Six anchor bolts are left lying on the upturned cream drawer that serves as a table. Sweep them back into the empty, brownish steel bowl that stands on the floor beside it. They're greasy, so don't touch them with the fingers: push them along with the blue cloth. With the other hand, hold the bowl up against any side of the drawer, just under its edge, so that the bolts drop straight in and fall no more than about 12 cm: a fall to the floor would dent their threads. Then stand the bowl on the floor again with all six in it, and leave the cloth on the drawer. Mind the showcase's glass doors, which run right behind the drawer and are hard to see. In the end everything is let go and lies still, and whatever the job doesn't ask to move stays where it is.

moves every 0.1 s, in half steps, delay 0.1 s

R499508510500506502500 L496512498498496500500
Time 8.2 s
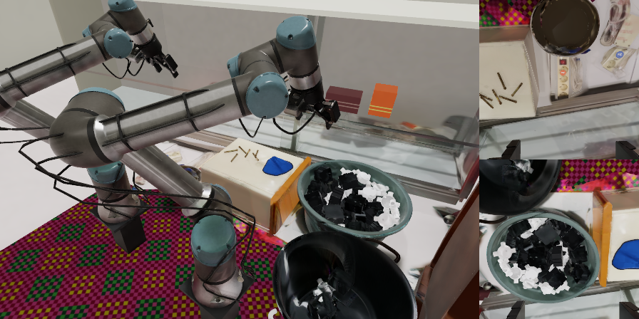C536 R555608442532588536422503563088 L432609541528588538420500560088

R499516520498510506500 L492524498496492498500
R497538546497524514500 L482560495490480497500
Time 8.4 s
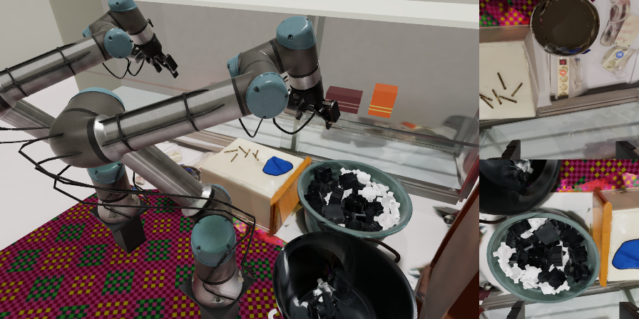C536 R555608443532588536423503563088 L432610541528588538420500560088

R494558568497536520500 L471588492486470495500
R490584601496552530500 L459626488480458493500
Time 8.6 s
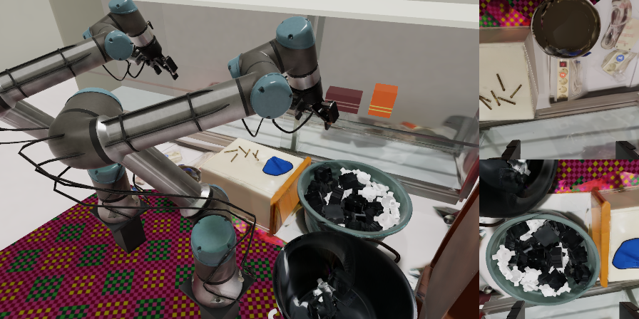C536 R555610445532589534425501566088 L431613541528589537418501558088

R487604627494566536500 L451652487475450491500
R485620647492576541500 L445672483471444492500
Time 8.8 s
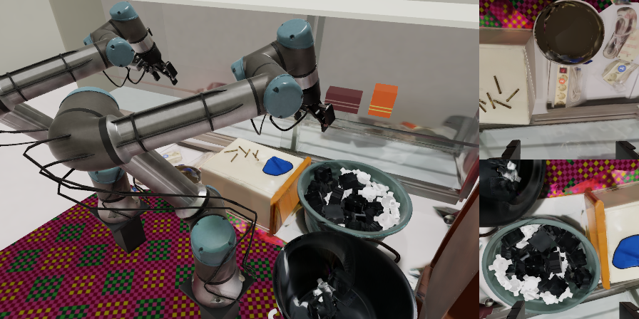C536 R554616452529591529434496575088 L428622540525590535413505549088

R481628659493582545500 L441682483471440490500
R482630667491584545500 L439688482469438490500
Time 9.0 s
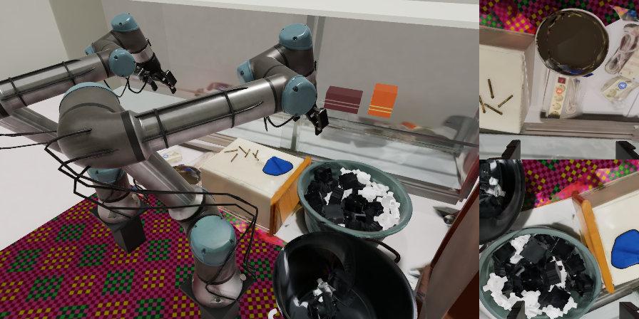C536 R553623461524594524448492585088 L425632539523592533408510537088

R480634669491586545500 L439692482469436490500
R480636671491586547500 L439692480469436490500
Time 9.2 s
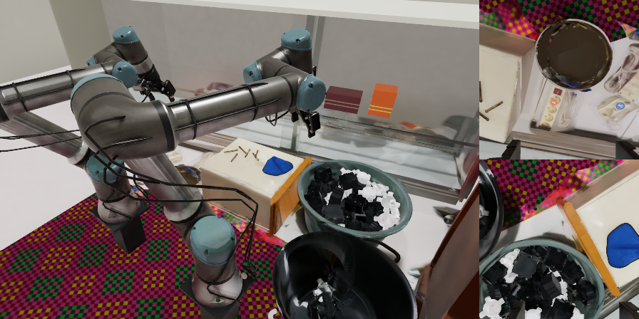C536 R553629468520596519461490591088 L422641539521593531405513528088

R480636671491586547500 L439694480469436490500
R480636671491586547500 L439694480469436490500
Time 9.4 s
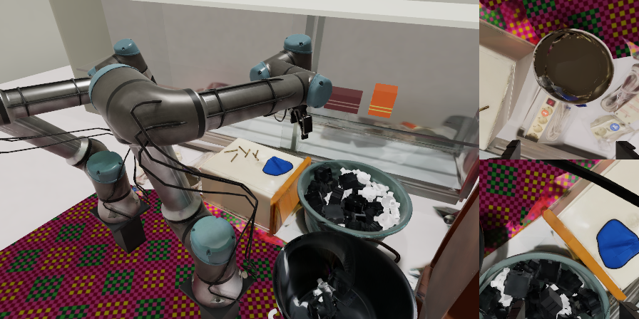C536 R552637478513598515479488597088 L418652538519594527402516514088

R480636671491586547500 L437694480469436490500
R478636670491586547500 L437692480467436490500
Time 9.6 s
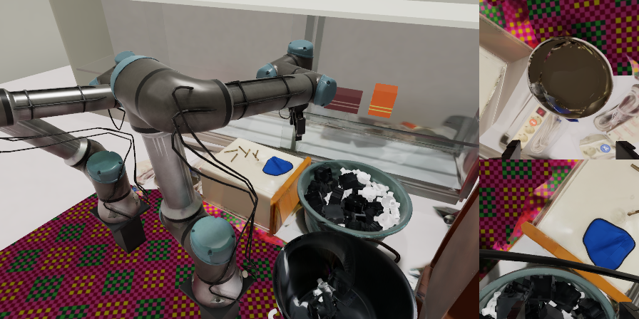C536 R551645489506599511498489599088 L415664537518596524402519499088

R478636670491586549500 L437692480467436490500
R479626656491580545500 L441680481469440490500
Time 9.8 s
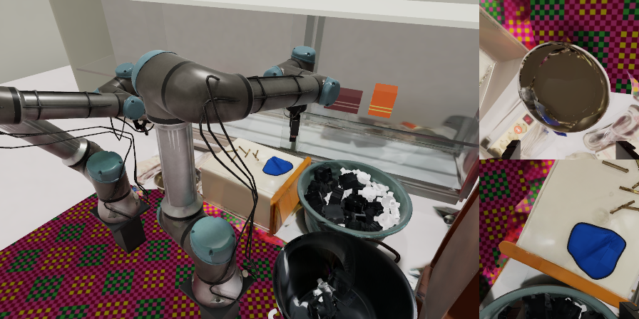C536 R549655501496600509521492597088 L410679535517597518404520482088

R482616643492572541500 L445668481471444492500
R487592613494558532500 L455634485478456493500
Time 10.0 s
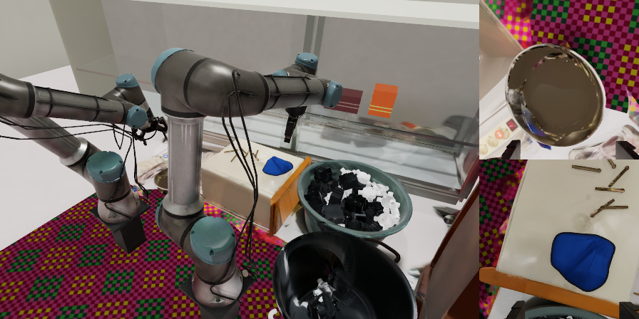C536 R548661508490599509534495594088 L408687535517597515406521471088

R489570587495544524500 L465604486484466495500
R493546558497528516500 L477568489490478497500
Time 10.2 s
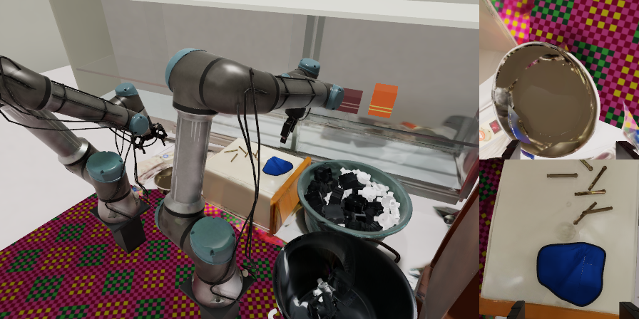C536 R547669517482598509549501587088 L404698533517598511411520459088

R496526536499516510500 L486540493494486496500
R497514520498508504500 L492522496496492498500
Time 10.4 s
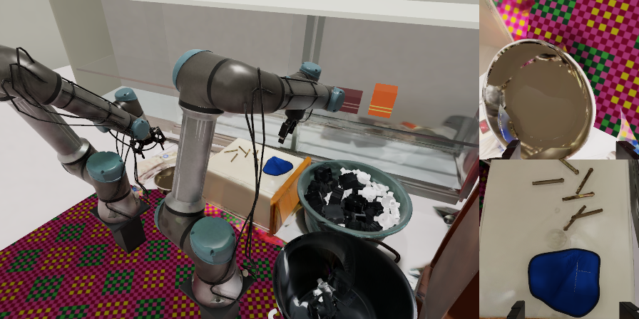C536 R547671520480598509552502585088 L403701533517598510413520456088

R499506510 L496510498
R498502506 L498506500
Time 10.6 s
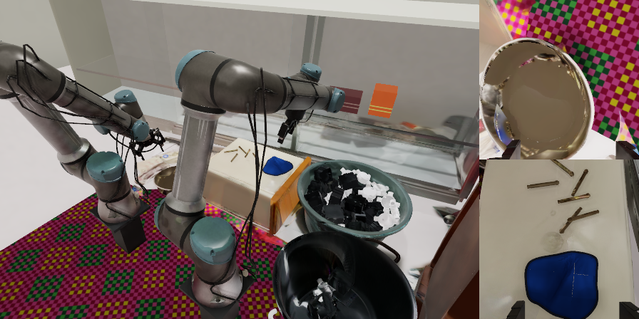C536 R547672521479597509554503584088 L402703533517598510414520454088

hold
hold
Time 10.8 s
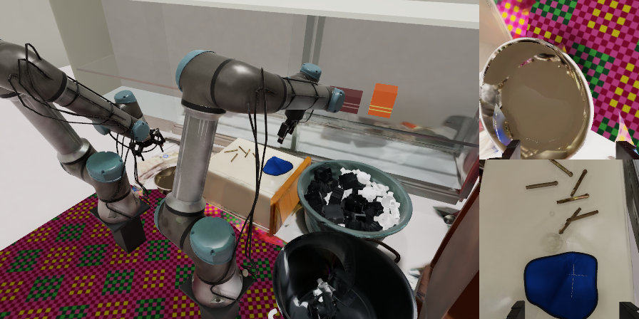C536 R547672522479597509554504584088 L402703533517598509414520453088

hold
hold
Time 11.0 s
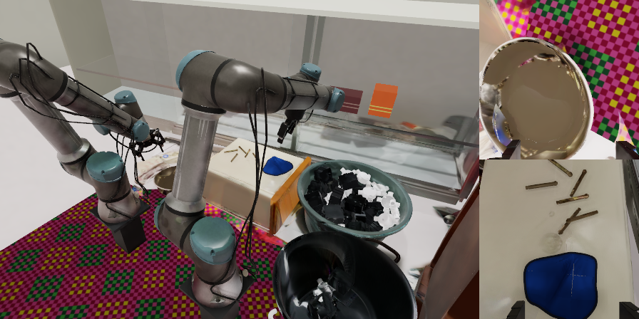C536 R547672522479597509555504584088 L402703533517598509414520453088

hold
hold
R496514500498500498473 L498512498500500500460
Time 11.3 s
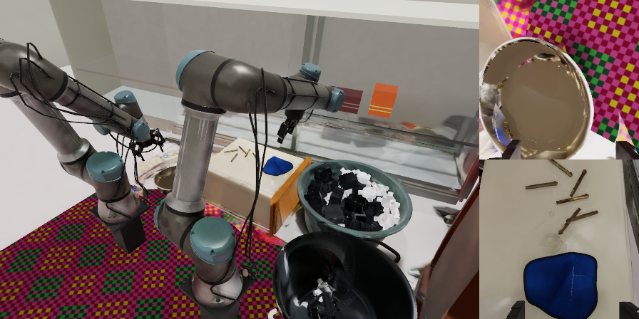C536 R547672522479597509554504584088 L402703533517598509414520453088

R492528500496502494473 L494528496500500500460
R482562505491502486473 L487566491500498500460
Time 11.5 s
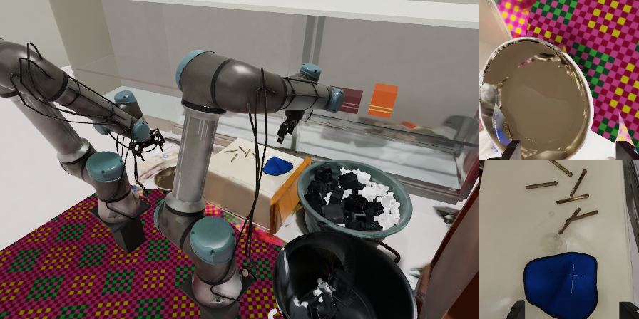C536 R546672522480597509554504584088 L402703533517598509414520453088

R474592508487504479490 L479600485
R467616512482504471480 L473634480500496500465
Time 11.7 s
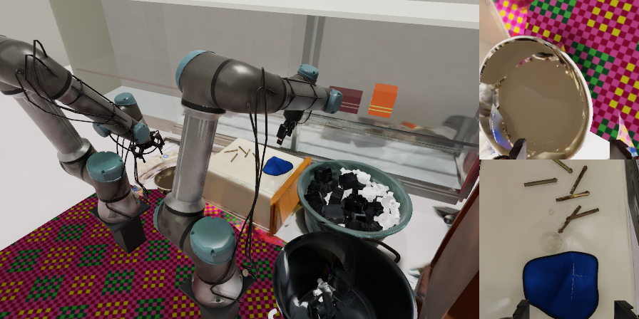C536 R545676522483598507555504583066 L401708532517598509414520453063

R463632514478504467495 L467658476500496500482
R465632512480502469500 L471660480
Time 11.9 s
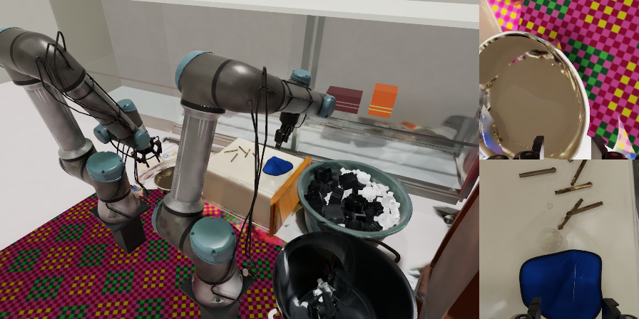C536 R544681523487599504556504583061 L400714531517598509414520452048

R467630510482502473500 L477656481
R476612507487502481500 L487638489
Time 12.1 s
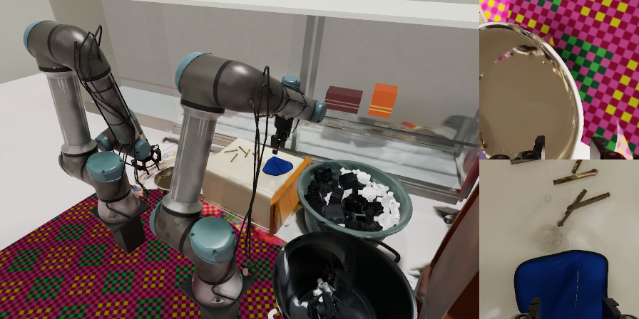C536 R542689524494600500557504582061 L399724530517598510415520451045

R484598503493502488500 L498622494
R490580501496500494500 L504602498
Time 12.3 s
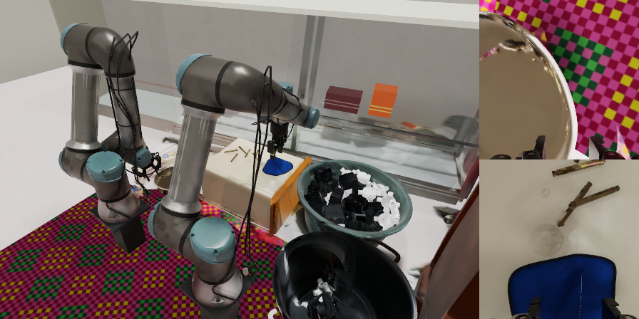C536 R540697524499600497557503582061 L398733530517598510415520451044

R494568500 L508584502
R498548498 L506558502
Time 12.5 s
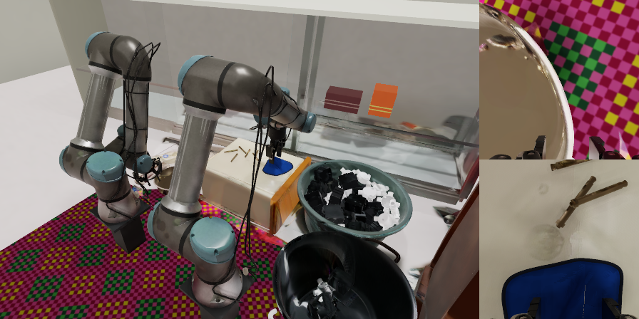C536 R539703525501600496557503582061 L398741530517598510415520451044

R498532498 L504538502
R498520498 L502520502
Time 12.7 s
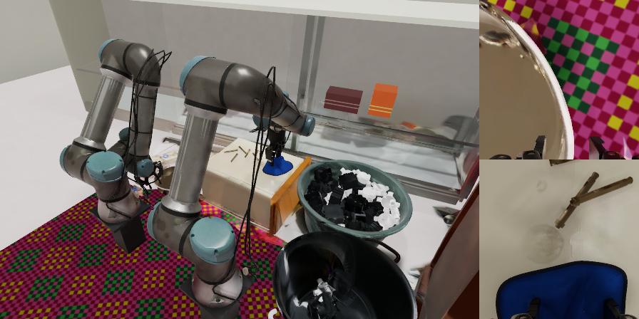C536 R539705525501600496557503582061 L398744530517598509415520451044

R498514496 L502510502
R498510496 L502506502
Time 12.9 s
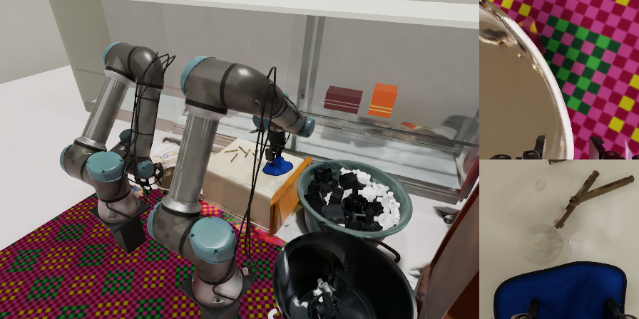C536 R540706525501600496557503582061 L398745530517598509415520451044

R498508496
R498508496
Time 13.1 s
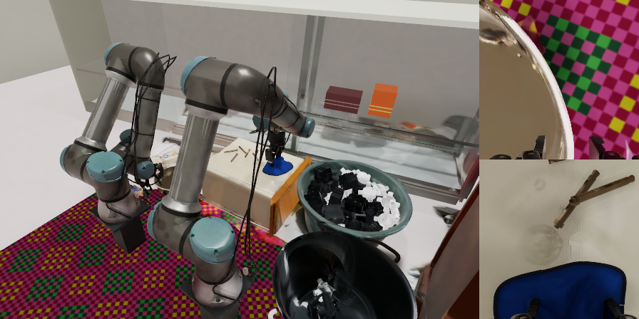C536 R540706525501600496557503582061 L398745530517598510415520451044

R498506496
R498506496
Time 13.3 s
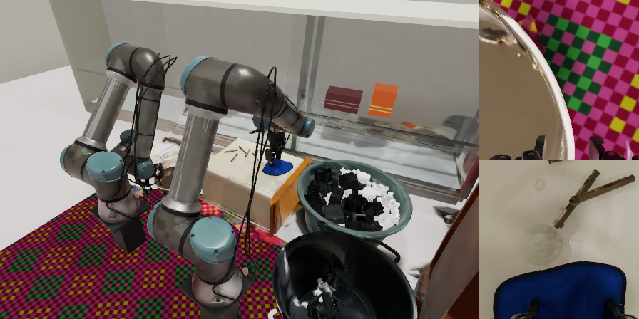C536 R539706525501600496557503582061 L399746530517598510415520451044

R498506496
R498506496
R498506494
R498506494
R498506494
R498506496
R498506496 L500500500500498500460
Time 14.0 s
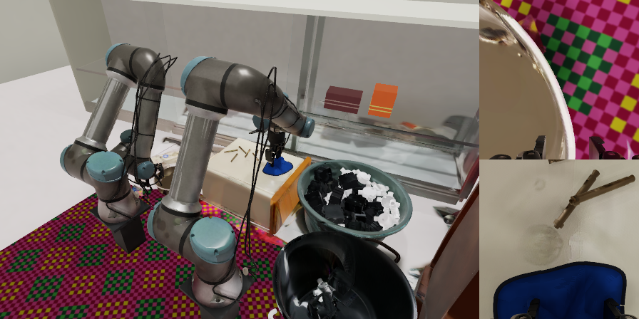C536 R539706525501600496557503582061 L399746530517598510415520451044

R498506496 L500500500500498500460
R498506496 L500502500500498500460
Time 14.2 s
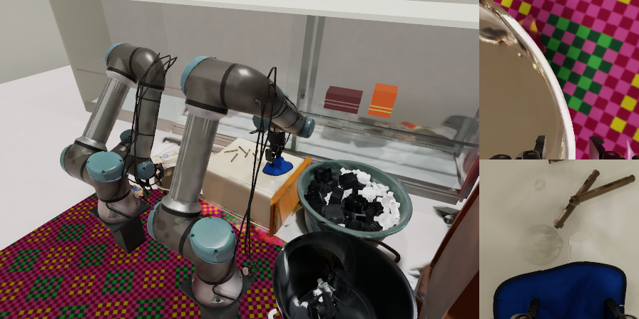C536 R539706525501600496557503582061 L399746530517598510415520451044

R498506496
R498506496 L502502500500500500465
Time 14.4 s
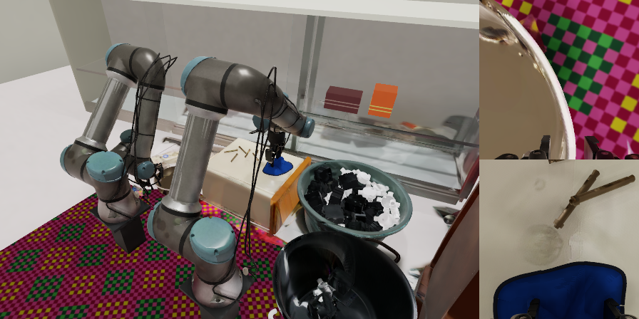C536 R539706525501600496557503582061 L399746530517598510415520450027

R498506496 L502504500500500500481
R499506510 L500486502500502500495
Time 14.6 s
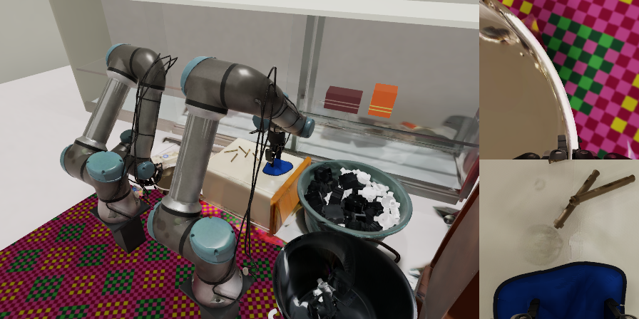C536 R539706525501600496557503582061 L399746530517598510416520450006

R499506524 L500470504500504500495
R499508552 L501434510502508500495
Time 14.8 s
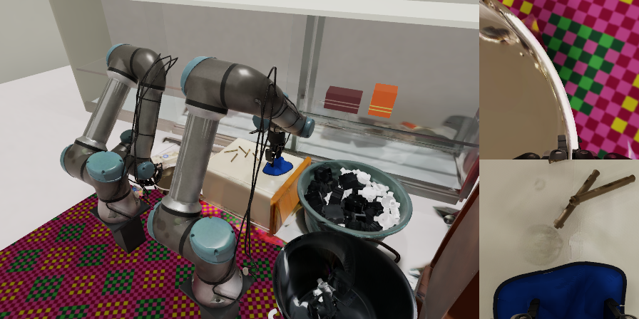C536 R540706526501600496557503582061 L399745530517598510415520451006

R497508576500496500500 L501400516502512500495
R485510593 L507384544504526500495
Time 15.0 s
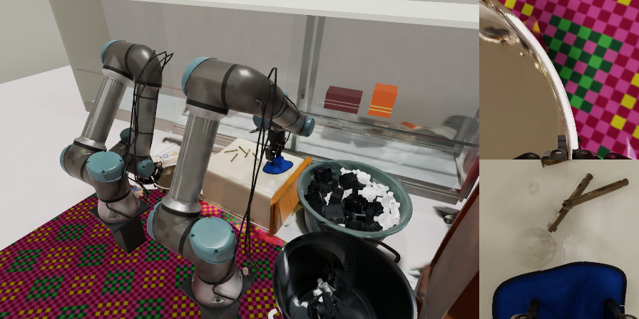C536 R540706528501600496557503582061 L399742531517598510415520452006

R476510604500494500500 L510376572506538500495
R460510603498492502500 L525398613508558500495
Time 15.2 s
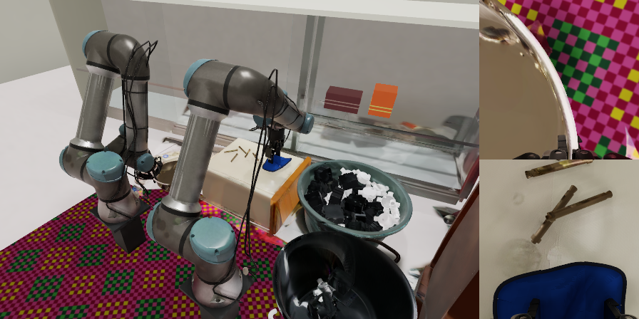C536 R539706535501600496556503583061 L399734533517598510412520457006

R446510599498492502500 L535420648510572499495
R429510590498490502500 L557442689512590499495
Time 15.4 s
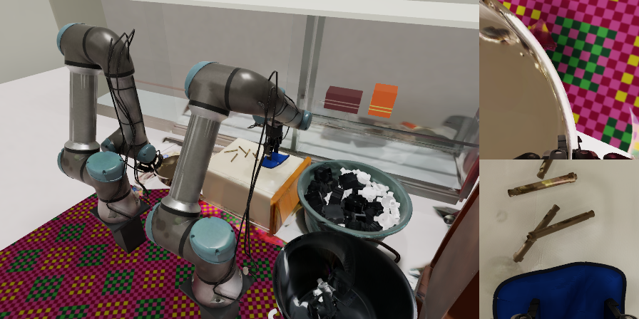C536 R537707542501600496555503584061 L401728540519598509407520469006

R417510581498490502500 L575458722514604499495
R406510570500490502500 L598468741516614499495
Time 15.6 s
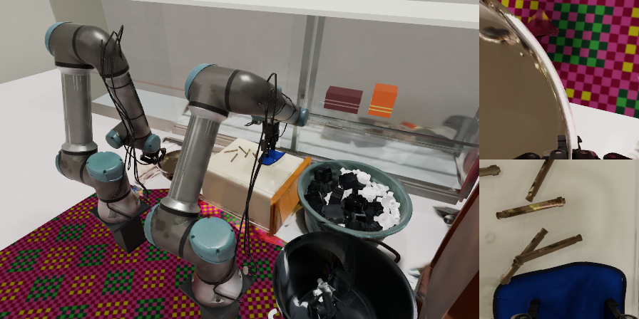C536 R533707547501600496553503585061 L404725552520598508403521487006

R397510558500492502500 L615474748516618499495
R391510551500492502500 L628480729514610499495
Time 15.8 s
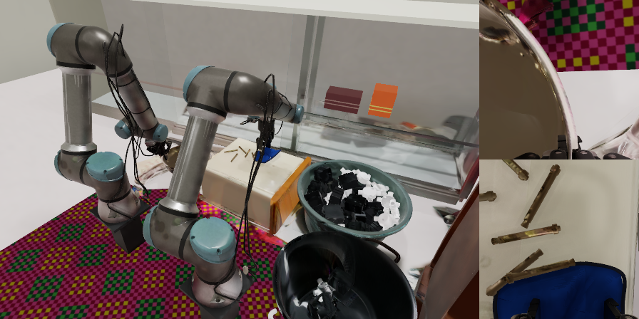C536 R529707550501600496552503586061 L409724563522597506402521506006

R389510547498492502500 L637482708512600499495
R398510538498494502500 L622486663510578499495
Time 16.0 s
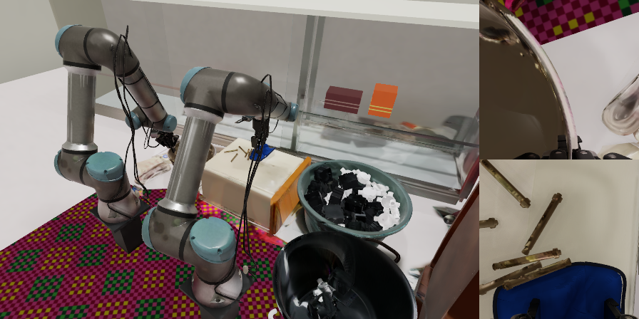C536 R523707554501600496550503586061 L416723578523597504407521529006

R412508531 L606490624508560500495
R437508520 L573494580504538500495
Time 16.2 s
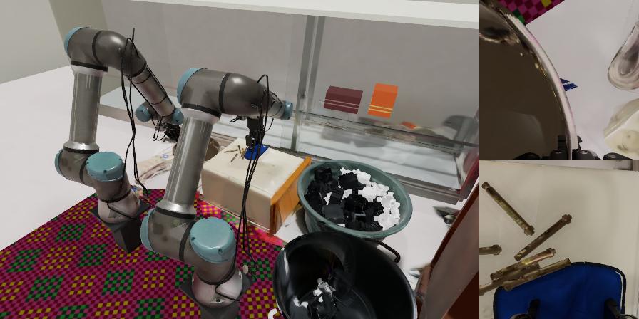C536 R517707557501600496549503587061 L424722589523597502413520546006

R459508510 L547496547502522500495
R474508504 L525496525502512498495
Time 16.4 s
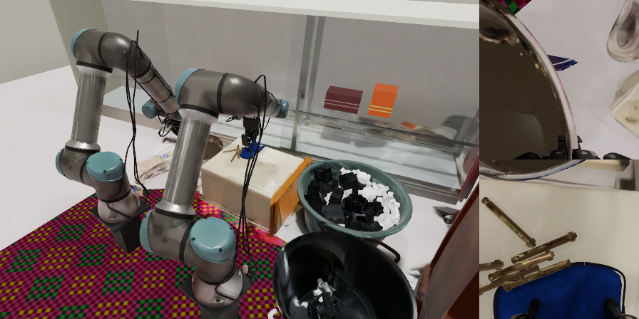C536 R512707558501600496548503587061 L429722594523597501418519554006

R486508501 L513498511500506498495
R490506499 L506498506
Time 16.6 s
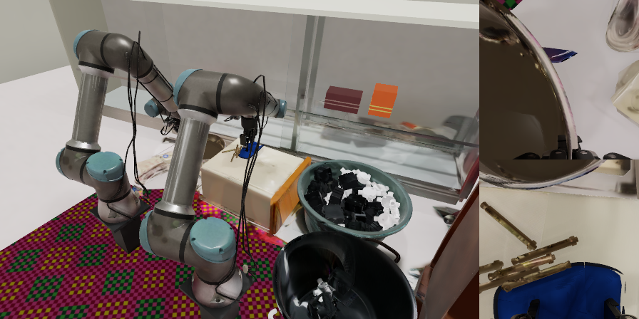C536 R511707559501600496548503588061 L431722596524597500420519557006

R494506498 L504498502
R494506498
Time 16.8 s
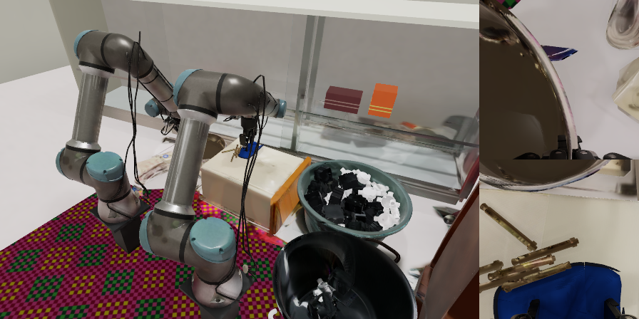C536 R511707559501600496548503588061 L431722596524597500420520557006

R496506496
R496506496
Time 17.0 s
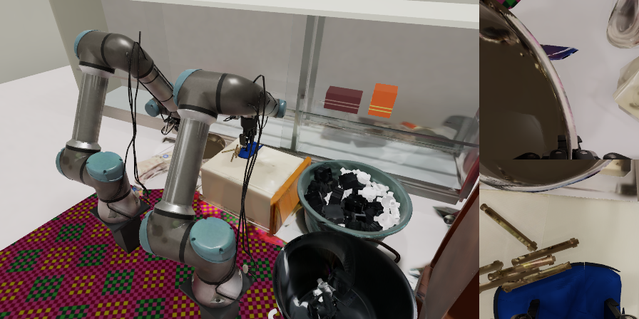C536 R511707559501600496548503588061 L432722596524597500421520557006

R496506496
R496506496
R496506496
R496506496
R496506496
R496506496
R496506496
R496506496
R496506496
R496506496 L504498498
R496506496 L508498494
R461508514498510500500 L511496489
R426508530500522500500 L515496487
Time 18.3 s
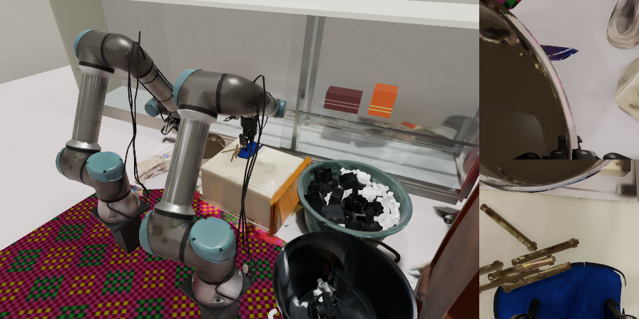C536 R510707559501600496548503587061 L432722596524597500420520557006

R390510545500526500500 L513496489
R369510552500526500500 L510498491
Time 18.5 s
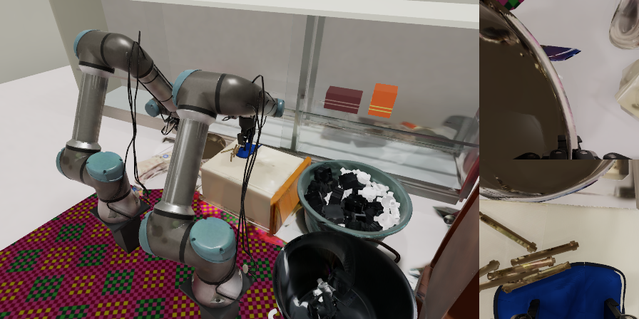C536 R506707561501600496553503585061 L433721595524597500420520557006

R355510553498518500500 L506498494
R347512551498510500500 L504500496
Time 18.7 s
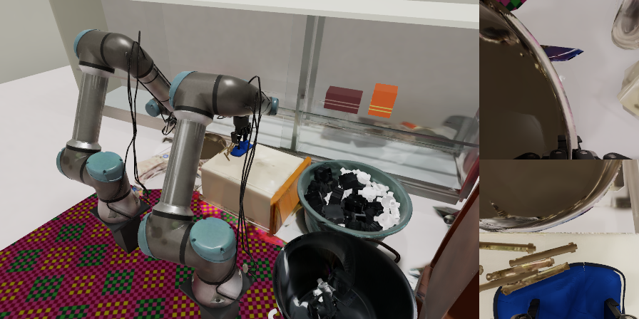C536 R498708565501600496557502582061 L433721595524597500420520557006

R417510525 L504500498
R490508499 L504500498
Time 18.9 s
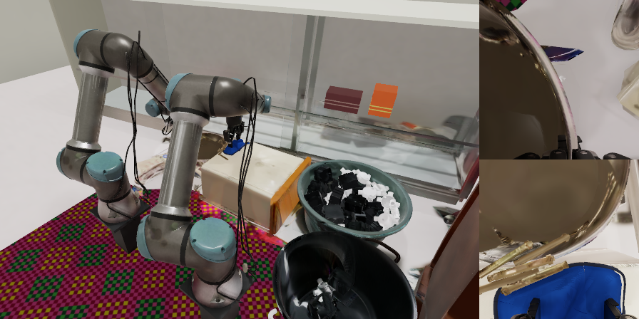C536 R489708568501600496559503581061 L433721595524597500420520557006

R545506479 L504500498
R578506469498496500500 L504500498
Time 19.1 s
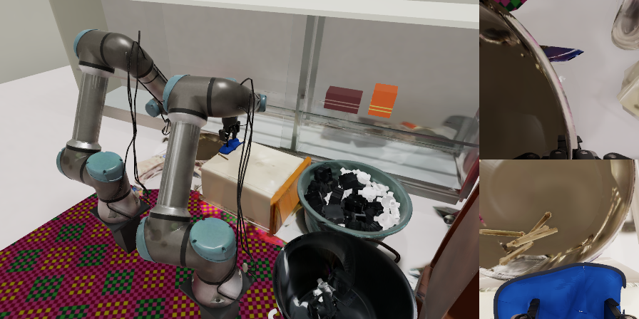C536 R489708568501600496559503581061 L433721595524597500420520557006

R606504460498490500500
R620504455498484500500
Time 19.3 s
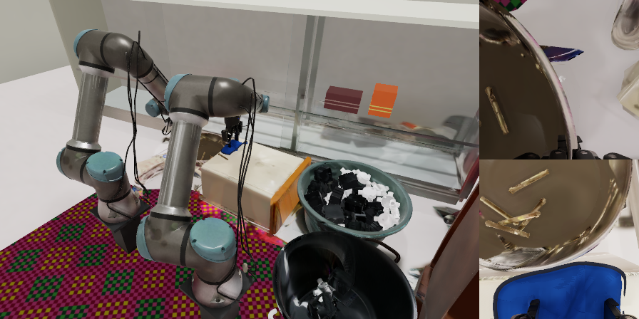C536 R492708567501600496558503581061 L433721595524597500420520557006

R629504448498480502500
R633504442498478502500
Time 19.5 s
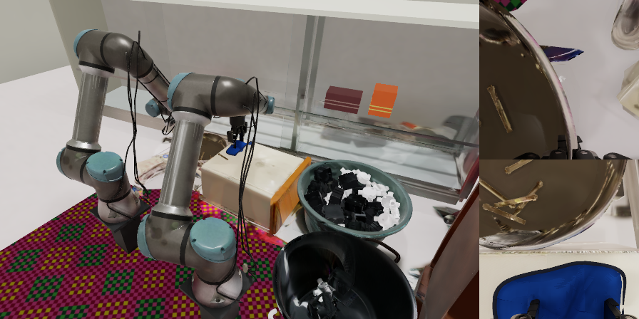C536 R501708564501600496555503584061 L433721595524597500420520557006

R616502431498484502500
R598502422498492500500
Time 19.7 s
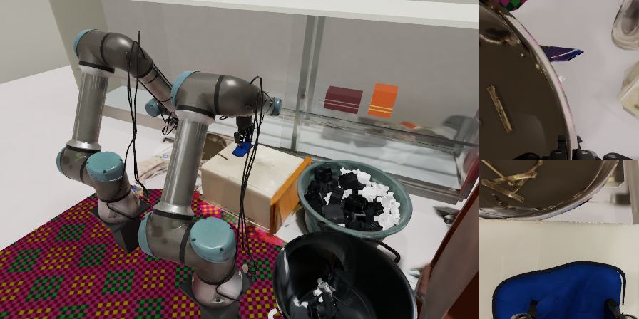C536 R507708562501600496552503585061 L433721595524597500420520557006

R550502405
R508502391
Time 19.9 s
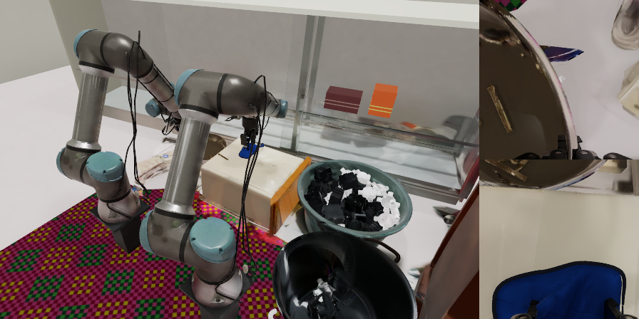C536 R513707558501600496550503587061 L433721595524597500420520557006

R473502379
R450500373
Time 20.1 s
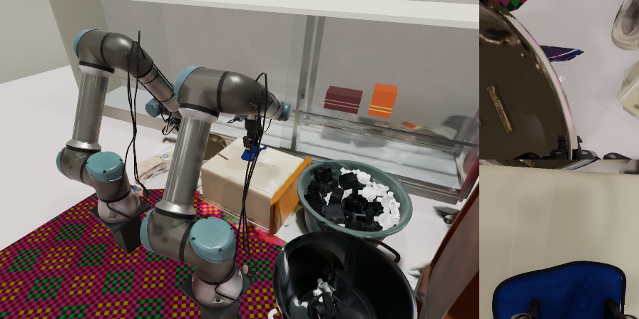C536 R515707552501600496550503587061 L433721595524597500420520557006

R443500379
R441502385
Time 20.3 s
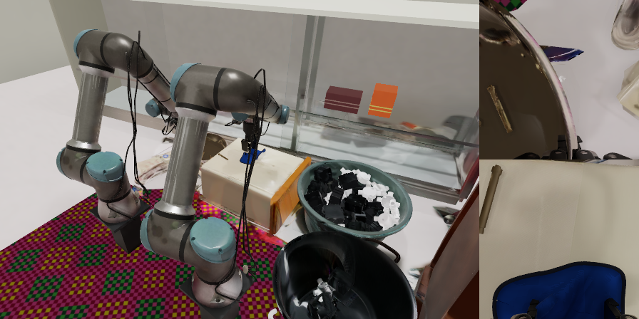C536 R512707543501600496550503587061 L433721595524597500420520557006

R455502417
R469504442
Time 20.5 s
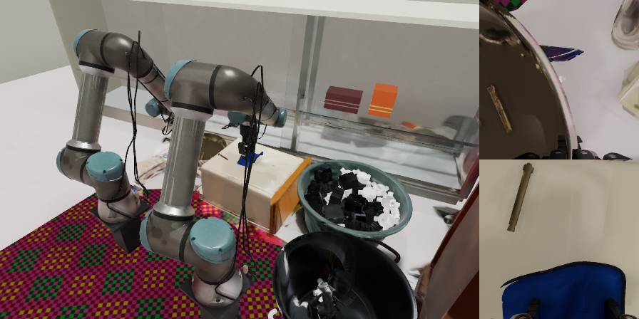C536 R509707538501600496550503587061 L433721595524597500420520557006

R482504465
R491504481
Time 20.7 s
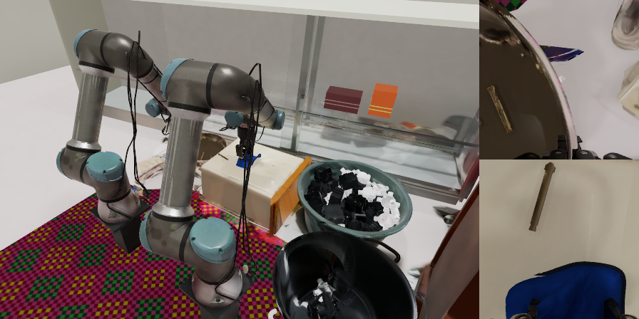C536 R507707534501600496550503587061 L433721595524597500420520557006

R493504488
R496504492
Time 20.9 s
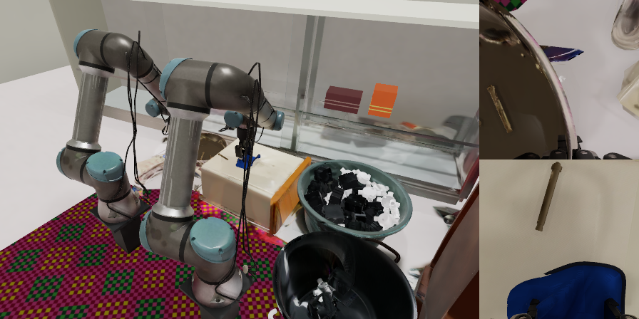C536 R506707533501600496550503587061 L433721595524597500420520557006

R498504492
R498504494
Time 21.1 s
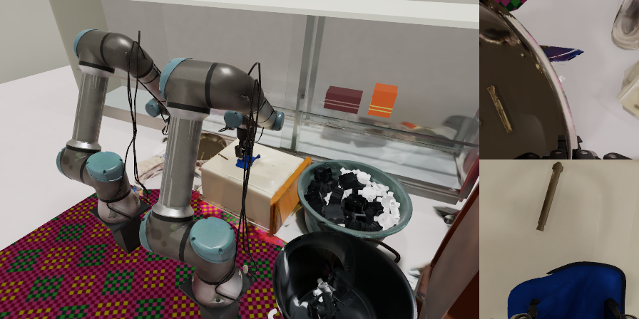C536 R506707533501600496550503587061 L433721595524597500420520557006

R498504494
R498504494
R498504494
R498504494
R498504494
R498504494
R498504494
R498504494
R498504494 L494500500
R498504494 L486500503498502498494
R498504494 L477500491
R498504494 L469500482
R498504494 L468500472
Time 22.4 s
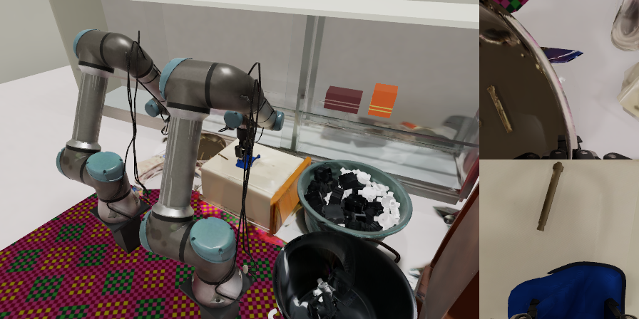C536 R506707533501600496550503587061 L432721594525597499421520558006

R498504494 L472500462
R488504499498506500500 L486498465
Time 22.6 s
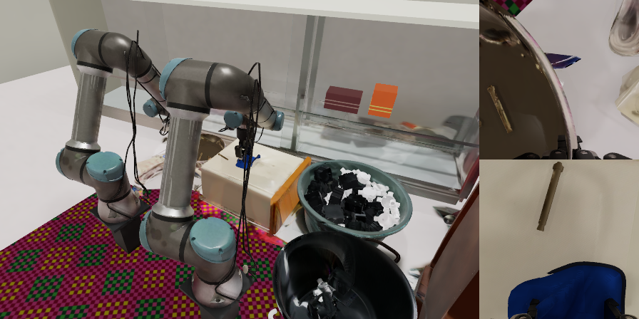C536 R506707533501600496550503587061 L430721593525597499421521558006

R478504505498510500500 L498498470
R449504521500522500500 L503498480
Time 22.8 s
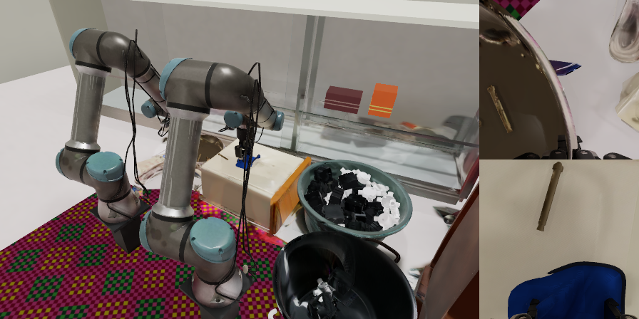C536 R506707533501600496550503586061 L429721590525597499421521558006

R424506537500532500500 L505500488
R399508550500534500500 L504500494
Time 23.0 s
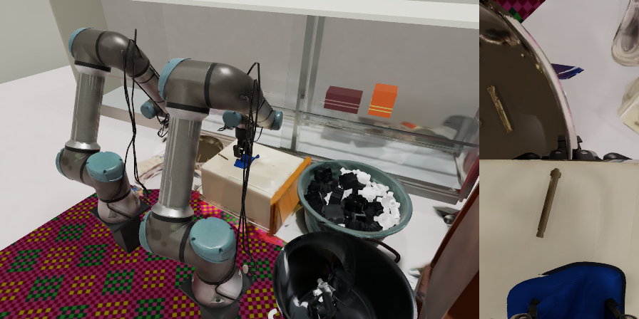C536 R504707534501600496554503584061 L429721589525597499421521558006

R379508559500530500500 L502500496
R366510564498522500500 L504500496
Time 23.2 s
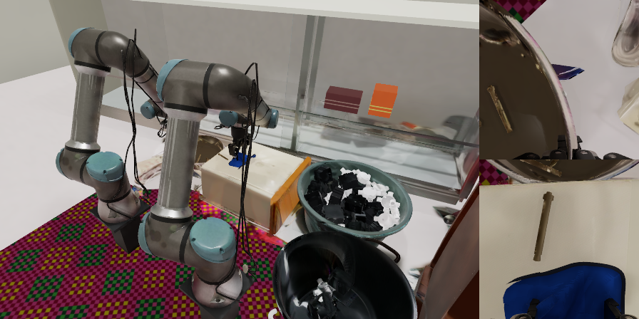C536 R499707537501600496560502580061 L429721589525597499421520558006

R358510567498514500500 L504500496
R354510567498508502500 L504500498
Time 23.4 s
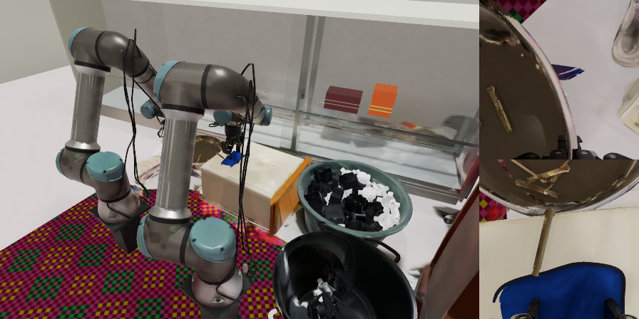C536 R489707542501600496564502577061 L429721589525597500421520557006

R352510567 L504500498
R420508533 L504500498
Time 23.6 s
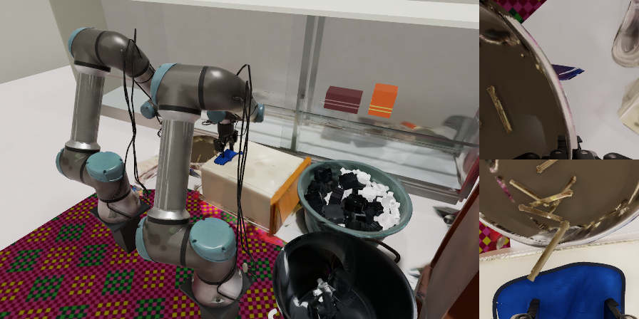C536 R483707546501600496565502576061 L429721589525597500421520557006

R490506499 L504500498
R537504476 L504500498
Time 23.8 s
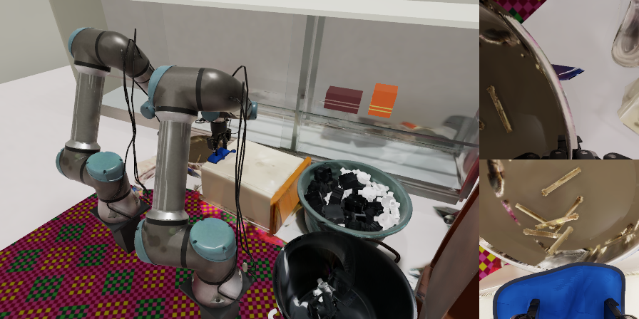C536 R475707549501600496566503575061 L429721589525597500421520557006

R562504464 L504500498
R572502460 L504500498
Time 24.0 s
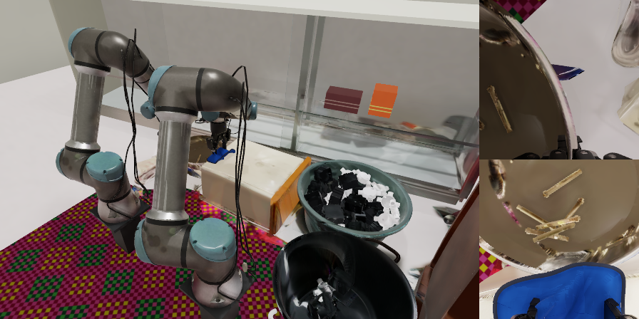C536 R477707548500600496566503575061 L429721589525597500421520557006

R572502460 L504500498
R554504469 L504500498
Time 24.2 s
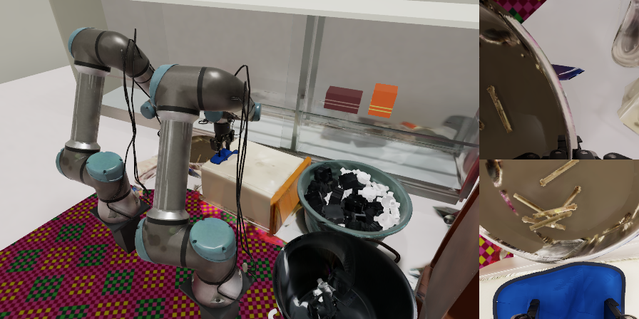C536 R482707546500600496566503575061 L429721589525597500421520557006

R537504478 L504500498
R521504485 L504500498
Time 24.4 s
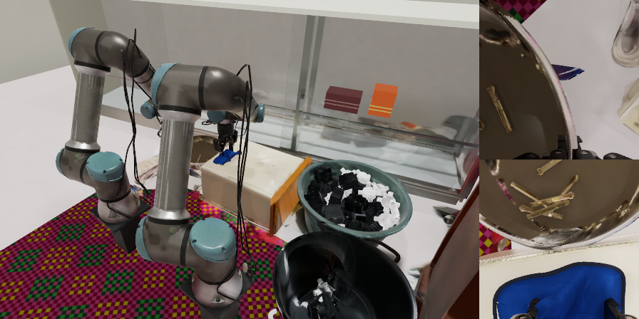C536 R485707544500600496566503575061 L429721589525597500421520557006

R511504489 L504502498
R508504492 L504502498
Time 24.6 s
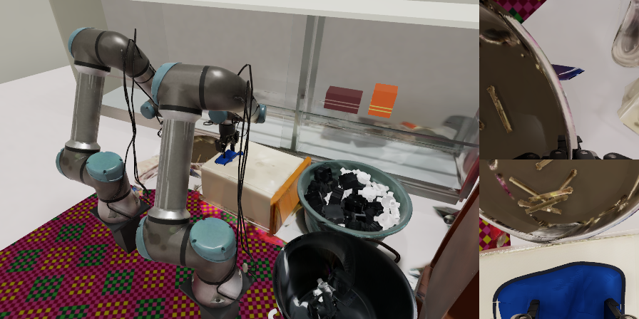C536 R486707544500600496566503575061 L429721589525597500421520557006

R506504494 L504500498
R504504494 L504500498
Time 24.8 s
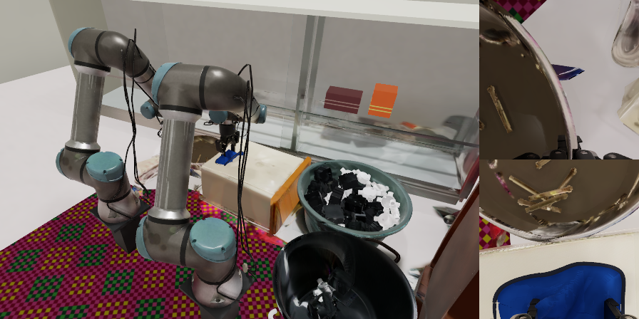C536 R486707543500600496566503575061 L429721589525597500421520557006

R504504494 L504500498
R504504494 L504500498
R504504494 L504500498
R504504494 L504500498
R504504494 L504502498
R502504494 L504500498
R502504494 L504500498
R502504494 L504500498
R502504494 L504502498
R502488494 L485502491496496498494
R502472494 L469502484496490498494
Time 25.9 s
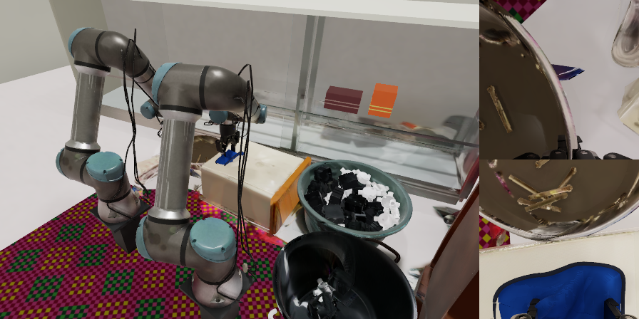C536 R487707543500600496566503575061 L429721589525597500421520557006

R505438490 L433504458494474498494
R511406489 L400506434492458498494
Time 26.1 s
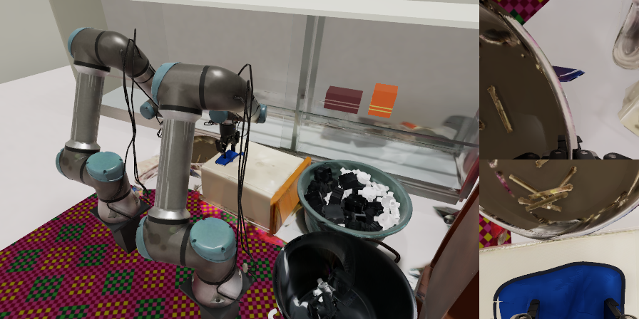C536 R487706543500600495566504575061 L428721588525597499420521556006

R529378476 L385508393492434500494
R544362459 L379512355490416501494
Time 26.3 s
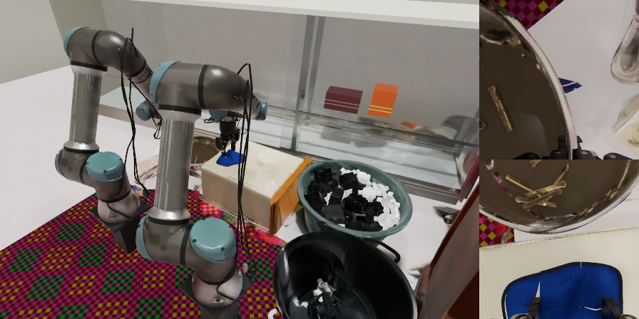C536 R487702542500600495566504575061 L423721584525597499416522550006

R559352442 L383514313486396501494
R568346430 L385514280484380499494
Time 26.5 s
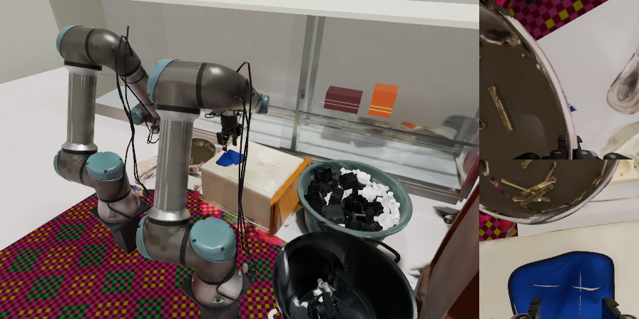C536 R490691540500600495566504575061 L414722573525597502407523530006

R572348424 L401514275484380499494
R573354422 L417514281486384499494
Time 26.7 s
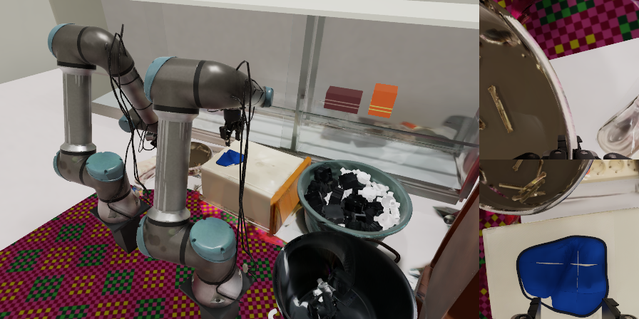C536 R493684536500600495566504575061 L409723563524597504403524511006

R562378432 L439530309488400499494
R551402445 L454548338490414501494
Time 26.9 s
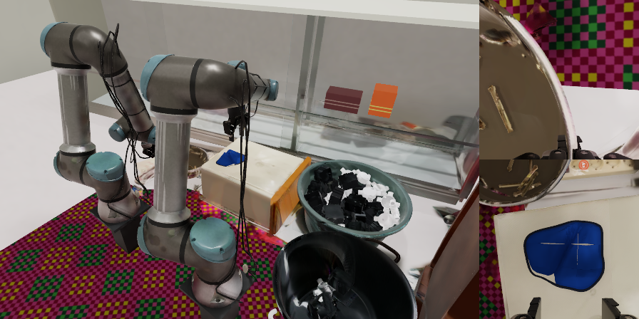C536 R498676532500600495566504575061 L404724550523597507404524486006

R534434462 L469578382492434500494
R521458477 L479604417494452500494
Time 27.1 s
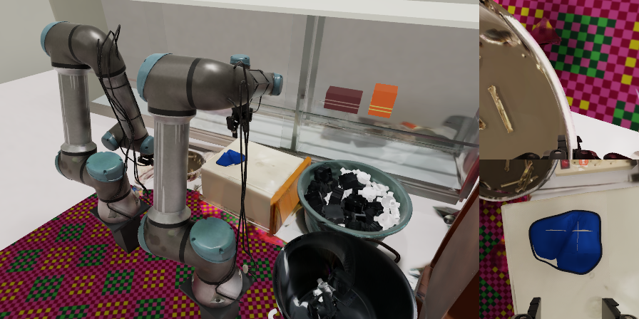C536 R501668528500600495566504575061 L400728538521597509410523464006

R511476487 L487606449496468500494
R506486494 L492600468498480500494
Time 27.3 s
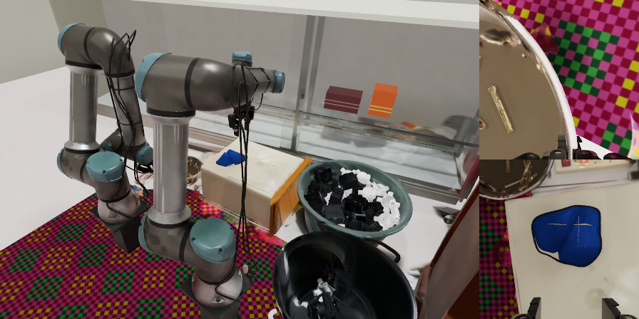C536 R502667527500600495566504575061 L400732534520597510412523457006

R504494498 L495582482498490500494
L497566488
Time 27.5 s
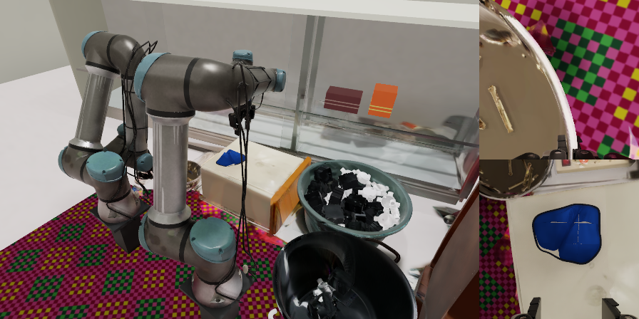C536 R503665526500600495566504575061 L399739532520597510415522453006

L498544494
R498504502 L498528498
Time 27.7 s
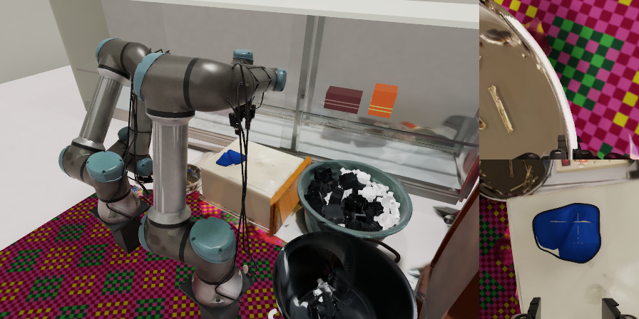C536 R503665526500600495566504575061 L399743531520597510415522452006

R498504502 L500516500
R498504502 L500508500
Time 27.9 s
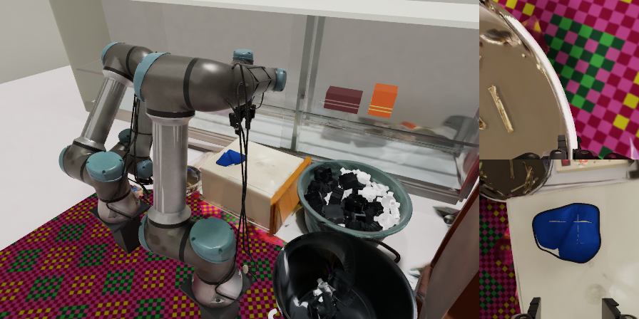C536 R503665526500600495566503575061 L399745531520597510415522452006

R498504502 L500504500
R498504500
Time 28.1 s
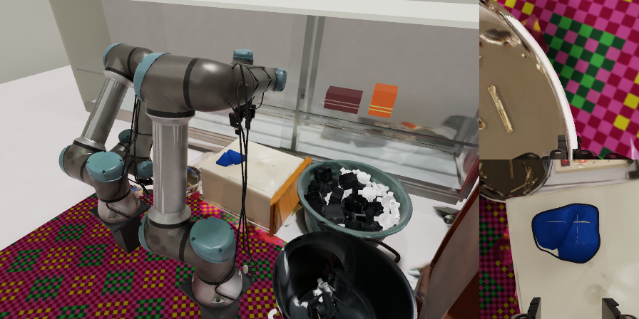C536 R503665526500600495566503575061 L399745531520597510415522452006

R498504500
hold
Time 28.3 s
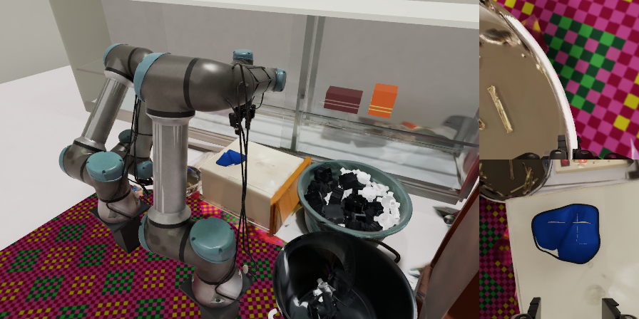C536 R503665526500600495566503575061 L399745531520597510415522452006

hold
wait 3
L498500500500500500534
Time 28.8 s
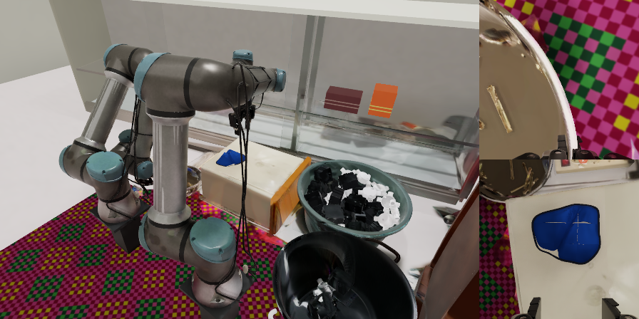C536 R503665526500600495566503575061 L399745531520598510415522452006

L498498500500500500534
L496484498500500500534
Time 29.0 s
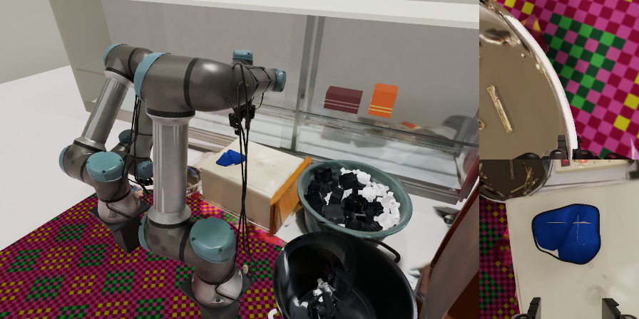C536 R503665526500600495566503575061 L399745531520598510415522452006

L492468496500500500534
L488428493500500500527
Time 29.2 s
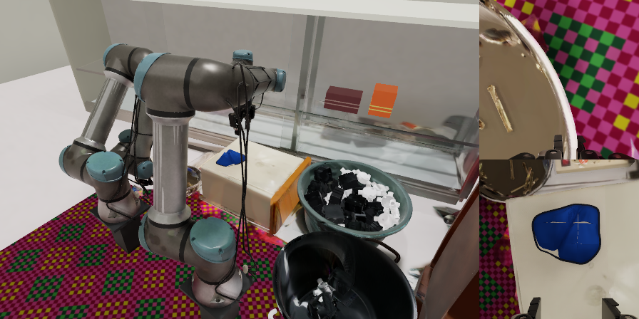C536 R503665526500600495566504575061 L399745531520597510415522452029

L481396489500500500510
L487354491
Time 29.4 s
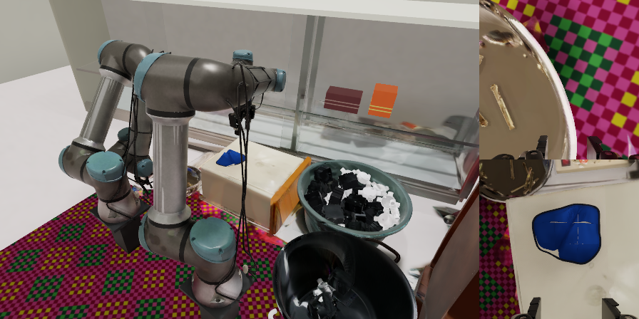C536 R503665526500600495566504575061 L398740531520598510415522452040

L492322492
L498310496
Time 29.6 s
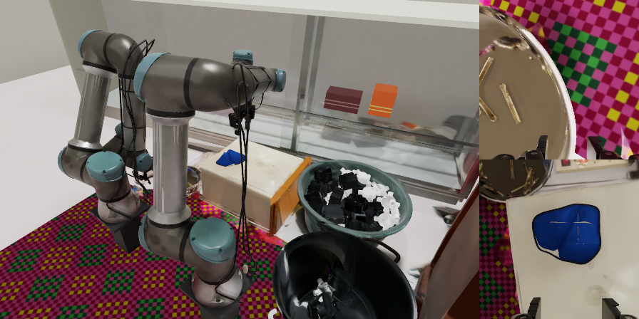C536 R503665526500600495566504575061 L397731531520598510415522452040

L502308496
L504336496
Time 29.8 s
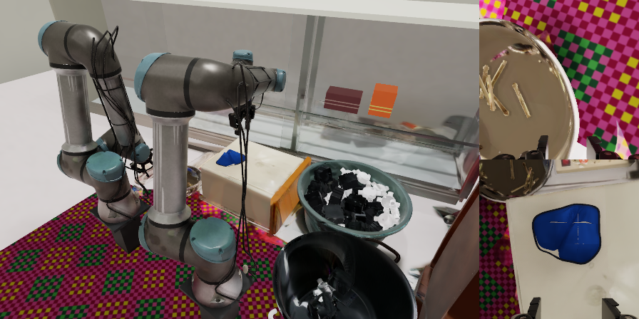C536 R503665526500600495566504575061 L397723531520598510415522452039

L504366496
L502410496
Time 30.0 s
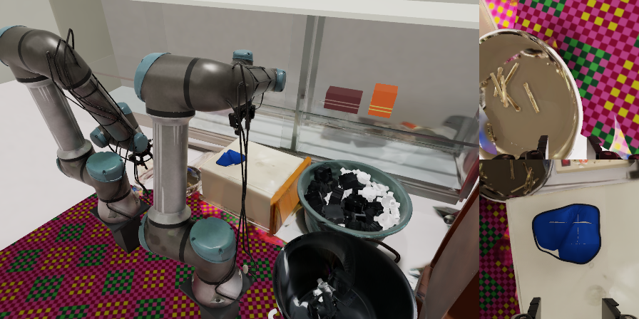C536 R503665526500600495566504575061 L398710531520598510415522452039

L502446496
L502472498
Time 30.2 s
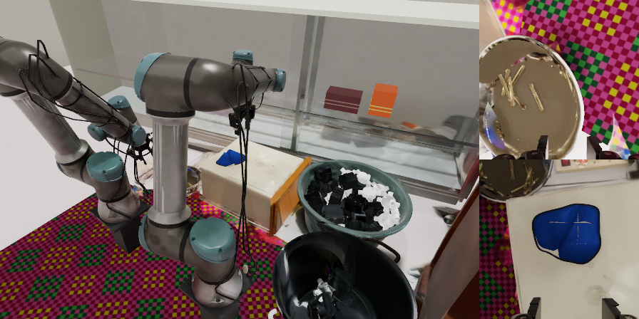C536 R503665526500600495566504575061 L398706530520597510415522452039

L502486498
L500494500
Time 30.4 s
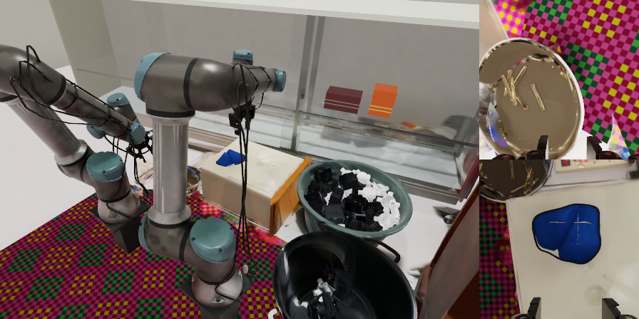C536 R503665526500600495566504575061 L398703530520598510415522452039

hold
hold
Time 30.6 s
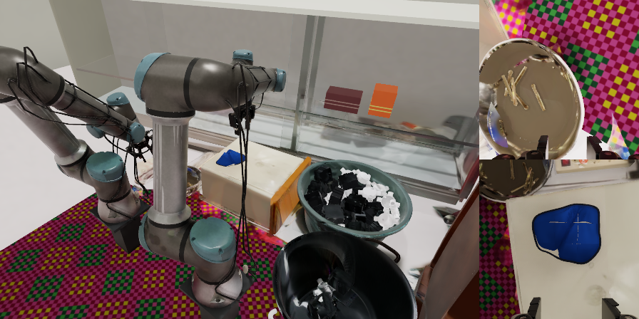C536 R503665526500600495566504575061 L398703530520598510415522452039

hold
hold
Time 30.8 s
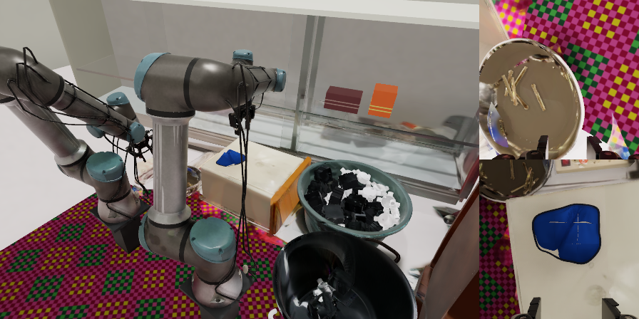C536 R503665526500600495566504575061 L398703530520598510415522452039

hold
hold
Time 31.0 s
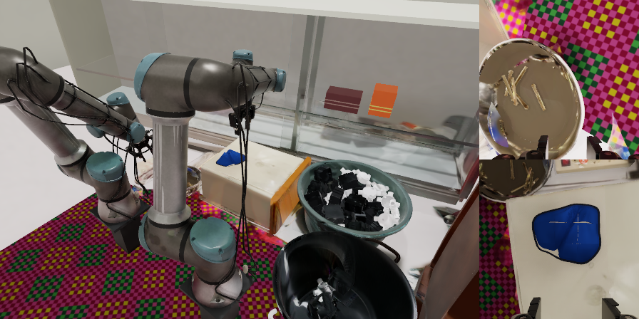C536 R503665526500600495566504575061 L398703530520598510415522452039

hold
hold
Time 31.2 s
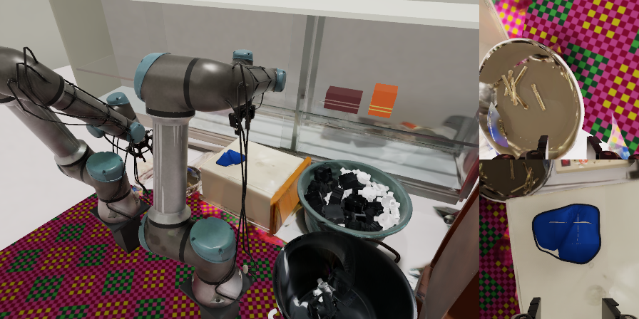C536 R503665526500600495566504575061 L398703530520598510415522452039

hold
hold
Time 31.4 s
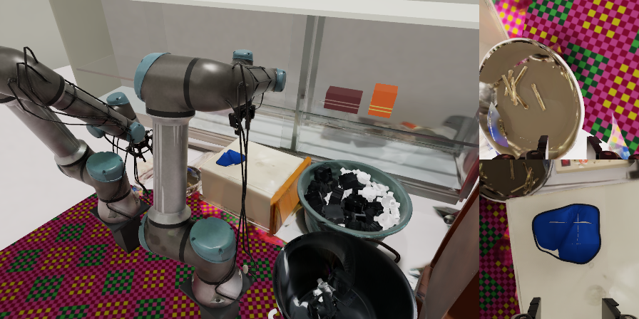C536 R503665526500600495566504575061 L398703530520597510415522452039

hold
hold
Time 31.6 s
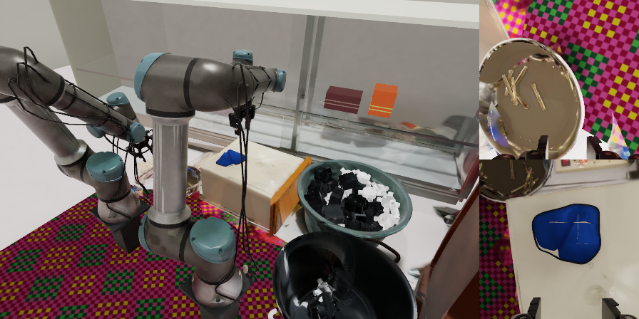C536 R503665526500600495566504575061 L398703530520597510415522452039

hold
hold
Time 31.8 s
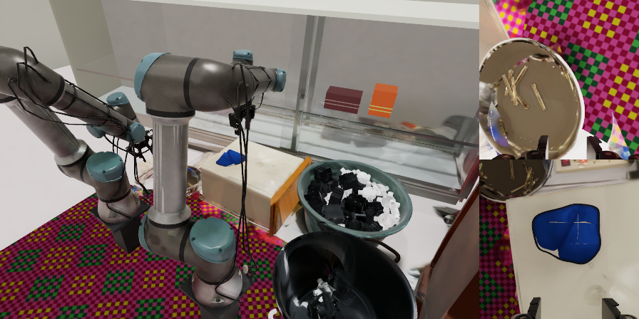C536 R503665526500600495566504575061 L398703530520597510415522452039

done
